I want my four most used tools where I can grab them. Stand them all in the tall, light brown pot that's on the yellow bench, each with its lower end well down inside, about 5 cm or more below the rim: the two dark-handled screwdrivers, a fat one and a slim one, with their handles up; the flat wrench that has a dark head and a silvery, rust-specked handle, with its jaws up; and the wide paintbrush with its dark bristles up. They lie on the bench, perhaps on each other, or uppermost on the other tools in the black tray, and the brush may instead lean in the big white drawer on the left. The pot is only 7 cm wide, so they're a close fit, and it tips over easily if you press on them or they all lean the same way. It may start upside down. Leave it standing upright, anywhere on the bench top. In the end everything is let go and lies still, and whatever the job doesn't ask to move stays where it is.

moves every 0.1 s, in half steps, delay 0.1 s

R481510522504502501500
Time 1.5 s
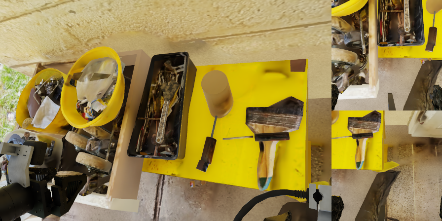C555 R505598249510586550599499483094 L392600268509587548598500482094

R462520541510502499500
R466518540510504499500
R467514548516508498500
R472506557525512497500
R458516567529512498500
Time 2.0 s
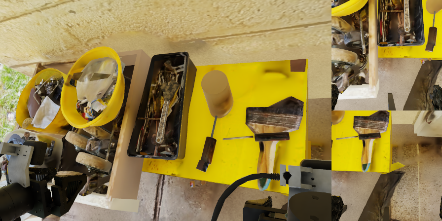C555 R497605256508586550599500484094 L392600268509587548598500482094

R472504555527512498500
R476498559529514498500
R474498567533514497500
R461510573533512497500
R471504561529512498500
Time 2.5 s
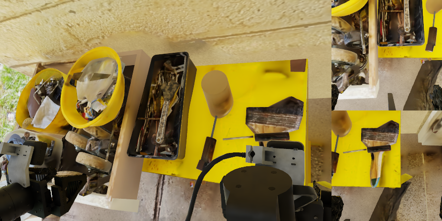C555 R489612265509583556598501482094 L392600268509587548598500482094

R475500565531514498500
R474504573530514500500
R463520580530512500500
R470516569524510499500
R470516570526512500500
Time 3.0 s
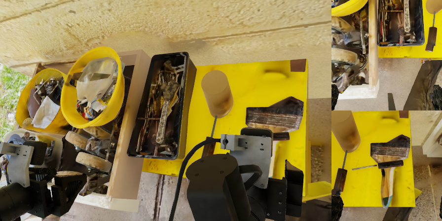C555 R481618274511576564598503480094 L392600268509587548598500482094

R469512576528514500500
R460520581530512500500
R468516566526512502500
R470516567526512502500
R468510572530512502500
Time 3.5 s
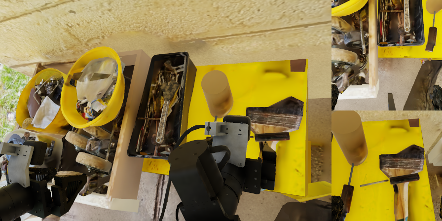C555 R474625285513570570597504477094 L392600268509587548598500482094

R458518581532512501500
R467518564526510502500
R469516564526510502500
R468510570530512502500
R457516579530512502500
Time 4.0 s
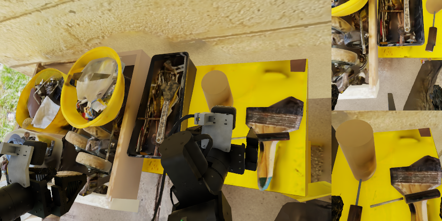C555 R468632296516563576597506475094 L392600268509587548598500482094

R463514563526510502500
R467504560526510502500
R473488561528510504500
R473488563528508504500
R472486559524508503500
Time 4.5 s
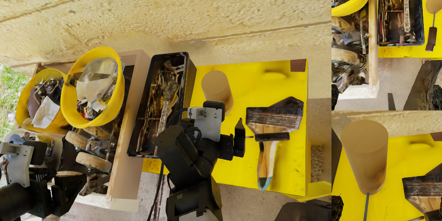C555 R462641305519558580596507473094 L392600268509587548598500482094

R474478553523506505500
R477468545523506505500
R480468540522506505500
R483472538520506505500
R481476536518506503500
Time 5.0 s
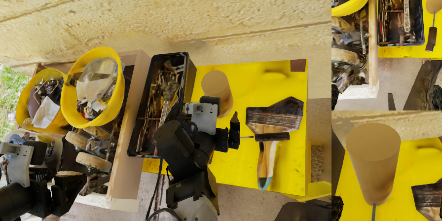C555 R459644310519554582596508472094 L392600268509587548598500482094

R481480536516504502500
R481480534514504502500
R483478532514504504500
R486476526514504504500
R487474522514504504500
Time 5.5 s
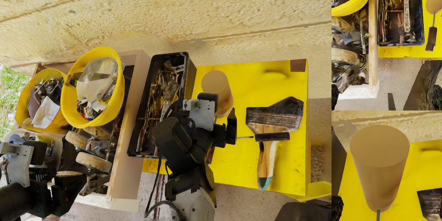C555 R457645313520553583596509472094 L392600268509587548598500482094

R489474521514504504500
R489474519514504504500
R489476519512504502500
R489476519512504502500
R490480517510504501500
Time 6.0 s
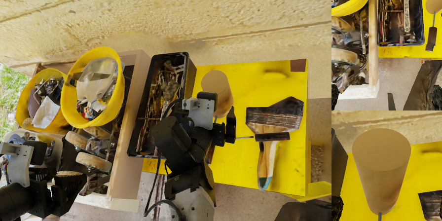C555 R457644315520551584595510471094 L392600268509587548598500482094

R495486509508502503500
R499492504
hold
hold
hold
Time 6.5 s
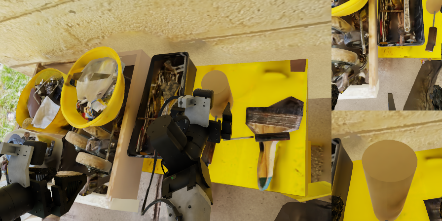C555 R456642316520548586595512471094 L392600268509587548598500482094

hold
R505512523498504500500
R508520542498506500500
R510522544498506500500
R515528536496506497500
R520524531496506497500
R524518534
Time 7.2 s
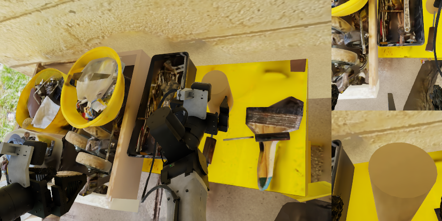C555 R454645324521547586595512470094 L392600268509587548598500482094

R524516528
R523516521
R520514517
R518514515
R518516515
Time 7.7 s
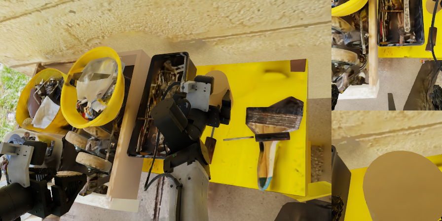C555 R455647328523547585594513468094 L392600268509587548598500482094

R518516517
R518516519
R516512514
R513510508
R512508504
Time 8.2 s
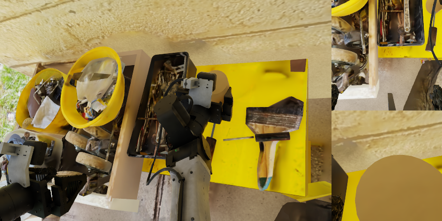C555 R456648330524547585594513467094 L392600268509587548598500482094

R510508503
R510508503
R510508503
R510508503
R504508503
R500508500
R494506499
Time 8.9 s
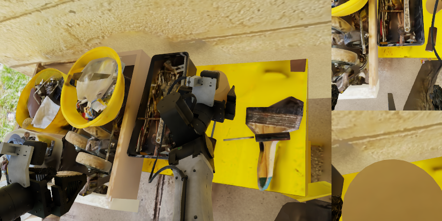C555 R458648331524547585593512466094 L392600268509587548598500482094

R494506497
R496504497
R498504498
R498504498
R498504498
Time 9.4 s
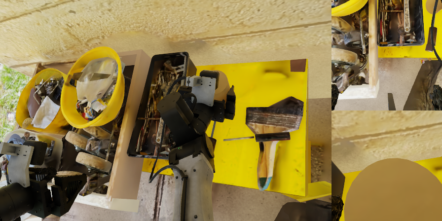C555 R458649331523548585594512468094 L392600268509587548598500482094

hold
hold
hold
hold
hold
R500498500502500500460
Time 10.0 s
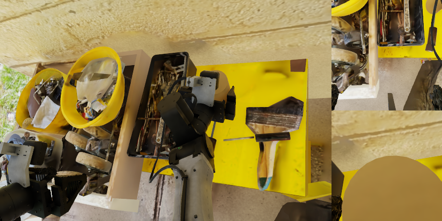C555 R458649331523548584594511467094 L392600268509587548598500482094

R500498500502502500460
R500498500502502500460
R502498500502502500460
R504498501502502500460
R504498501502502500460
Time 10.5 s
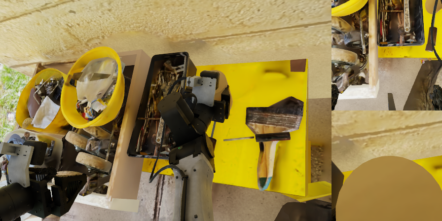C555 R458649331523548584594511467066 L392600268509587548598500482094

R502480500
R502462500
R508438501502502502490
R512416502501502504490
R530410502502502516490 L523500493505496491500
R550404503506504527490 L544502486508490483500
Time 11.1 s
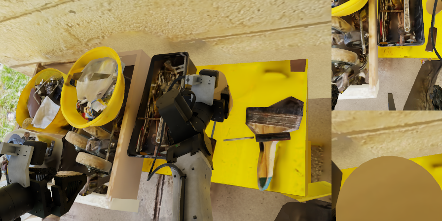C555 R458649330523553581594509467066 L392600268509587548598500482094

R570406502509508540490 L572502480516484472500
R581406499510510546490 L586492478523478465500
R563406499512508542490 L568484487523478467500
R551406495514506544490 L565484497525472465500
R543406494516502547490 L570490502525470463500
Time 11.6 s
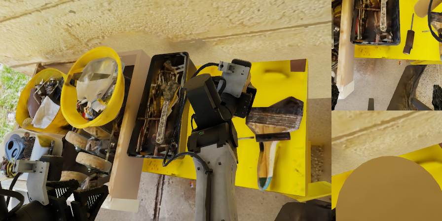C555 R473649330519561577588523459066 L406603262519582553598486486094

R535404493516502543490 L564494501521474467500
R544402488516502545490 L566486503525470465500
R551400483516504545490 L565480509528464461500
R543402482516504541490 L557484508525468465500
R544402476516504543490 L559480508526466461500
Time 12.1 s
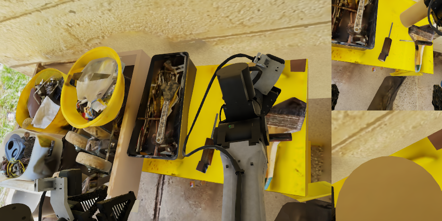C555 R484647329508567574578542454066 L423606258528574561595470492094

R540406471514502544490 L561478513528462458500
R526408473515500540490 L555480512528466461500
R529404470516500543490 L559478510528464459500
R529402464516500545490 L561472515528460456500
R519402464516498541490 L553472513526464457500
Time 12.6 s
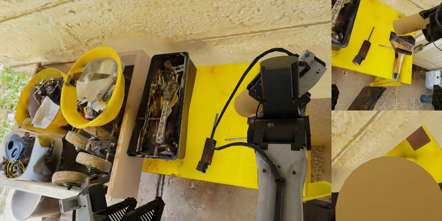C555 R496645324498570572563556447066 L437609256532563571589455499094

R524400461516500543490 L557474514526464455500
R522400457516500545490 L560480517526462455500
R512404459516498541490 L557484514524466461500
R513404451514498542490 L563484513524466457500
R510402447514498544490 L563478513527462453500
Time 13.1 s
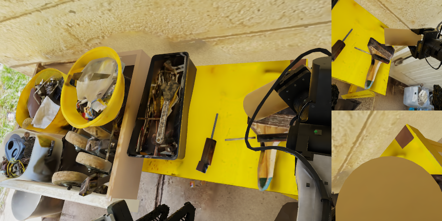C555 R507642318487569571545568442066 L452610254534548581579439503094

R501404450515496540490 L555480510524468457500
R502404444514498542490 L559484510525468455500
R499404437514498544490 L559482514525466451500
R490408442514496542490 L555482510522470457500
R489406434514496544490 L559486514523470455500
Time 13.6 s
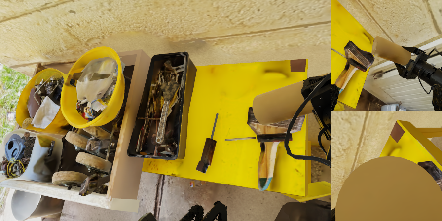C555 R514638309476566571525575439066 L466612254530532590565424505094

R486404427513496548490 L560482519523468453500
R477410436514494542490 L546484519520474458500
R472408429514496546490 L536480517515478464500
R463406420513496550490 L525466520515480464500
R448406408510496558490 L516468514512484471500
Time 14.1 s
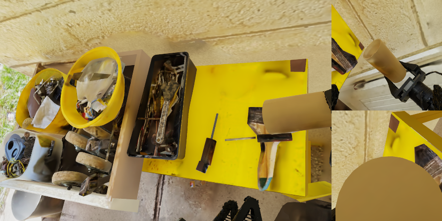C555 R518633299466560572504578437066 L478615257524518595551414504094

R443404405510498560490 L509470509509488479500
R424406410512498560490 L501466506506492485500
R408414418512496560490 L499470504506492489500
R418422440513492548490 L499474504505494493500
R425426459517492535490 L500476502503494492500
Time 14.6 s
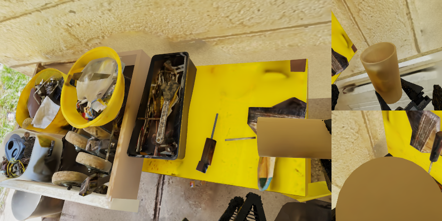C555 R512628283454551573476572435066 L479613258522514597543410503094

R431430470519492525490 L500480502503496494500
R430436470519492521490 L500490500
R431434474520490517490
R434434479522488515490
R446436484521488511490
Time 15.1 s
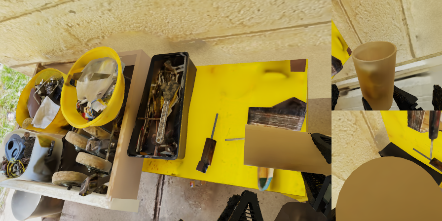C555 R504626278451546575464568435066 L479610259520511597540408502094

R452442485521488509490 L502504498
R452444485521486507490
R448446483519486507490
R446446482520486505490
R448446483520488505490
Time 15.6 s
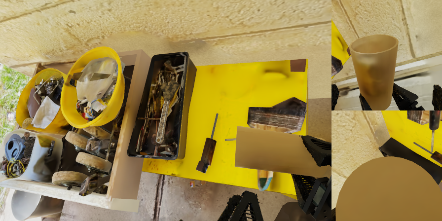C555 R501625278450544575463567436066 L479610259520511597540408502094

R456448484520488503490
R463450487520490503490
R471452490520490503490
R471452488520490503490
R469452488518490501490
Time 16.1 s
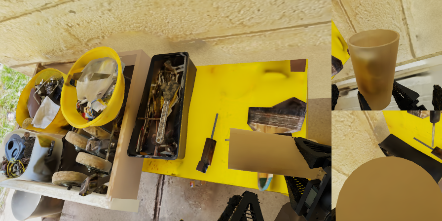C555 R499625277450543575462567436066 L479610259520511597540408502094

R469452488518488501490
R473454490518488501490
R479466493514490502490
R486482496508494503490
R492496497
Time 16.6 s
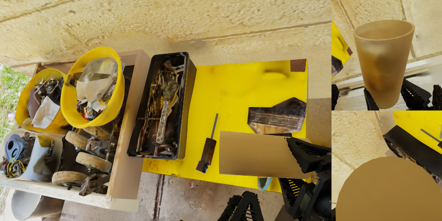C555 R496619276447538576465572440066 L479610259520511597540408502094

hold
hold
hold
hold
L505504523
L508508546498504502500
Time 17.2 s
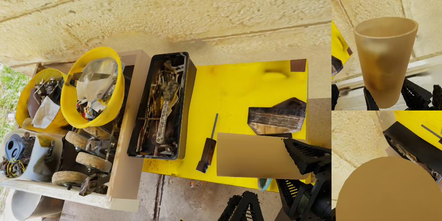C555 R495618276446536576465572440066 L479610259520511597540409502094

L513508564
L512498572
L515486555501504492500
L518482543501506490500
L517480539501504490500
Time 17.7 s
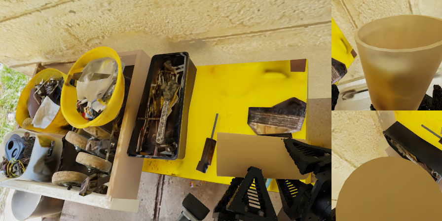C555 R495618276446536576465572440066 L481615268520515597544410504094

L513482540501502490500
L509482538503502492500
L506482531503502492500
L506482527503500492500
L508478527503500492500
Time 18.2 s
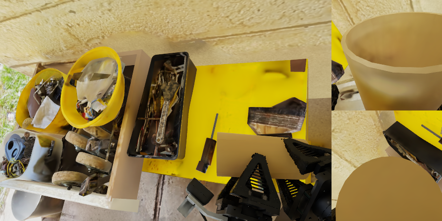C555 R495618276446536576465572440066 L483616273522515596544410504094

L506480529503500492500
L504480529503500492500
L503480525503498492500
L501480518503498490500
L502478514503498490500
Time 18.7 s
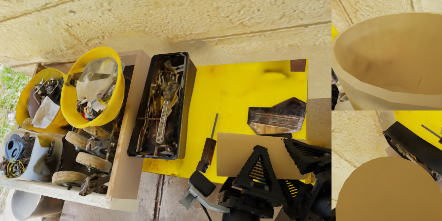C555 R495618276446536576465572440066 L484616276522515596544410504094

L498480514503500490500
L498480514503498492500
L498480514503498492500
L499482510503498492500
L501486506
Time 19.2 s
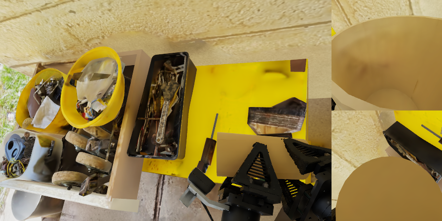C555 R495618276446536576465572440066 L484615277522514597542409504094

L500494502
hold
hold
hold
hold
L500502500500500502460
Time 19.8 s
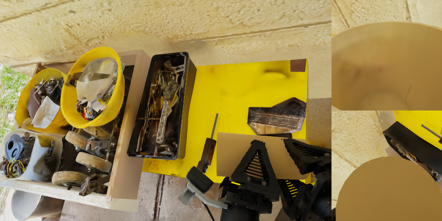C555 R495618276446536576465572440066 L484613278522513597540409503094

L500502500500500502460
L500500500500500500460
L500498500500500500460
L500498500500500500460
R500502500500500500529
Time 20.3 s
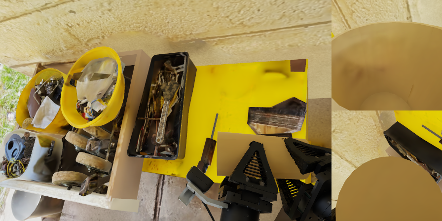C555 R495618276446536576464572440066 L484614278522513597541409503075

R500502500500500500529
R500502500500500500525
R500506500 L500490500
R500510500 L498482500503500492490
R500510500 L498482500503500492490
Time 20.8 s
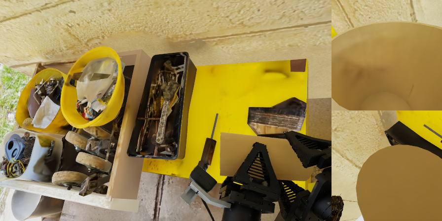C555 R495617276446536576465573441094 L484616278522515596544410504075

R510504485 L492490517506502501490
R522496471 L487498535507504511490
R535490452494498501500 L480510558511506524490
R545482440494498501500 L476524569513508534490
R529478454 L489526549510510530490
R516502472490492499500 L494534546509514534490
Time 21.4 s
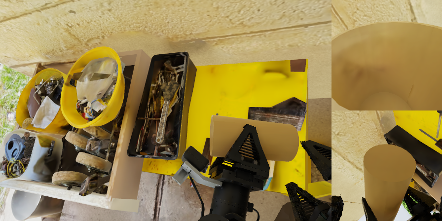C555 R503616270449537577465573442094 L479617289520514597556417500075

R510532487480488497500 L495536548511516538490
R511530495480490497500 L499530536510516530490
R510554514473492494500 L492534541508512529490
R509570523467494489500 L492528541510512528490
R513578534465494487500 L496526542510514528490
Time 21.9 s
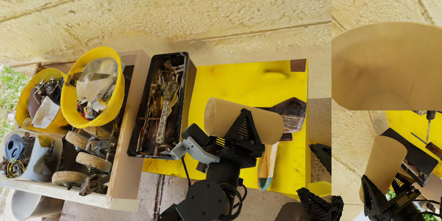C555 R504620270446544572471570435094 L476623298523516596571429495075

R506588541462494485460 L493526548512514530490
R506590541460494482460 L495522550514514530490
R507588539460494482473 L499514548514514528490
R509590540460496482493 L501506551516514527490
R507594537458496482500 L504498555519516525490
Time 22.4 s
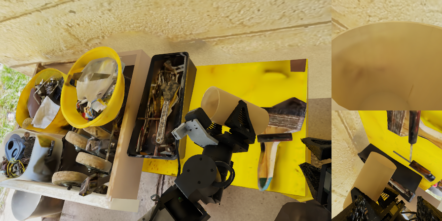C555 R504634281447560559481560422049 L472634307524520595585448490075

R505594533458496482500 L504490555521516523490
R501596533456496482500 L502494559520516527490
R498598528456496482500 L502500561522516529490
R497586518460498484500 L505498553521514525490
R497574508463500487500 L504504555520514527490
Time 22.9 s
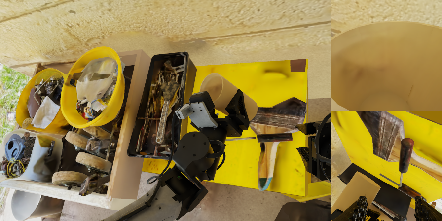C555 R503648291451574546492548413048 L469640318526521594593467482075

R500560498467502489500 L504504555520516529490
R503548494471502492500 L507496549521514525490
R501540490474504496500 L506496543519514521490
R502534484476504499500 L509494536518512517490
R503530482478504499500 L514492532518512515490
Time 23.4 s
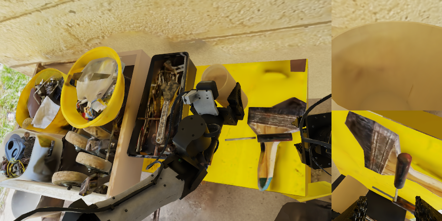C555 R503654294455580539496542409048 L466647328528523593596486475075

R502528484480504499500 L512488530517510510490
R500528484480504501500 L511486526517508508490
R500528484480504501500 L509480519516506504490
R498526484482502501500 L510480518516506502490
R498518486488502500500 L512482518514506502490
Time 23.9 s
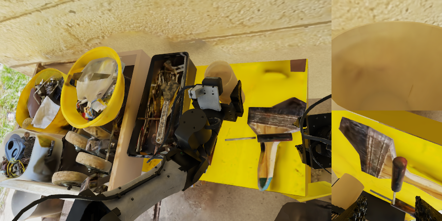C555 R503656294456582536495537407048 L466651331529524593596496471075

R497506490494500501500 L511484522514506502490
R499500496 L509484521514504502490
L508482517514504500490
L507478511512504498490
L509476509513504496490
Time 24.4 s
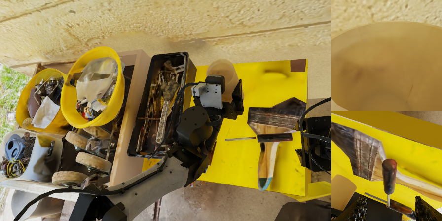C555 R503658292456584532494533406048 L467653333530524592595501469075

L509472509513504494490
L509472509511502493490
L509472509511502491490
L507474507511502493490
L505480505509502495490
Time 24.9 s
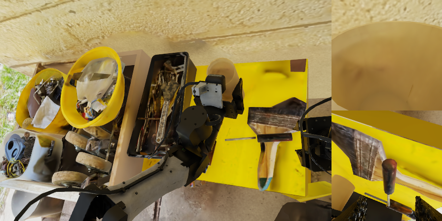C555 R503658292456584532494533406048 L467651334531522593595501468075

L502490502
L500496502
hold
hold
hold
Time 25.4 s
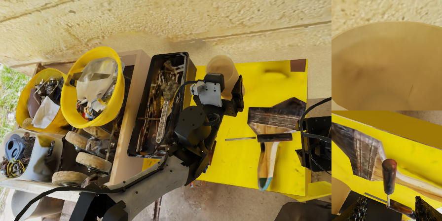C555 R503658292456584532494533406048 L468649335532518593595501467075

hold
L498514500500498500490
L496524499
L496530499502496498490
L494528497
L492520497
L492516497
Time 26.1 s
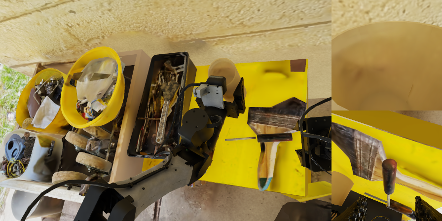C555 R503658292456584532494533406048 L468654335532517593595500467075

L493516495
L493524495
L491528495
L491524495
L491518495
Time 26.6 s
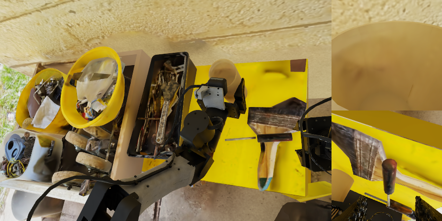C555 R503658292456584532494533406048 L468655335532516593595500468075

L491512495
L491510495
L493512493
L493514493
L493514495
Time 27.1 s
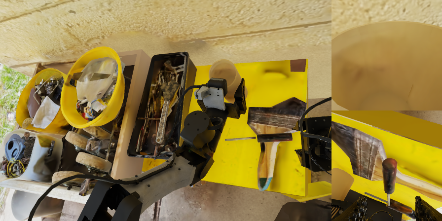C555 R503658292455584532494533406048 L468655335532515594595500468075

L495510495
L496504497
L496502499
hold
hold
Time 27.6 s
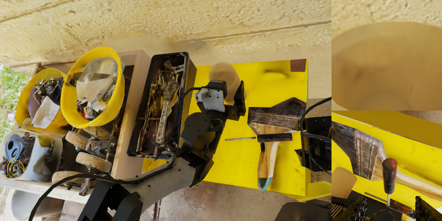C555 R503658292455584532494533406048 L467657335531516594595500468075

hold
L500500500500500500519
L500500500500500500519
L500500500500500500517
L500512498
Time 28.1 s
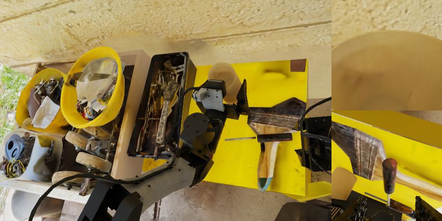C555 R503658292455584532494533406048 L467655335531513594595499469092

L500518498493500505500
L500520498491500505500
L493512479491500505500
L487502460493500505500
L481486437494500503500
L480456425
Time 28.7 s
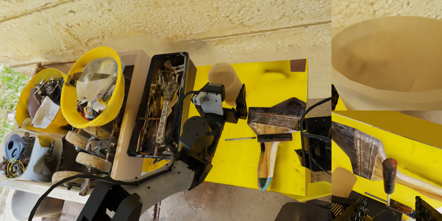C555 R503658292455584532494533406048 L465658332530517594595501469093

L488442444
L494434445496500497500
L492438442486500500500
L478446438469498504500
L470452443456496508500
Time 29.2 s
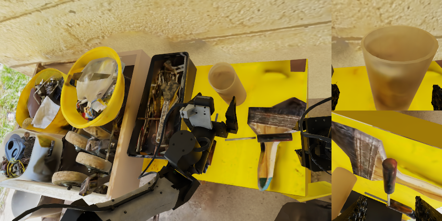C555 R503658292455584532494533406048 L459649321528521593596501471093

L458474452446496513460
L450498457435494515460
L446504464433496517460
L436502467431496517479
L432500466431496515489
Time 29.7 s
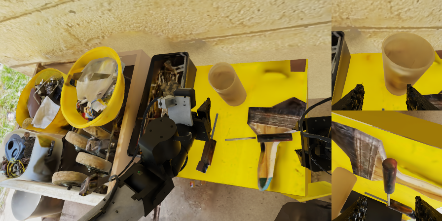C555 R503658292455584532494533406048 L452638316522546586597500475039

L433500460430498512500
L433502458430498512500
L433508456428500512500
L433522458425500514500
L433548458421500515500
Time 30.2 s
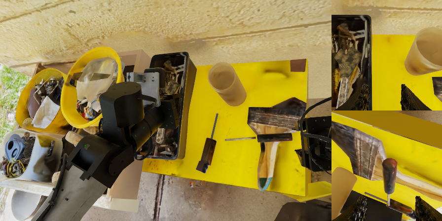C555 R503658292455584532494533406048 L436626317513572568598499482034

L431568456417500517500
L436568453419502515500
L455558449434504511500
L467558449444506508500
L477558450452508507500
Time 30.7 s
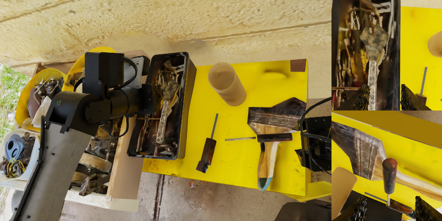C555 R503658292455584532494533406048 L425631319505590544599501487034

L481552465459506504500
L480550471463504503500
L484542471467504501500
L490538472472504500500
L496538473476506501500
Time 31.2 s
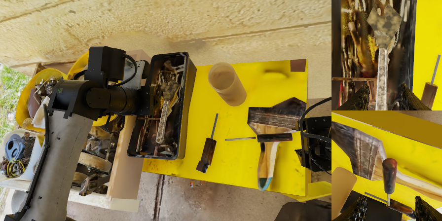C555 R503658292455584532494533406048 L420635318502595532599502486034

L497540475478506499500
L497542477480504499500
L497542479480504499500
L499540478480504499500
L501540478480504499500
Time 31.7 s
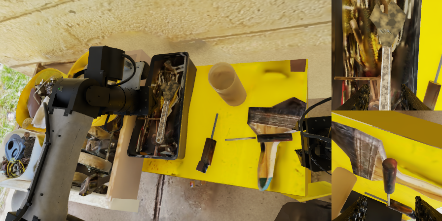C555 R503658292455584532494533406048 L419637318502595530599503486034

L503538478480504499500
L503536476480504499500
L503534476480504497500
L503526480484504498500
L502510486490502499500
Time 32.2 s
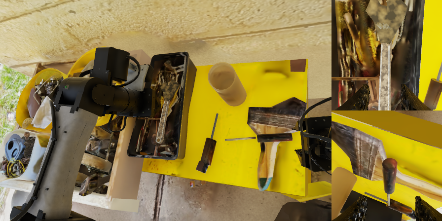C555 R503658292455584532494533406048 L419641316502597523599502484034

L501500492
L501496496
hold
hold
hold
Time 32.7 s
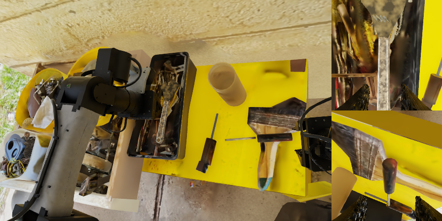C555 R503658292455584532494533406048 L419642315503598521599501484034

hold
R486522512 L502522516
R477542521498498500500 L502540527
R475546521 L502546529502500500500
R469558520 L503548535
R471558516494502501500 L505542537506500499500
R476556515494502501500 L505540535506500499500
R480554513494502501500 L503538533506500499500
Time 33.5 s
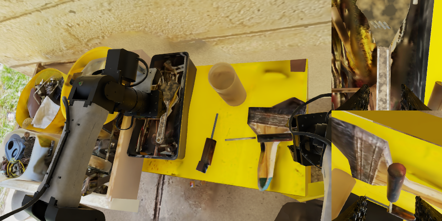C555 R499663296455583532497535406048 L419649318502598519599501484034

R482550510494502499500 L504530531506500499500
R487542506494504499500 L502524527
R487538504494504499500 L503522525
R488540502494504499500 L503520525
R486544500492504499500 L504516527506500499500
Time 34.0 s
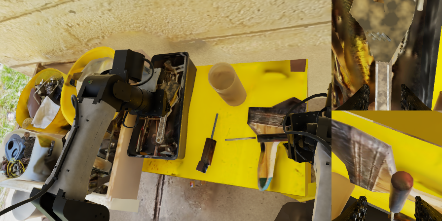C555 R496666298455583533497535406048 L420654320502598519599501484034

R486548500492502499500 L504516529506500499500
R488544500492502499500 L504512529506500499500
R490538499492502499500 L503510523506500499500
R492532497492504499500 L502506516
R495530495494504499500 L500504512
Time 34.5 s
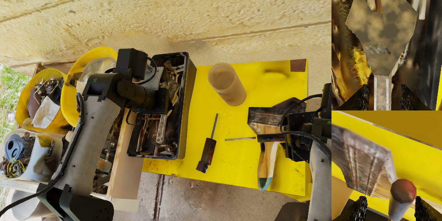C555 R495669299454583532496535406048 L420656322502598520599501483034

R495530495494502499500 L500504514
R495528493492502499500 L500504512
R495526495492502499500 L501504510
R495524495494502499500 L501504506
R497518495 L500506502
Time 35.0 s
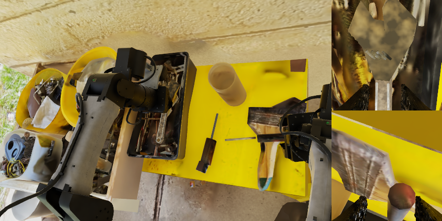C555 R494671299454583532496534406048 L420655324503597522599501484034

R501510496 L500506498
R504504501 L498506498
R504502501 L499508496
L499506496
L499506496
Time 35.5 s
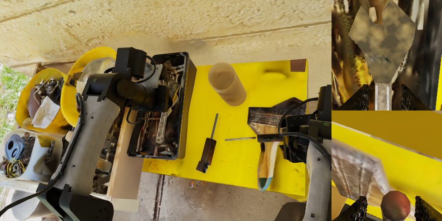C555 R494673299455584531496533406048 L420655324503597523599501484034

L499504496
L499504496
hold
hold
hold
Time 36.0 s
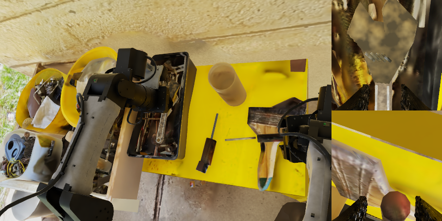C555 R494673299455584531496532406048 L420656324503597522599501484034

R500500498500500500460 L500500500500500500466
R500500500500500500460 L500500500500500500466
R500498500500500500474 L502500498500500500483
R500498500500500500480 L502500498500500500483
R500498500500500500480 L502500498500500500483
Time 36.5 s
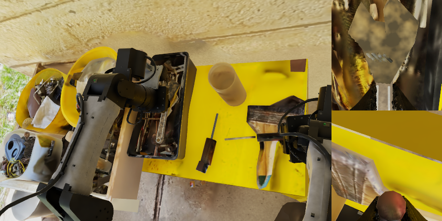C555 R494673299455584531496532405021 L420656324503597522599501484017

R500498500500500500480
R500478500 L499484490
R500460500 L498468484
R502432502502498498490 L496442471
R501406504505498495490 L493416461
R502390512512492486490 L501390462509500495490
R504384517521486477490 L507366465519502493490
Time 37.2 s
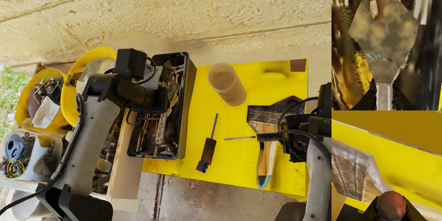C555 R495671298456585529496530405021 L420655323502598521599501484017

R501382522531478468490 L524352485536502485490
R500386526538472461490 L539346508551504479490
R502390531541470455490 L554354534562504474490
R507396533543468454490 L570362550569506471490
R511398536543468452490 L578366562573508468490
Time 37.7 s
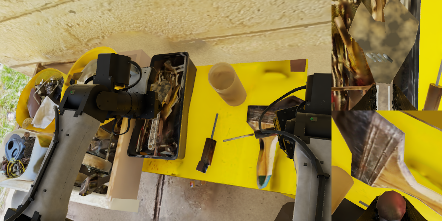C555 R494661300467589533513538409021 L421643318508595531598498482017

R512412532538476463490 L563380555560504472490
R511412534540476461490 L562370559565504471490
R510420530534482472490 L547374553556502476490
R508414531537478467490 L556364550560504472490
R506420527532484474490 L548366545554502475490
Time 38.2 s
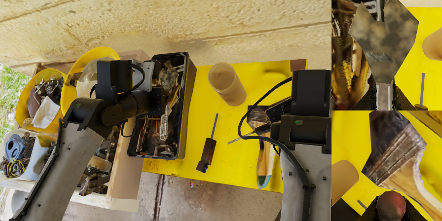C555 R495655303478589539533545417021 L429640323517586549597493477017

R506414531537480467490 L560356549561504470490
R504420527534484474490 L551360541554504473490
R506412529539480467490 L560352547561506470490
R506416527534484472490 L549356541554504473490
R505420525531488478490 L540360534548502476490
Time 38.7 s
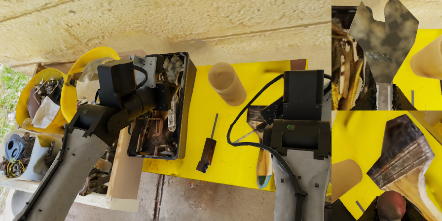C555 R495652305485588545546547424021 L435637328524576560596490474017

R506412531536484473490 L549350539557504472490
R504418527534486476490 L544354532552504473490
R503420525531488480490 L539358528548504476490
R503424523526492486490 L531360523541504480490
R504414529534486476490 L544346532552506473490
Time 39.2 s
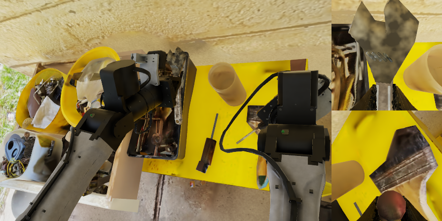C555 R495650306489586549555547431021 L439635331529569566595488471017

R504416527531488478490 L542350528550504475490
R503416525531490480490 L539356526548504476490
R501420522528492486490 L532360519541502480490
R504410527536486477490 L544348528552506473490
R504414527533488478490 L541352526550506475490
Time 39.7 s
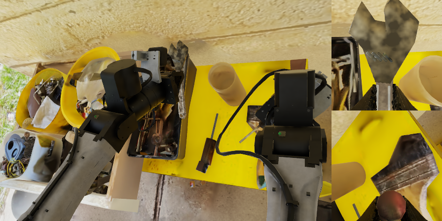C555 R495648307492585552561546435021 L441633334532563571594487469017

R503414525531490482490 L537354521546504476490
R501416524528494486490 L530358516542504478490
R502408529536486477490 L545350526552506473490
R502408529536488477490 L541354524550506473490
R502410527533490480490 L538358519546506476490
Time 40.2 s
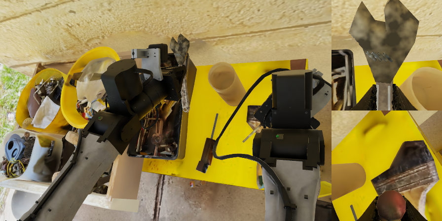C555 R495647308495583556567544440021 L444630336536555575593485466017

R504400531538486473490 L551350527555508471490
R506404529536488477490 L545356525550506473490
R505396533543482468490 L558352534559510468490
R504398531540484473490 L551366527551508471490
R505392535543480466490 L559368537557512468490
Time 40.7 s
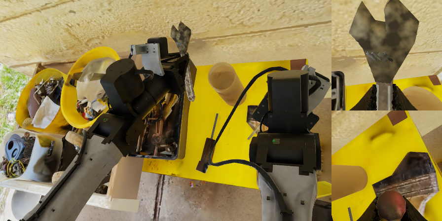C555 R496645310498579561575541449021 L449623340542541581591484461017

R505384539548476462490 L567378542557512468490
R505380539550476459490 L574380545557512466490
R505382535548478462490 L567376538555512469490
R503388533542484472490 L551356525551508471490
R502396527537490479490 L534336515548506472490
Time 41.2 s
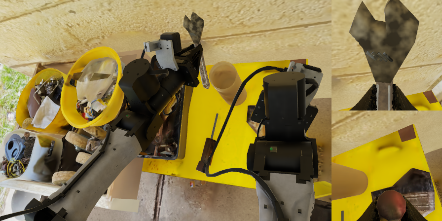C555 R496641312501572569587534463021 L457626346548529583588482455017

R503404523532494484490 L527334508546506474490
R501408518530498488490 L527342506542506476490
R502408516530498490490 L526350504540506477490
R500408516530498490490 L526354504537506479490
R501402522535490481490 L533360509539506479490
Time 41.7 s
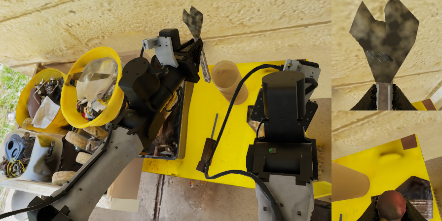C555 R496638314502569573589532467021 L459621347549522584587482454017

R503414525536486473490 L537384511535506481490
R503444523528486474490 L529420510526504486490
R503470519519486476490 L512464512515500492490
R504478517515488478490 L498496514506498497490
R502476516515488480490 L492506515
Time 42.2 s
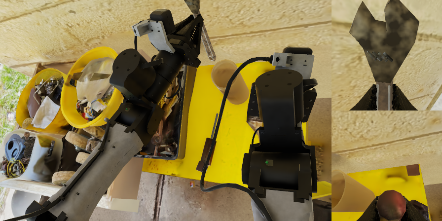C555 R496626317505555584595524479021 L465604348554505584583482447017

R502474516515488480490 L490500513
R502478512512490486490 L490494511504496499490
R502478512512490488490 L490492511506496499490
R502478512514490488490 L490492511506496499490
R503480510511492491490 L491494509504496499490
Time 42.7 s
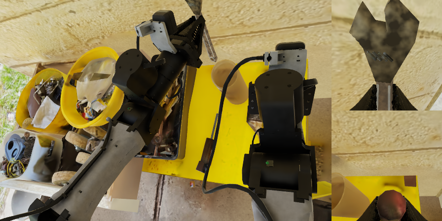C555 R496623318505549587598514486021 L466606348554505584583482447017

R503484506509496495490 L495494505
R503486505506496499490 L495492503
R501488504506498499490 L495494503
R502490502 L496498501
R502490502
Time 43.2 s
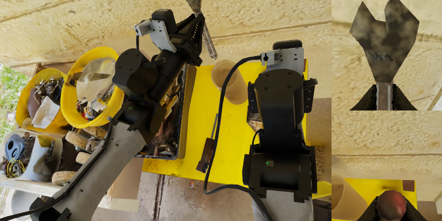C555 R496622319505547588599511489021 L466605349554503584583482447017

R502492502 L498504502
R502490502 L498504502
R500492500 L498504502
R498496500 L498504502
R498496500
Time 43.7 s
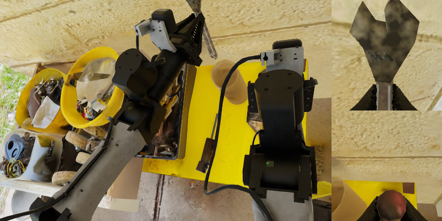C555 R496621320505545589599511489021 L466605349554503584583482447017

hold
hold
hold
hold
hold
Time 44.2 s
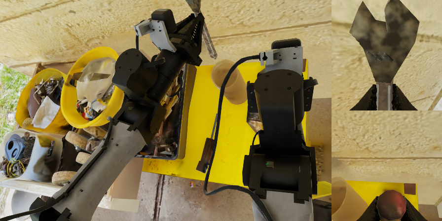C555 R496621320504545589599511490021 L465605349554503584583482447017

L503518496
L503530494
L503550490502500500490
L506574485
L505594478
L504596474
L504590470
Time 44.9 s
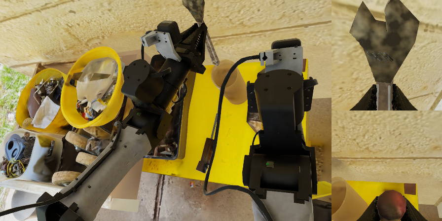C555 R496621320504545589599511490021 L464614348553503585584482448017

L506574469
L508552473
L508544475
L507538477
L507540477
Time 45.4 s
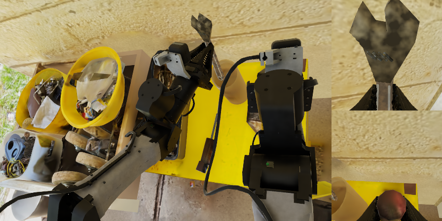C555 R496621320504545589599511490021 L464626345552503585584482449017

L507542477
L507542477
L509534479
L509532481
L509532481
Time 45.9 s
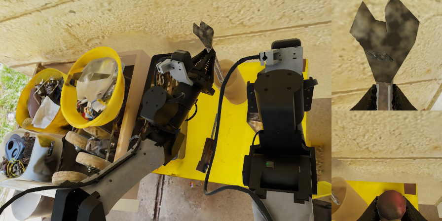C555 R496621320504545589599511490021 L464629343552501585584482449017

L509538479
L509542477
L509540479
L509532481
L508526483
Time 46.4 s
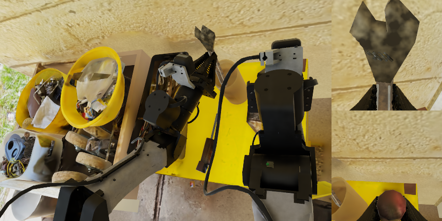C555 R496621320504545589599511490021 L464632342552500585584482449017

L506522485
L506524485
L506524485
L508522487
L507512491
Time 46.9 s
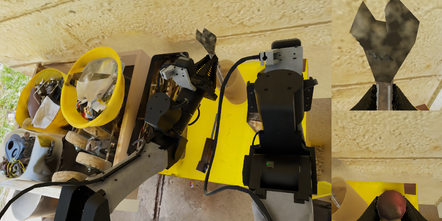C555 R496621320504545589599511490021 L464634341553502585584482449017

L503502494
L500500498
hold
L498496502
hold
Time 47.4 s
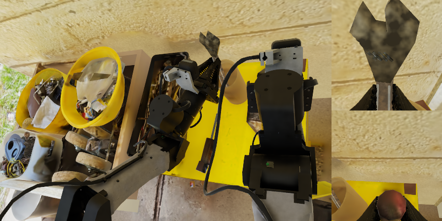C555 R496621320504545589599511490021 L465635340553502585584483448017

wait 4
L498498502500500498514
L498498502500500498513
L498498500500500498511
L500508500
L500516500494500501500
L500516500494500503500
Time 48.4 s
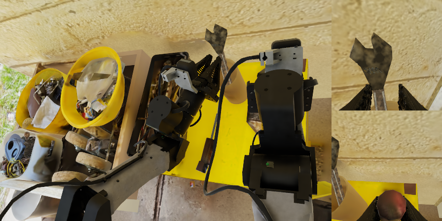C555 R496621320504545589599511490021 L465633340553498585583483447029

R500484500 L490516484494500503500
R500466500 L480516467494500503500
R500440502 L470512441494500501500
R501414504 L464480422
R500418502 L471468433
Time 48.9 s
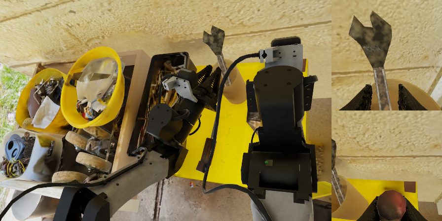C555 R496618320504547588599511490021 L462639334553504585584482448029

R496416499502498500490 L488452440508500497500
R492420501 L504442444511500495500
R492428503498496500490 L505448448509500495500
R479434509496492499490 L516454474509500495505
R468452514490490499490 L520462501509500495505
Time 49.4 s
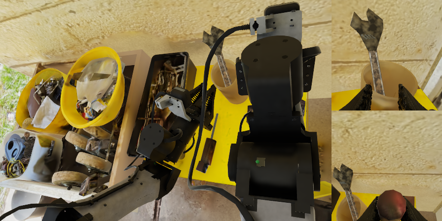C555 R496598320504542591599512491021 L460637323553505584584482448030

R461462521488488498490 L516470516506498497500
R438492538486484498490 L498474532506498497500
R423530548480484499490 L482490542
R424554550478484499490 L474510541
R437570548480488499490 L469522532
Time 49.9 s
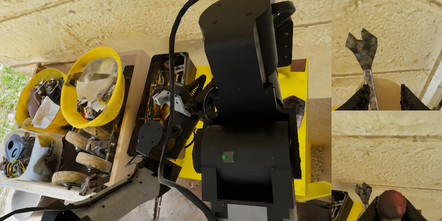C555 R487581323498539592599511497021 L461631326553499585584483448033

R456572542482494497490 L475520521
R466566540488496496490 L486514510
R470556540490498497490 L493512505498506502500
R474550539494498497490 L494512503498506502500
R483544536 L494514503
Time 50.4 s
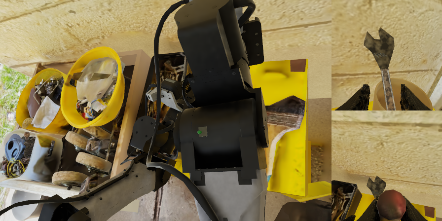C555 R478587327492544589599511503021 L456632329551500586584483449033

R489544535 L495514503
R491544535 L500514502
R489548537 L502514500
R488550539 L502514500
R488552541 L502512502
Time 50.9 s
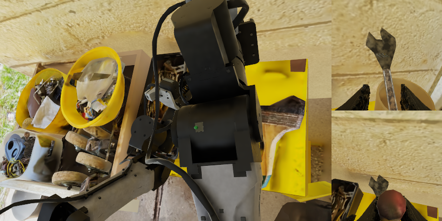C555 R477589328492545589599511504021 L455632330552500585584483449033

R490550539 L500514502
R495550536 L500510502
R495548534 L500506502
R496546532
R496548532
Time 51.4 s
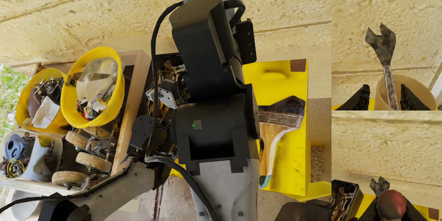C555 R476590329492545589599511504021 L455634330553501585583482448033

R496548532496504497490
R496544526494502497490
R498532516
R501510506
R502492500
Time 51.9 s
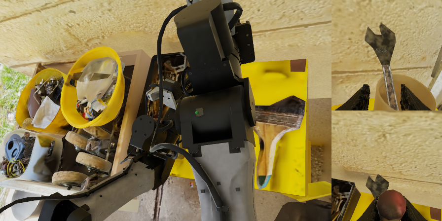C555 R475597333493548588599510503021 L455634330553501585583482448033

R500488498
R500488498
R500488498
R500490498
R500490498
R500490498
R500490498
R500490498
R500490498
R492496501509498495490
R483502506514498488490
R481524505514498488490
R482534497512498490490
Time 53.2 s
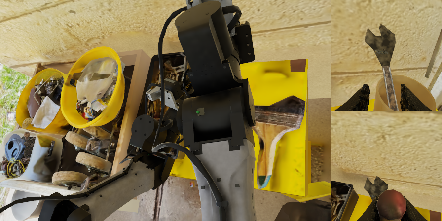C555 R475600335494546589600508503021 L455634330553501585583483447033

R491536495513498494490
R499530494515500494490
R501530494517500496490
R499526496515500496490
R497510495514500498490
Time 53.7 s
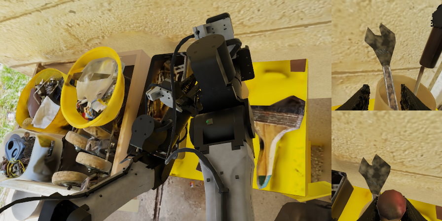C555 R473618335494547588600505504021 L455634330553501585583483448033

R497502495514500498490
R495504495512500498490
R497510494508500497490
R497510494506500497490
R497508494506500499490
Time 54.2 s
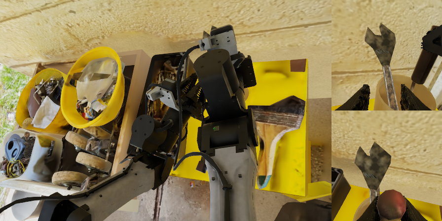C555 R472622335494544590600504504021 L455634330553501585583483448033

R497506492
R497510492
R497512492
R497518492
R497522492
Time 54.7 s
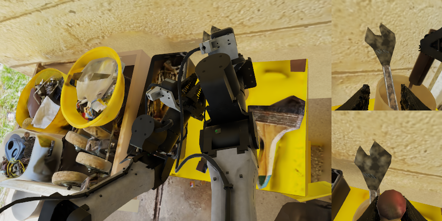C555 R472624335494541591600504505021 L455634330553501585583483448033

R497524492
R497518492
R497516492
R497516492
R499516492
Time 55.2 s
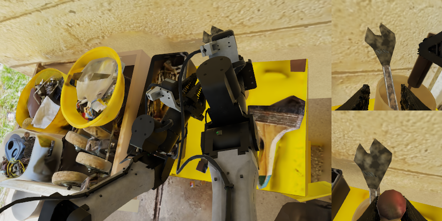C555 R472625335494540591600504505021 L455634330553501585583483448033

R499518492
R499514492
R499504496
R500496498
R500492500
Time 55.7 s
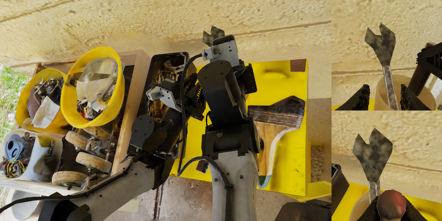C555 R471628334494542591600504504021 L455634330553501585583483448033

R502492498
R500494498
R500494498
R500494498
R500494498
R500494500
R500492500
R500492500
R500492500
R500492500502500498514
R500494500502500500513
R500496500500500500511
R500506500
R500514500
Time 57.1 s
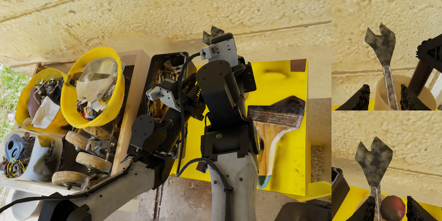C555 R471625334494540592600504505033 L455634330553501585583483448033

R500516500
R503510480 L478480501
R504506460 L455460502
R504506458 L456458500
R501500452 L449438489
R500500445496502501500 L449420475506506497500
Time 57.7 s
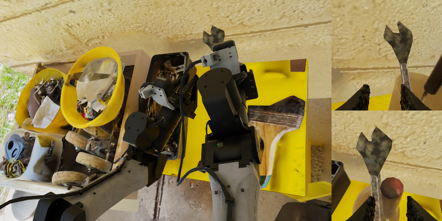C555 R472625329495541591600503504033 L448635333550504586585482451033

R499510435494502501500 L440416465506508497500
R497506451 L450436465504508499500
R493516452489504505500 L452456455500508498500
R488528454483506506500 L452474443498510500500
R486544443475508509500 L441478433496510499500
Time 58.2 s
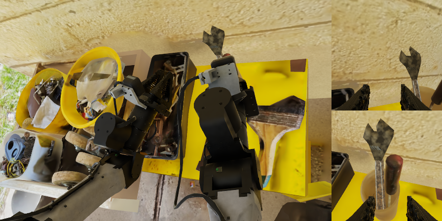C555 R471624319495543590600503504033 L435624330550502586585482451033

R489546450475508509500 L453472447500508498500
R489554448466512509505 L460474438502508498500
R485564447460514511505 L466490427502510498500
R480572443456514512500 L464498414502510498500
R470576437450516513520 L464490422506508499500
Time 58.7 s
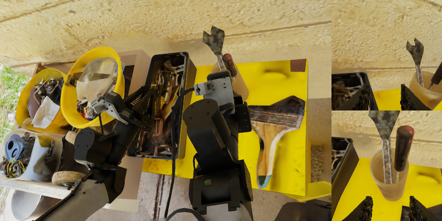C555 R467629312496553585600507500037 L423625322550505586585480452033

R467574435447520515520 L478480430512508498500
R477554450458518512510 L497472447514510498500
R474560452456518512500 L505468462514508498500
R475574450450520511500 L510464473512508498500
R480572457454518508500 L510466475512506500500
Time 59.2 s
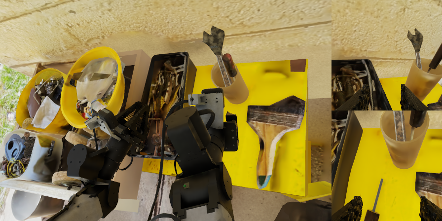C555 R460636304496570572599514492057 L418628315551506586585479451033

R472590454448518509500 L508468475510506499500
R473600450444520508500 L507468477510506499500
R476592454449518507500 L507472481510504499500
R476586456453516505500 L504484488506502499500
R480578459457514504500 L503498494
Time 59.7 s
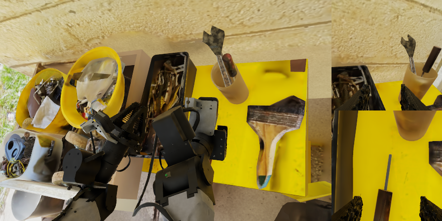C555 R452645298496583555597517481057 L419623312553501585584482448033

R479572463461512505500 L502504498
R481568465463510505500
R483564465465508503500
R488556470469508504500
R488554472471506502500
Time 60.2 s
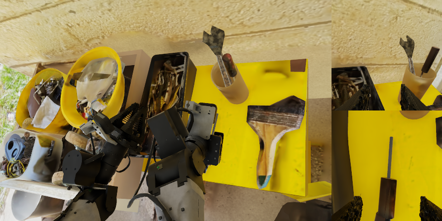C555 R449649296497588548596516476057 L419624312553501585584482448033

R488554472473506502500
R484556471473504502500
R484558471473504502500
R486556474473504502500
R491550477475504503500
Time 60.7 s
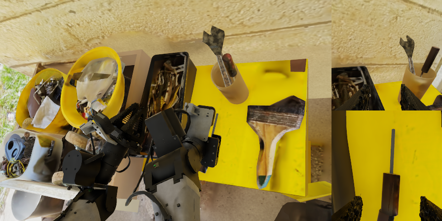C555 R447651295497590544595516474057 L419624312553501585584482448033

R493546477478504501500
R495542477480502501500
R497542477480502501500
R497542477480502501500
R497542477480502501500
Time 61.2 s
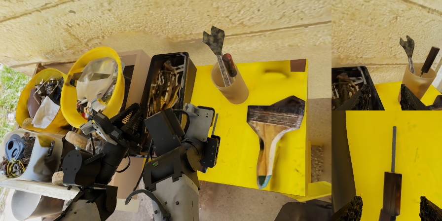C555 R447652295497590543595517473057 L419624312553501585584482448033

R499538478480502499500
R501526482486502500500
R499510490492500501500
R499500496
hold
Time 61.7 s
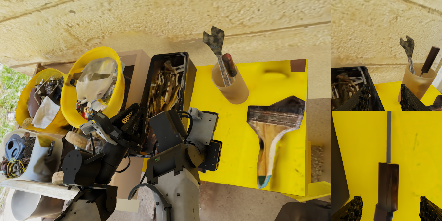C555 R446658292497594535594514471057 L419624312553501585584482448033

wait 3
R499526510
R496548518
R495550520
R495550523
R494540525506500501500
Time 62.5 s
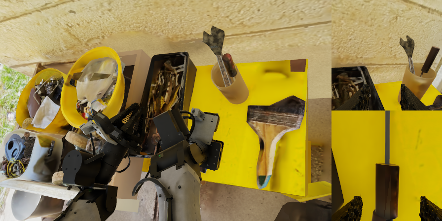C555 R446663293497595532595513470057 L419624312553501585584482448033

R494536525508500501500
R497536522506500501500
R497532520506500501500
R498524516506500501500
R500522516506500501500
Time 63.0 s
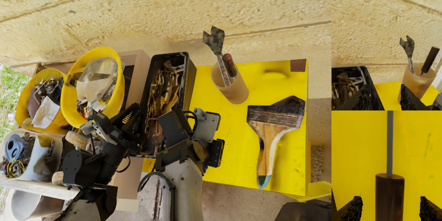C555 R445669296497594533595513470057 L419624312553501585584482448033

R500522514506500501500
R500524514
R500526514
R501524510
R503518510
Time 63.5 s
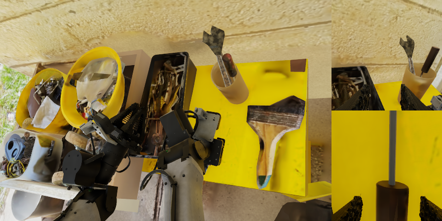C555 R445672297497594533595514471057 L419624312553501585584482448033

R503510508
R503508508
R503508506
R503510506
R503510505
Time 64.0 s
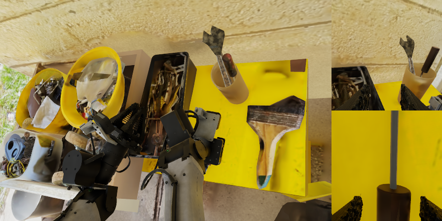C555 R444673298497594535595514471057 L419624312553501585584482448033

R504512499
R505512495
R505508495
R504502499
hold
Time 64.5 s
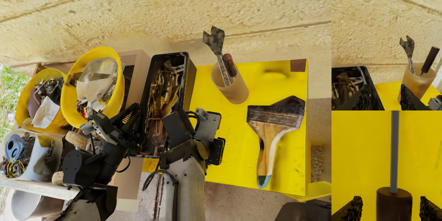C555 R444674298496593535595515471057 L419624312553501585584482448033

hold
R500500500500500500460
R500500500500500500460
R500500500500500500463
R500500500500500500472
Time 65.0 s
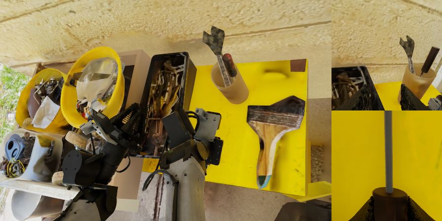C555 R444674298496593535594515471030 L419624312553501585584482448033

R500500498500500500472
R500500498500500500472
R500480498 L502498486507508505523
R502462498 L504496474514514512523
R503436496 L512488457525522520512
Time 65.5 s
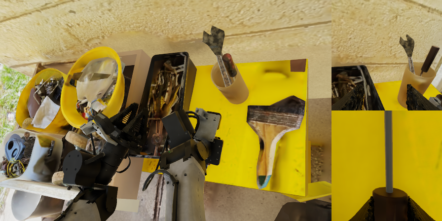C555 R444674298496593535594515471030 L419625311554502584583482447050

R505412493500502502490 L516472446539530526500
R510400485498506514490 L523456439548534529500
R513390482501510524490 L528448433554538532500
R519386480503516539490 L534448432556540532500
R521392477502522547490 L534452432554540534500
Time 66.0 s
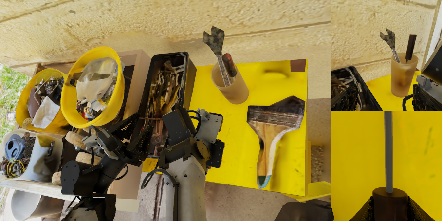C555 R446669295493595530593517468030 L422625302567498574574500433056

R517406468495524552490 L537458435554540534500
R508416469490522555490 L537464435552540534500
R500414472488522557490 L543470437552540534500
R496408473490520559490 L545476440550540533500
R491400477490520559490 L552480449546538531500
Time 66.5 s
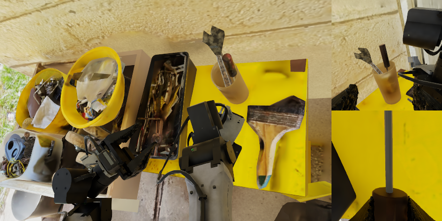C555 R452660292472592528580538453030 L428619292583493556555531423056

R489394478489520561490 L556484459542536530500
R486392482487518561490 L554484473535530525500
R484388484487518563490 L544482486529524520500
R483382492489516563490 L525484493520516513500
R480370499491516563490 L514488498513510508500
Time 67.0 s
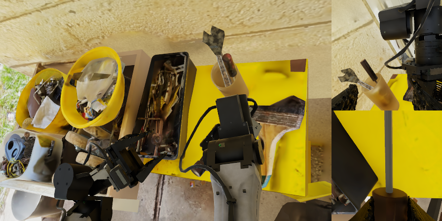C555 R455653290449583523558553438030 L436618286592496540536553423056

R477364507493514566490 L510488497507508505500
R475362509491512565490 L508486499506506503500
R475368509489510565490 L508484499506506503500
R474376511485510566490 L508482499508506501500
R477404505489506553490 L506484499506504501500
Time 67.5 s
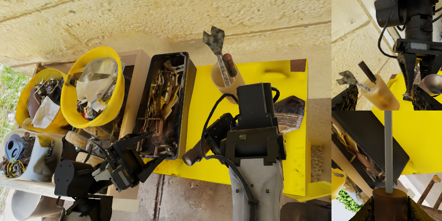C555 R454639293428565525531563429030 L437618286592497538533556424056

R475420509488502545490 L504492499
R474430512491500537490 L502496498
R475430519493500533490
R477432517496500530490
R482434514498498526490
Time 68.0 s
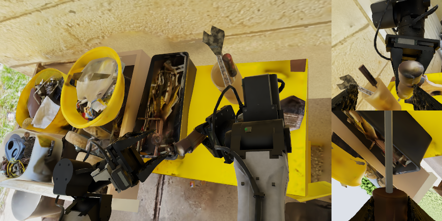C555 R452633295418553524517561423030 L437616286593497536531558424056

R482438516501498522490
R482442516503498519490
R480444515504498517490
R479444517506496517490
R483444518506496515490
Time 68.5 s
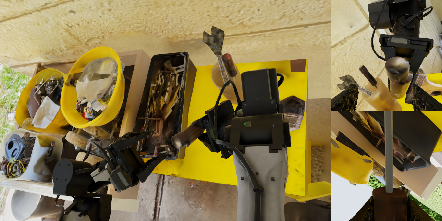C555 R451631298416549524512560421030 L437616286593497536531558425056

R484448512506496515490
R483450506506496515490
R484452502506494515490
R484452502506494513490
R484452500506494513490
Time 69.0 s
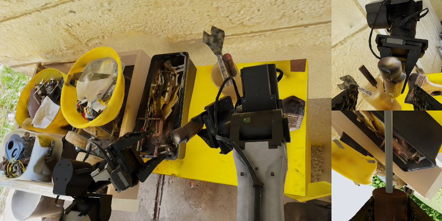C555 R451630299416548525511560421030 L437616286593497536531558425056

R486458500507494511490
R488472496503496508490
R491482495
R493490495
R496492497
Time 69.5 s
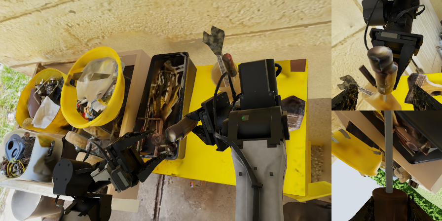C555 R449625300413543524509562422030 L437616286593497536531558425056

R498494498
R502494498
R502494498
R502496498
R502496498
R502496498
R502496498
R502496498
R502496498
R502496498
R502496500 L517502510502504498500
R502496498 L532502519503506494500
R502496498 L531504521503506494500
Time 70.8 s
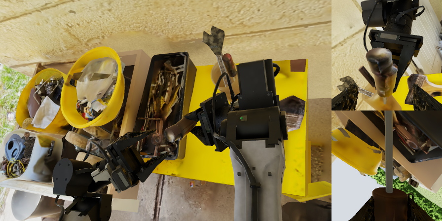C555 R449625300413542524509562422030 L439615286594496535530559425056

R502496498 L529514524
L523514523494498497500
L523510525496496497500
R502504500 L521514525494496497500
R502504500 L514520526492494497500
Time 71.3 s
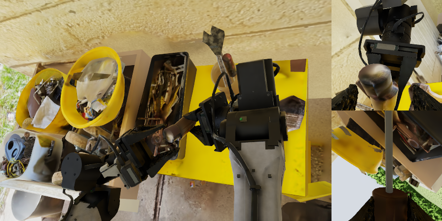C555 R449624300413542524509563423030 L445614287595494530528561425056

R502506500 L515520524492494499500
R500504500 L515518524494494499500
R502504500 L515516522494494499500
R502504500 L511522524492494499500
R500504500 L505526521490494499500
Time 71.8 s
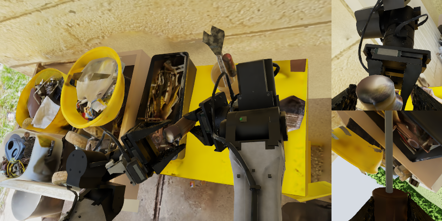C555 R449624300413542524509563423030 L449613288595493530528561426056

R500504500 L501526520490494501500
R502504500 L499524518492496499500
R502504500 L500522516492496499500
R500504500 L500524516492496499500
L498522516492496499500
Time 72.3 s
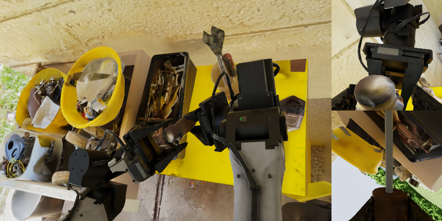C555 R449624300413542524509563423030 L449614289595493531529560426056

L498518514494496499500
L499508508
hold
hold
hold
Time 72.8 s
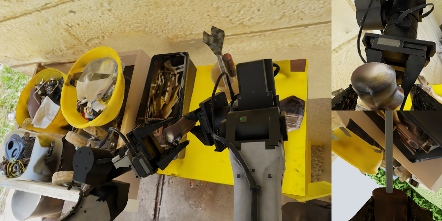C555 R449624300413543524509563423030 L449616291594494533530558424056

hold
hold
L500502500500500502460
L500502500500500502460
L500502498500500502463
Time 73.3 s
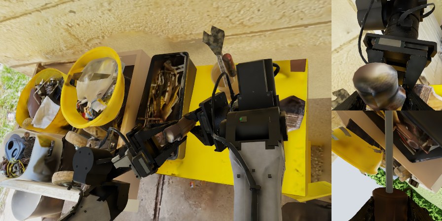C555 R449624300413543524509563423030 L449616291594493533531558425036

L500502498500502502465
L500502498500502502465
L500502498500502502465
R500502500500500500518
R500502500500500500518
R500500500500500500516
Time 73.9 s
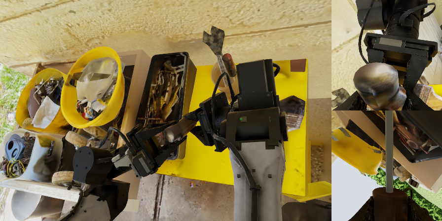C555 R449624300413543524509562422038 L449617291594494533530557424036

L500494498
L498490498
L498490498
R519492495 L498490498
R540482489 L500490498
R563480483501498494500 L500480512495496495490
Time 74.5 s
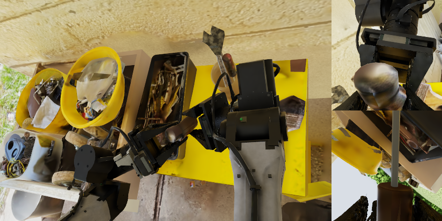C555 R449624299413543524509562422046 L449618291594496533530556423036

R583474481505498491500 L500470528487492494490
R583494483509494477500 L501462551471486490490
R570528479505490466500 L501466565455482488490
R553558481500484454505 L502476573443478486490
R550580487497484447505 L501488577435476487490
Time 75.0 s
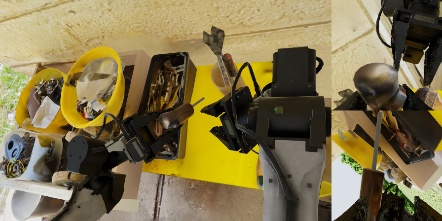C555 R464618296419551528519568429048 L450608299592494538536548420036

R550592491496482443509 L503500581431474486490
R550598491496480441507 L502508583427474486490
R551594493496478439500 L502516585427472486490
R549592495496474439500 L502516585427472486490
R545590494495472439500 L502516583427472486490
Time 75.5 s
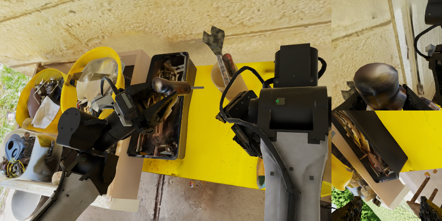C555 R470627295435572524543561434057 L451602311587500549548522415036

R541590494493468438500 L502514583429474486490
R542590492491468438500 L503516581429474486490
R544588492490466440500 L503520581429474486490
R546588492488464440500 L506528584435476489490
R543582494488466444500 L509534580443480490490
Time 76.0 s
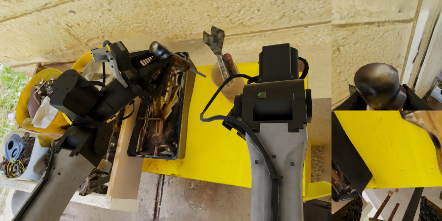C555 R476639294461591515573541445057 L452597329580512559560486421036

R537570495488472456500 L508540560454484494490
R535568493486472456500 L508544546464488495490
R535568493486470454500 L509540538474492498490
R531564494485474460500 L510528532482494497490
R527562494485476464500 L507522519488496498490
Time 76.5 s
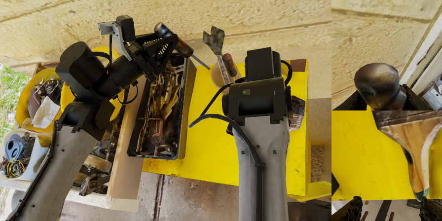C555 R479646294478597510587524456057 L452600338577520561564473428036

R527558496486478468500 L505518509490496499490
R527556496486480468500 L505514507492496499490
R525556495486480470500 L505512507494498499490
R521554497488484474500 L505510507
R521554497487486476500 L505510507
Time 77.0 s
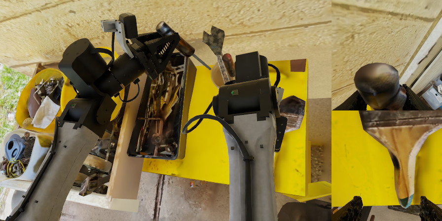C555 R480650293490599506593511465057 L453601339576522561565471430036

R521556497487486478500 L503510505
R519560495485488478500 L502506502
R517558494484490482500
R515554494486492484500
R515550494488494486500
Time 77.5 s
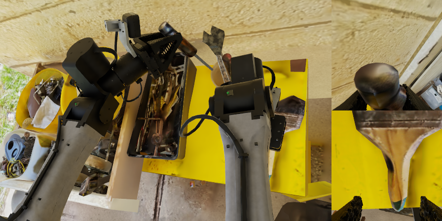C555 R481653293496600504595505469057 L453603340576523561565469431036

R515546494488494488500
R513544496488494488500
R513540496490494488500
R510536497491496491500
R506520499495496493500
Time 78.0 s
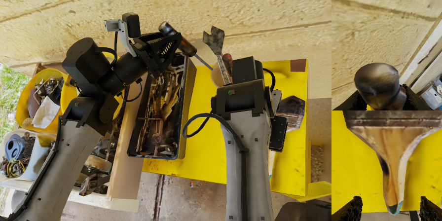C555 R482657293499600501596501471057 L453603340576523561565469431036

R504506501
hold
hold
hold
hold
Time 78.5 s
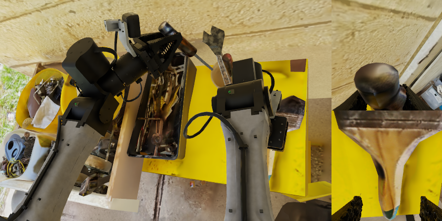C555 R483659293502600500596498472057 L453603340576523561565469431036

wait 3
R498496500
R498496498
hold
hold
R499528496 L508512499500498500490
R497558495 L516528498
R497558495 L514528498
R498570500 L519554495500496502490
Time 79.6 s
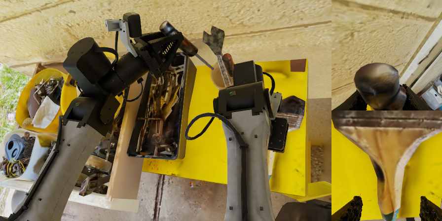C555 R483663292502600498596497472057 L454603339576522561565470431036

R497578510506502501500 L519574495498494502490
R497570508 L513566496498494502490
R497562508 L517566494
R498550512506502501500 L517562496
R499538508506502501500 L512560498
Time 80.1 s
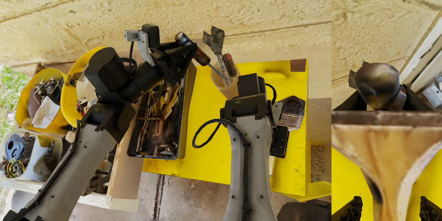C555 R483673291502600498596497473057 L458613338575525562566470432036

R499530504 L512564498
R498524500 L510558499
R498520500 L510558499
R498520498 L508560497
R498516498 L508554497
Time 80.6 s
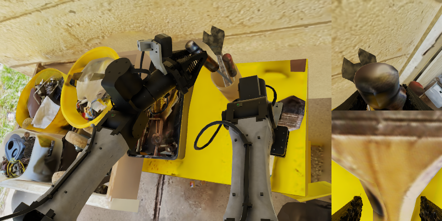C555 R483676292502600500596498473057 L462622337575523562566471431036

R498510500 L505548497
R498508498 L504544499
R499508496 L503544496
R499508496 L503548496
R499508496 L503550494
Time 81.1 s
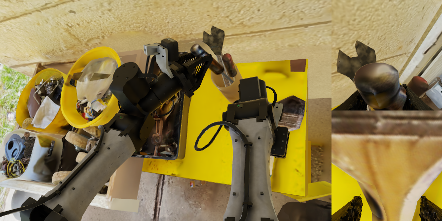C555 R483676292502600500596498473057 L463625337575522563566471431036

R499508496 L503546496
R499508496 L501538496
R499508496 L499534496
R499508496 L499532496
R498508498 L499532496
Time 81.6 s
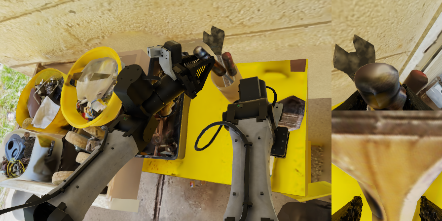C555 R483676292502600500596498473057 L463627336575522562566471431036

R499508496 L499534496
R499508496 L499530496
R499508496 L498518498
R499508496 L496508501
R499508496 L495500503
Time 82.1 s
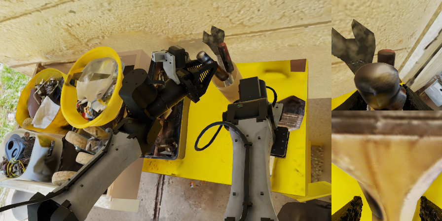C555 R483676292502600500596498473057 L464631335575524562566469432036

R498508498 L495498503
R498508498 L495498503
R499508496 L495500503
R499508496 L495500503
R499508496
R498508498
R499508496498502502460
R499508496498502502460
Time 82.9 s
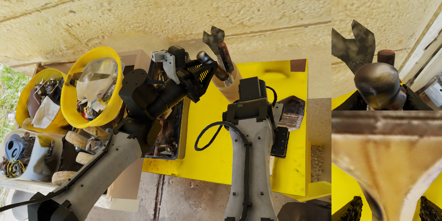C555 R483676292502600500596498473051 L464631335575523562566469432036

R501506496498502502460
R501506496498502502460
R501506494498502500460
R501506494 L500500502500500500516
R501506494 L500500500500500500516
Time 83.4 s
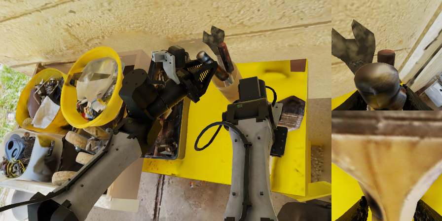C555 R482676292502600500596498472045 L464631335575523562566469432036

R501506494 L500500500500500500514
R501506494 L503504496
R501506494 L503508494
R501506494 L505508493496504501500
R501488494 L491506481496504501500
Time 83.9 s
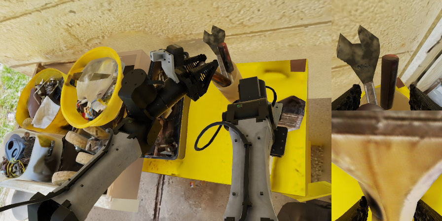C555 R482676292502600500596498472045 L463630336573522564568471433050

R501470494 L474502468496504501500
R499444492 L458488454496504501500
R499416490502500500490 L445450446
R497390477512496502490 L443416448509504495500
R496368471524494501490 L449412446511504495500
R495370477528494502490 L468438455508506497500
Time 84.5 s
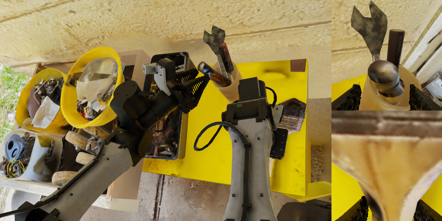C555 R482674289502600497596497472045 L455632330573526564569469435050

R492362485542492502490 L467482451504506499505
R490366488552488503490 L459510446502506498505
R488390488546488502490 L461508450504504499500
R483378504554486504490 L465484463509504495500
R481368520562484503490 L474460470515506494500
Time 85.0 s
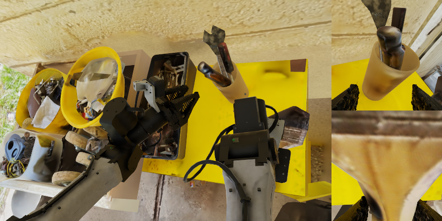C555 R482660278502599510596501473045 L447638322572530562569466436054

R481384518556484504490 L484450473517506494500
R479370523560482502490 L489452480515506496500
R478362529564482503490 L496452485513506496500
R480378527556484502490 L498456488510504497500
R477366535560484502490 L498458488508504497500
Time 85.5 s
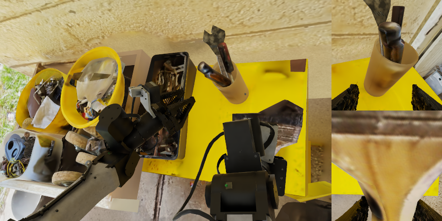C555 R479648276499595532598508479045 L445637320573527563568468434054

R474360543564482501490 L496458487508504497500
R476376539557484500490 L497464490508504497500
R474364545563484501490 L497482494
R474354555567484499490 L499500496
R479368550561484498490 L500510498
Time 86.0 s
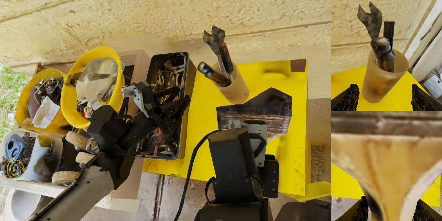C555 R476636279497587550598511486045 L445631318575522563566470432054

R476358559567484499490 L500508500
R474352567571484498490 L500504502
R478364557563486499490 L500504502
R483372548557488500490 L500504502
R484364556563488499490 L500504502
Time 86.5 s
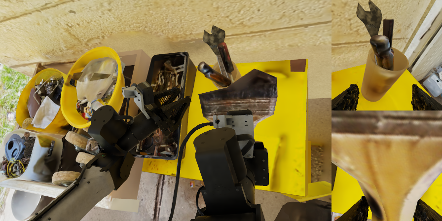C555 R473628286494575565599513494045 L445631318575523562566470431054

R478352572571486498490 L500504502
R479358562567486497490 L500504502
R483366550559488498490 L500504502
R483370560563486499490 L500504500
R479366578569486498490 L500504502
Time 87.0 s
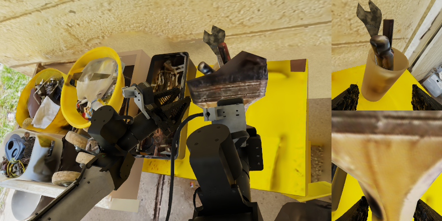C555 R471622293492564576599513499045 L445631318575523562566470431054

R482374570563486497490
R484384556555490498490
R483384564561488496490
R482378584571486496490
R481384578565486495490
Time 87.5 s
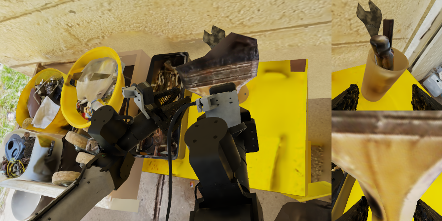C555 R470617302490550586599512505045 L445631318575523562566470431054

R484386585570488494490
R488378583574488494490
R489372575574490494490
R493376568570490494490
R496370558567492495490
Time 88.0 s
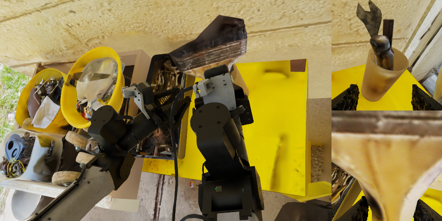C555 R467619316486535593599509512044 L445631318575523562566470431054

R501366553567492495490
R500366544563492495490
R499362538561494496490
R502358529555496496490
R505354519551496497490
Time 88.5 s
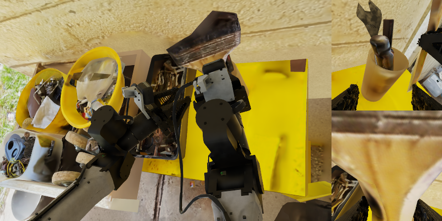C555 R465621323483523596599506516044 L445631318575523562566470431054

R506354515547496497490
R506356513547498497490
R508358515547498497490
R509360521547498497490
R509372523547498497490
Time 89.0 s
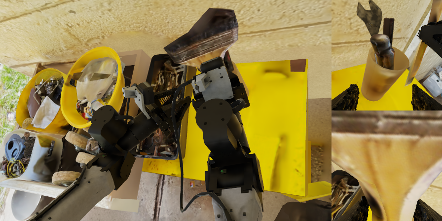C555 R465617324482517597598505517044 L445632318575523562566470431054

R509394525543498498490
R507410525539498497490
R507416521535498497490
R510418516531500496490
R513422510527502498490
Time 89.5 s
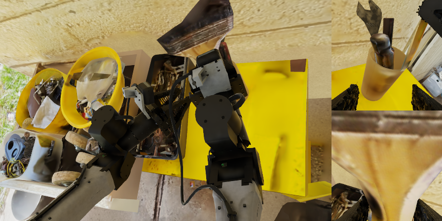C555 R464613327480509598598503519044 L445632318575523562566470431054

R515422508527502498490
R515422508527502498490
R515422508527502498490
R511426506525502497490
R502438502520500499490
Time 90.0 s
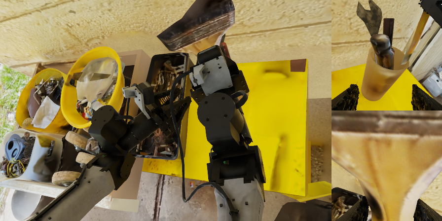C555 R466609329482504598598501518044 L445632318575523562566470431054

R496460497512500500490
R497480495506500501490
R497490495
R497492495
R497494495
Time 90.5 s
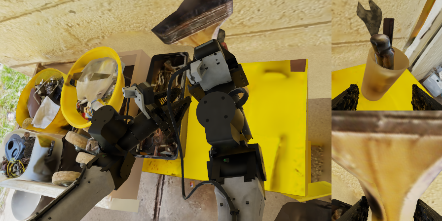C555 R466605329482498598598500518044 L445632318575523562566470431054

R499494496
R501496496
R501494496
R501494496
R501496496
R503496496
R503496496
R501496496
R498496498
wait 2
R502506500
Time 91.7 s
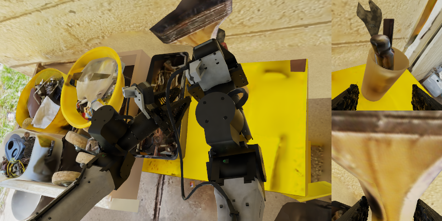C555 R466603329482497598598500518044 L445632318575523562566470431054

R502506500
R502522500500498498490
R502538500504496499490
R502562502506494499490
R500584502506492499490
R499608508504492499490
R501626510500494498490
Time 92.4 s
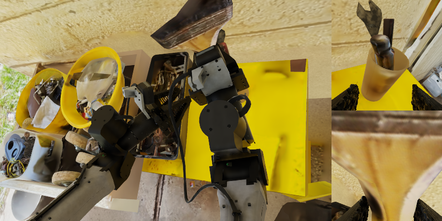C555 R466605328480493598598499520044 L445632318575523562566470431054

R499614510496496497490
R499600506
R499580504
R497582504
R497592504494496499490
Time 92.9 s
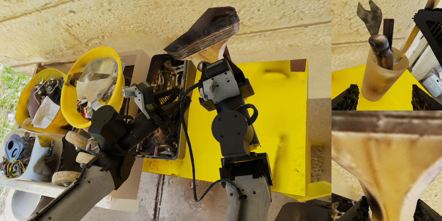C555 R467616328480491598598498520044 L445632318575523562566470431054

R495596503492496499490
R496594501490494501490
R494596501488494500490
R492598501486494500490
R490600501486494500490
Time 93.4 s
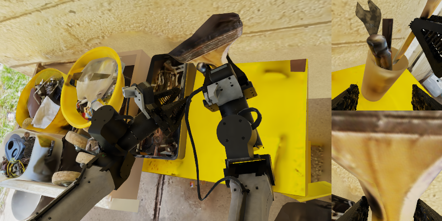C555 R468619329481487597598497519044 L445632318575523562566470431054

R490602501484494502490
R492598501484494502490
R492594501482494501490
R492592501482494501490
R490594501482494501490
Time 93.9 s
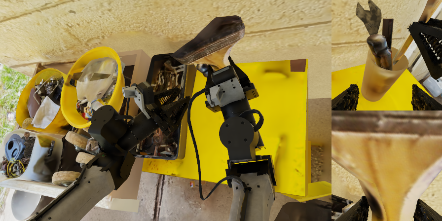C555 R468620329481486597598496518044 L445632318575523562566470431054

R490592501482494501490
R492592501482494501490
R492592503480494501490
R492590503476494501490
R491588505474496500490
R493586505472496500490
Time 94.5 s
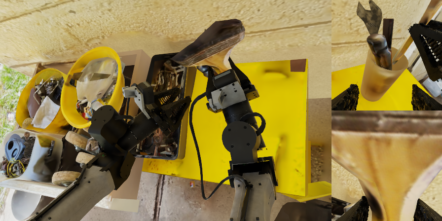C555 R468620328480480596598495519044 L445632318575523562566470431054

R493582505472498500490
R493582505470498500490
R493582505470498500490
R493580505470498500490
R493580505470498500490
R493580505470498500490
R493580505470498500490
R493580505470498500490
R495580505470498500490
R495580505470498500490
R493580505470498500490
R495580505470498500490
R495580505470498500490
R500500500500500500490
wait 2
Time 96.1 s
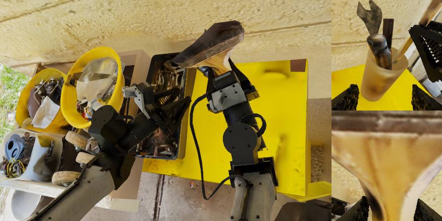C555 R468621328480479596598495520044 L445632318575523562566470431054

R500506502
R500506502
R500506502
R500500500
R500494500
R501488496
R499484494496500499490
R497482492492500501490
R495482491490500501490
R493482489488500500490
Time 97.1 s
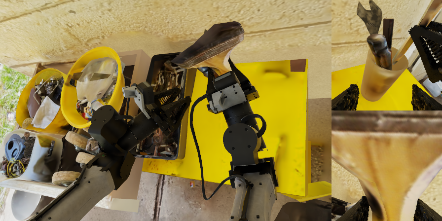C555 R468621328479480596598495520044 L445632318575523562566470431055

R491480489488500500490
R491480489490500501490
R491478491492500501490
R491478491
R491478491
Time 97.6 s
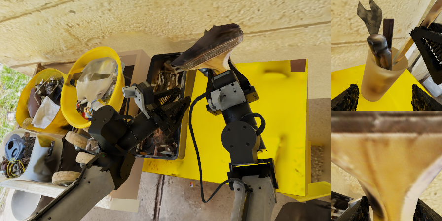C555 R468621327479485597598496521043 L445632318575523562566470431055

R493478491
R493476493
R493478493
R495476495
R494476497506500501490
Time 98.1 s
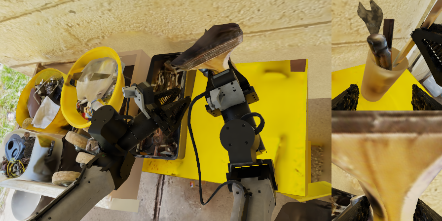C555 R467621326479490597598497521043 L445632318575523562566470431055

R496478497508500499490
R496478497508500499490
R496478497508500499490
R496478497508500499490
R498478498508500499490
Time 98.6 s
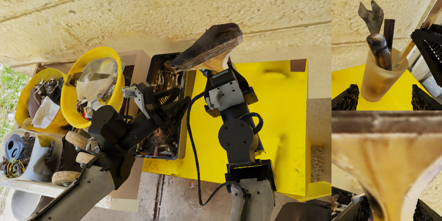C555 R467621326479490597598497520043 L445632318575523562566470431055

R498480498508500499490
R498480498508500499490
R498480500508500499490
R500480500508500499490
R500480500508500499490
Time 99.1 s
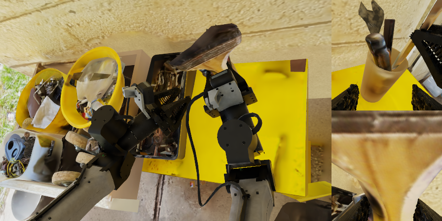C555 R467622326479491597598497521043 L445632318575523562566470431055

R504480501508500499490
R506480501508500499490
R506480501508500499490
R504474499508500499490
R504468499508500499490
R504464501504500501490
R504460503500498500490
R503460505492496499490
R503458508488494498490
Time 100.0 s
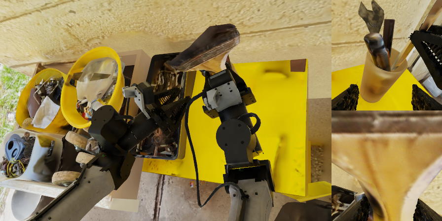C555 R466622326478493597598498522043 L445632318575523562566470431055

R502458512484494498490
R506458517484494498490
R510460514486496498490
R512460512492498499490
R517460508
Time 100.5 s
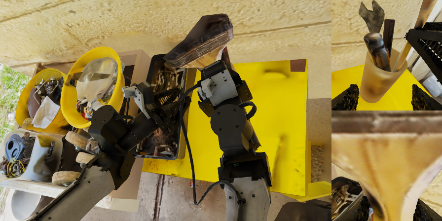C555 R464622327473506596596500527043 L445632318575523562566470431055

R519456509
R521448507508504499490
R521446507508504499490
R517448506510502499490
R518458504510504499490
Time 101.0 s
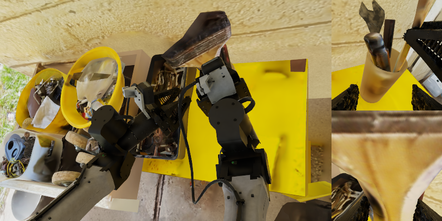C555 R463620328472509596596501528043 L445632318575523562566470431055

R514478504506504499490
R508498501
R504504503
R502504502
R502504502
R502504502
R502504502
R502504502
R502504502
R502504502
R500504502
R500504502
R502510498
R503514496502500502490
R503522494
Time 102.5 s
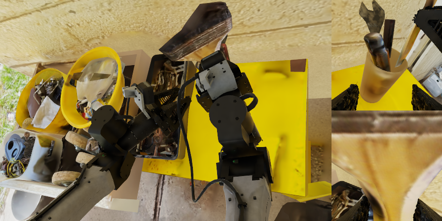C555 R465615328473505596596500527043 L445632318575523562566470431055

R503534492501498504490
R503552492
R503566492494498503490
R503576496492500503490
R502584498492500503490
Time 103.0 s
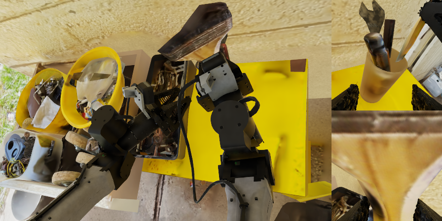C555 R465614327473499596596498527043 L445632318575523562566470431055

R503588496493498505490
R501586494495498505490
R503580490497498506490
R503570490499498508490
R503562490499498508490
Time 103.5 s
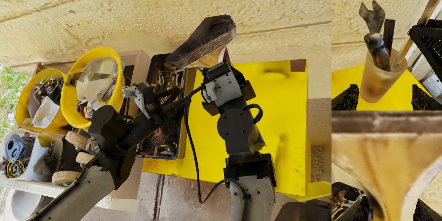C555 R466621327473496596596498527043 L445632318575523562566470431055

R501560490497498508490
R497564490497498508490
R497568490495498507490
R497570490493496507490
R497574492489496507490
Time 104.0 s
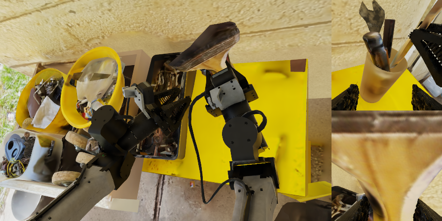C555 R466621327474489596596497526043 L445632318575523562566470431055

R497574492487496508490
R497574492483496508490
R497574494481496505490
R497574494481498505490
R497574494481496505490
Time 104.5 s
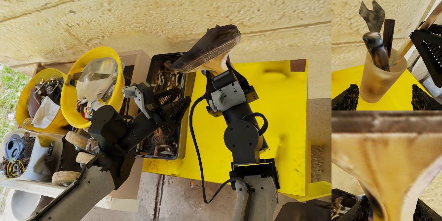C555 R466621327474485595596496526043 L445632318575523562566470431055

R497574494481496505490
R497572495479498505490
R496572497477498505490
R496570499475498505490
R496570501475498505490
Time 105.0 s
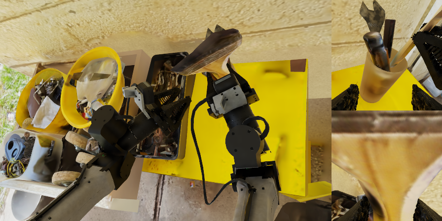C555 R467621325474482595597497526043 L445632318575523562566470431055

R495568503475498503490
R495566503475498503490
R497564504476498501490
R497564504476498501490
R497562504476498501490
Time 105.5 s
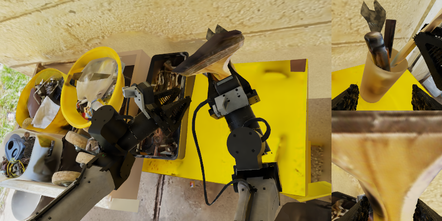C555 R467622325474481595597498526043 L445632318575523562566470431055

R497562504476498501490
R497562504476498501490
R497562504476498501490
R497562504476498501490
R497562504476498501490
R497562506476498499490
R497562506476498499490
R500500500500500500490
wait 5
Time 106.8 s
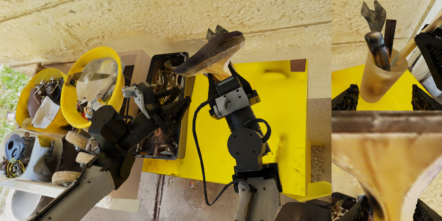C555 R467622325474480595597498526043 L445632318575523562566470431055

R500496500498490498490 L507500511496502499500
R498492500499480496490 L515500522494504499500
R492484497497468494490 L525500538490508497500
R490476499497460492490 L534502545486510496500
R491474505493460493490 L540506544483514494500
R491468509491462493490 L545508539481516493500
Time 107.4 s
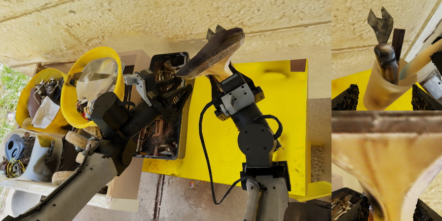C555 R467624324461486591592499539043 L447631327575524562566468432055

R498436514503470492490 L546512531481516493500
R502394514518474490490 L548514521483516494500
R499388510526480489490 L542514504485514494500
R501384510530482490490 L543516496488514496500
R499382510532482490490 L543514494490512497500
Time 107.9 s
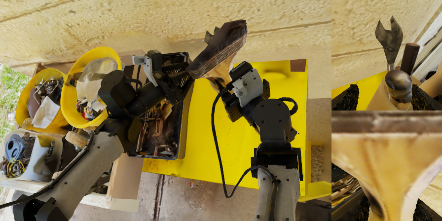C555 R468632326447505584584513552043 L451632335578526557563462432055

R499380510534482491490 L543510498492510497500
R499380510536486489490 L539510497494510497500
R499378508540488489490 L535512497494508497500
R499378508540490489490 L533512499494506497500
R499376508542490488490 L531510498494506497500
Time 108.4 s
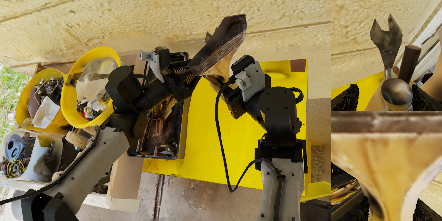C555 R468632327442509581581517556043 L455633337579526555561461431055

R499376506544492488490 L530510500496506497500
R499376506546492488490 L528508500496506497500
R499376506546494488490 L525506497
R499376506546494488490 L521506495
R499382506546496488490 L519506495
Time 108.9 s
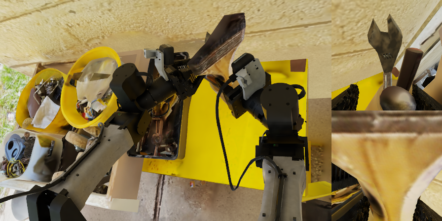C555 R467631327439509579579518559043 L457634338580526554560461431055

R503392505542500488490 L517506494
R504408503538502491490 L517506494
R502420500533502493490 L515506494
R500428498529502496490 L511504495
R500438498523502497490 L506500497
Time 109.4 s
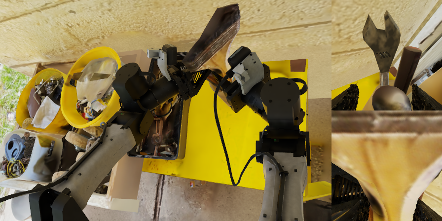C555 R468625328438503579578509561043 L459635337580527553560460431055

R498452498516502498490
R500474500508502499490
hold
R502514502
R500522502494502501490
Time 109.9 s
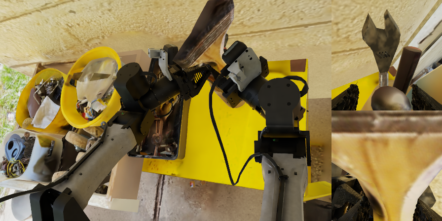C555 R468615327438495578578500562043 L460635337581527553559459431055

R502520502494502501490
R502520502494502501490
R504520503494502501490
R502520502494502501490
R502520502494502501490
R502520502494502501490
R502520502494502501490
R502520502494500501490
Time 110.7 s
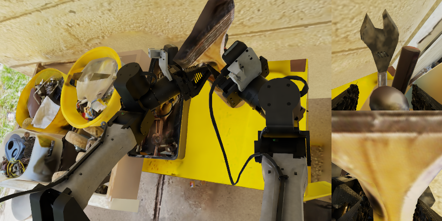C555 R468615327439495579579500562043 L460634337581526553559459430055

R502520500494500501490
R502518500494500501490
R500518500494500501490 L498498500500498500460
R500518500 L498500500500500500460
R500514500 L496504501500498502464
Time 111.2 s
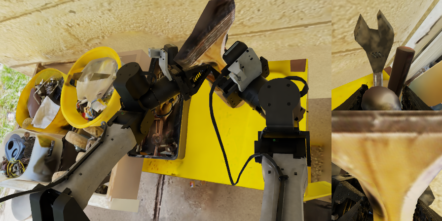C555 R468616327439495579579501561043 L460634336582525551557458429033

R500510502 L491508505499494504471
R500508502 L491508505499494504471
R500506502 L494506503499496504471
R500504502 L491500505
R500504502 L489494507
R500506500 L487484508
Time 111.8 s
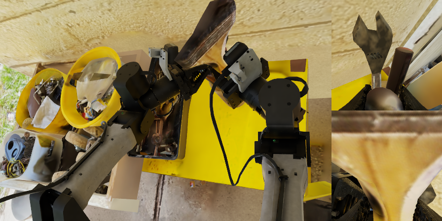C555 R468617327439496579579502561043 L461633336582525551557458429029

R500506498498502500490 L487478508
R501506496 L489476507
R499506494 L487470506
R499500492498504500490 L485464508506498501490
R499494492 L485458508508498501490
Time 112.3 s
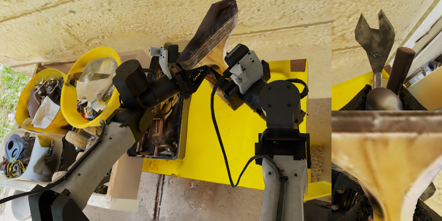C555 R468619327440498580580503560043 L460633336582528550558456431029

R499488492 L485458508508498499490
R497480490502506500490 L482454510510498499490
R498478488502506500490 L481450509510498499490
R500474488504508499490 L481450509510498499490
R499460490508506499490 L481452509510498499490
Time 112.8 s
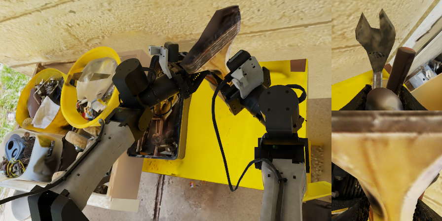C555 R468624326441501581581507559043 L460633336581530550558456432029

R501452490510506497490 L482452510510498497490
R501446492512504498490 L482452510512498498490
R503444492512504498490 L481452509512498498490
R503442492512504498490 L481452509512498498490
R503442492512504498490 L482452510512498498490
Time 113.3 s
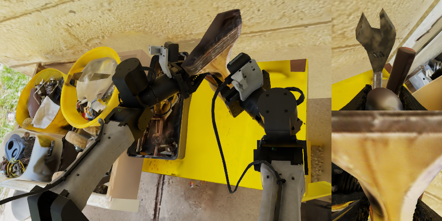C555 R468625326442503581581509558043 L460633336581530550558456432029

R503444492512504498490 L482454510512498498490
R503454494512502498490 L485456508512498498490
R500474498508500497490 L489460507510498497490
L497470504508500499490
R498506502 L504482503506500499490
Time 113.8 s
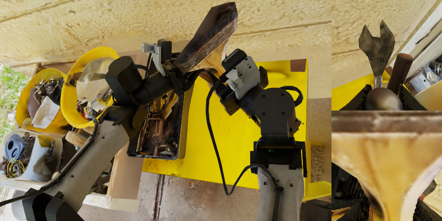C555 R467618325443499582582505557043 L458629337581528551558457431029

R500506502 L508494501
R498506502 L508502499
R498504502 L508500499
R496504501 L508500499
R498504502 L508500499
R498504502 L506502499
R498504502 L506500499
R498506502 L506500499
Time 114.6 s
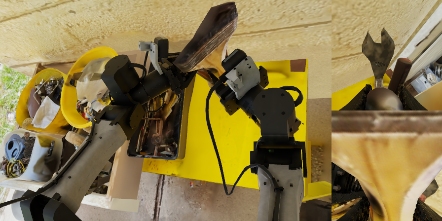C555 R467618325443499582582504557043 L457628338581527552558458430029

R498506502 L506500499
R498508502 L504502499
R498508502
R500508502
R500508502 L502504498
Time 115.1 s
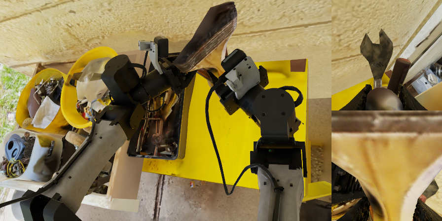C555 R467617325443498582582503557043 L457627338581526552558459430029

R500506502 L500506498
L500506498
L500506498
L500506498
L500506498
R498500502500502500490 L502504498497500504490
R495504503 L505504497499500508490
R495510505502506500490 L506502499500500512490
R499516508504508501490 L506500499501500518490
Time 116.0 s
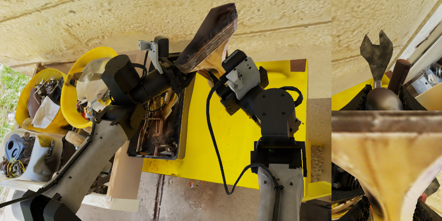C555 R467619325443499582582504557043 L458627338581527552559459430029

R499524508504508501490 L506496499501500520490
R499530506502508500490 L504494501503500523490
R500534502502508500490 L502494500501500518490
R500538500502508502490 L500496500502500516490
R500542498502506502490 L498498498500500512490
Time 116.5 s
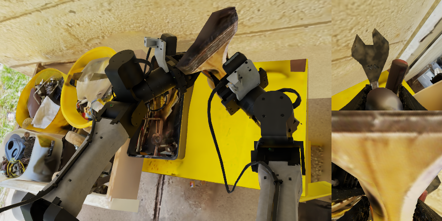C555 R467622326444496582582502557043 L461627338579533552562466429029

R503546496500506502490 L496498499499500508490
R503544494498506502490 L494498499499500506490
R503538494495506503490 L494494501
R503538494495508503490 L494494501
R503540494495508503490 L494494501
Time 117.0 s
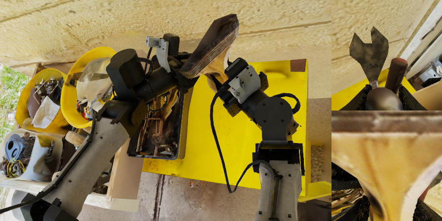C555 R467625326443494582582500557043 L461627337578535552562468429029

R503544494494508503490 L494496501
R505542495494508503490 L496498501
R507536495494508503490 L496498501
R507530495494508503490 L496498501
R507528495492508503490 L496498501
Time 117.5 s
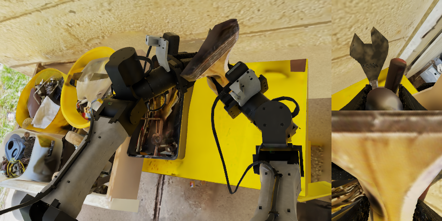C555 R466628326443493582582499557043 L461627337578536552562468429029

R507528495492508503490
R507528495492508503490
R508524499494506503490
R508518501494506503490 L498498502
R508514503494504501490 L498496502
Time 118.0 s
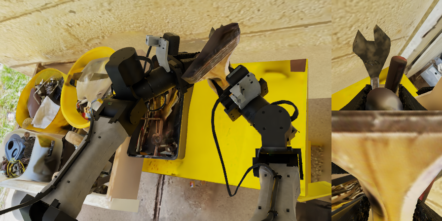C555 R466630325444494583583501556043 L461627337577537552563469429029

R506510503
R504506503
R502506502
R502506502
R502506502
R502506500
R502506500
hold
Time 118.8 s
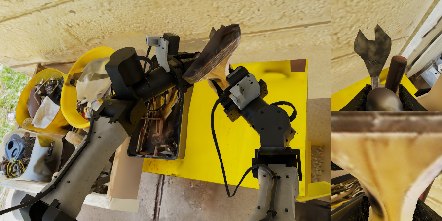C555 R466631326445495584584502555043 L461627337577537552563469429029

hold
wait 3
R500502500 L502504500
R500506500 L502510500
R500510500 L502514500
R500514500 L502520500
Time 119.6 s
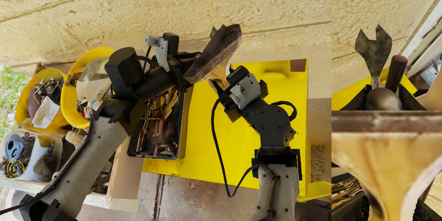C555 R466632326445496584584503555043 L460627337577536552563468429028

R500514500 L502526500
R498504498 L502528500
R498496498506498499490 L502530498
R499490496508498499490 L502532498
R499490496508498499490 L502532498
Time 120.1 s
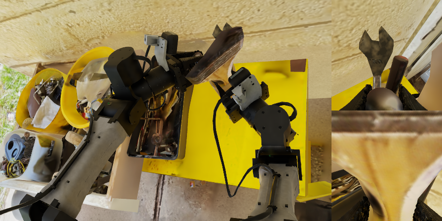C555 R466635326446498584584504554043 L460626338578535552562469428028

R499490496508498499490 L502532498
R499490496508498499490 L502532498
R499490496506498499490 L502530498
R498490498 L500528500
R498490498 L500524500
R498490498 L500520502
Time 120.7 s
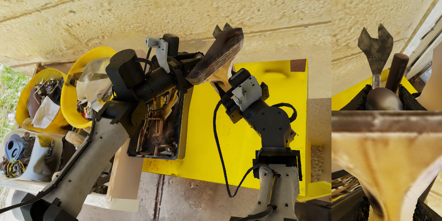C555 R466635326446497584584504554043 L461627337578534552562469428028

R498490498 L500520502
R498492498 L500520502
R498492498 L500518502
R498492498 L500518502
R498492498 L500518502
R498492500 L500518502
R498492500 L500518502
R500494500 L500516502
R500494500 L500516502
R500494500 L500516502
R500494500 L500516502
R500494500 L500516502
R500494500 L500514502
R500494500 L498514502
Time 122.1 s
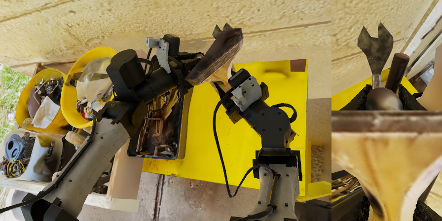C555 R466635326446496584584503554043 L461628337578535552562469428028

L496506499
L494494499
L494486499
L494486499
L496488499
L496488499
L496488499
L496488499
L496488499
L496488499
R502502502498502502522 L496488499500500498514
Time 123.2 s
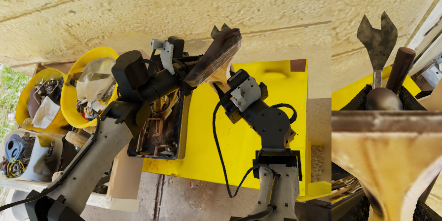C555 R466634325445495583583502556043 L461631337577537552563469429028

R502500502498502502522 L496490499500500498513
R502500502498502502520 L498488500500500498512
L516488488498506498500
R492502499 L538488477499510496500
R490502499 L533488478499510496500
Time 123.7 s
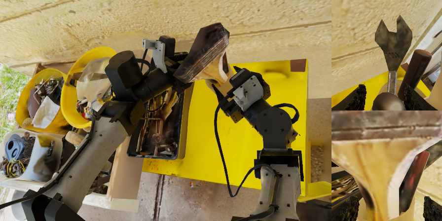C555 R467634326446495584584502554064 L456632341574537556567470432040

R501502482 L512484471499508496500
R513502467 L489482464499506496500
R528504443 L460474452499506496500
R543498427 L447464448501506496500
R533490438506496499500 L451464463505506497500
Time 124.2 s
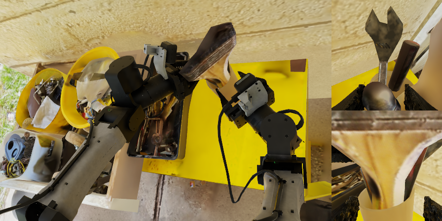C555 R470636322448498586585505552064 L455631335575539554565469431040

R523484441508492499500 L452464469505504497500
R510484443508490497500 L460476466502506498500
R508490441506488499500 L467486463498508498500
R510490447506490499500 L468486467498506498500
R508490455506490499500 L472488470498506500500
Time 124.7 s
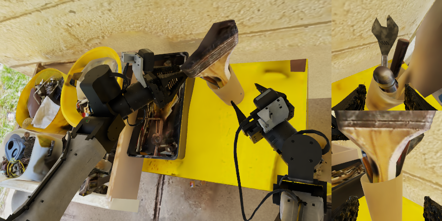C555 R478635313450497586586505550064 L446624330575536555565470430040

R499492464506490499500 L480496473496506499500
R495494467506490497500 L483498475494506499500
R495494467505490497500 L485502478494506499500
R497496467504490499500 L483504477494504499500
R499494467504490499500 L483502475494504499500
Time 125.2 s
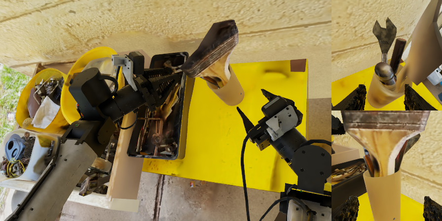C555 R481635308449496586586504551064 L443622327575535555565471430040

R499496467504492499500 L481498475494504499500
R496498469502492498500 L485496478496506497500
R493496475502492498500 L488500482496506497500
R491496481502492498500 L494506485494506499500
R488498482502492498500 L496508485494504499500
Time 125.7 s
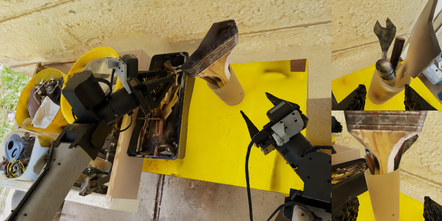C555 R482635306449495586586504551064 L440620326576535555565471430040

R488500482502492498500 L498508488494504499500
R488500482502492498500 L498506488496504497500
R492498485502492498500 L497506490
R495496491 L497504492
R499498496 L499498496
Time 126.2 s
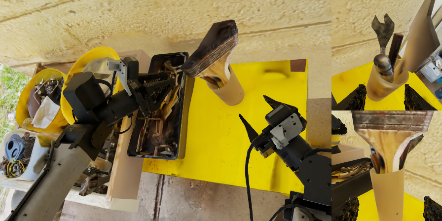C555 R481635304447495584584503554064 L440621325577536553564469429040

hold
hold
hold
hold
hold
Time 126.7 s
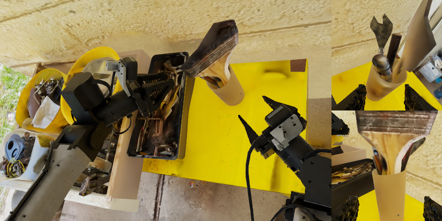C555 R481634304445494584584502555064 L440621324577535553563469429040

hold
hold
hold
hold
hold
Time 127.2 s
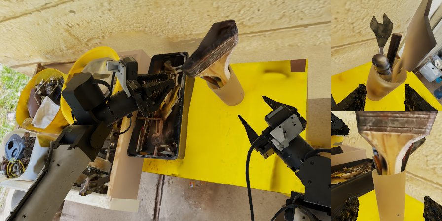C555 R481634304445494584584502555064 L440621324577536553563469429040

hold
hold
hold
hold
hold
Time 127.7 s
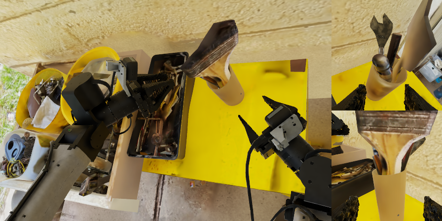C555 R481634304445494584584502555064 L440621324577536553563469429040

done
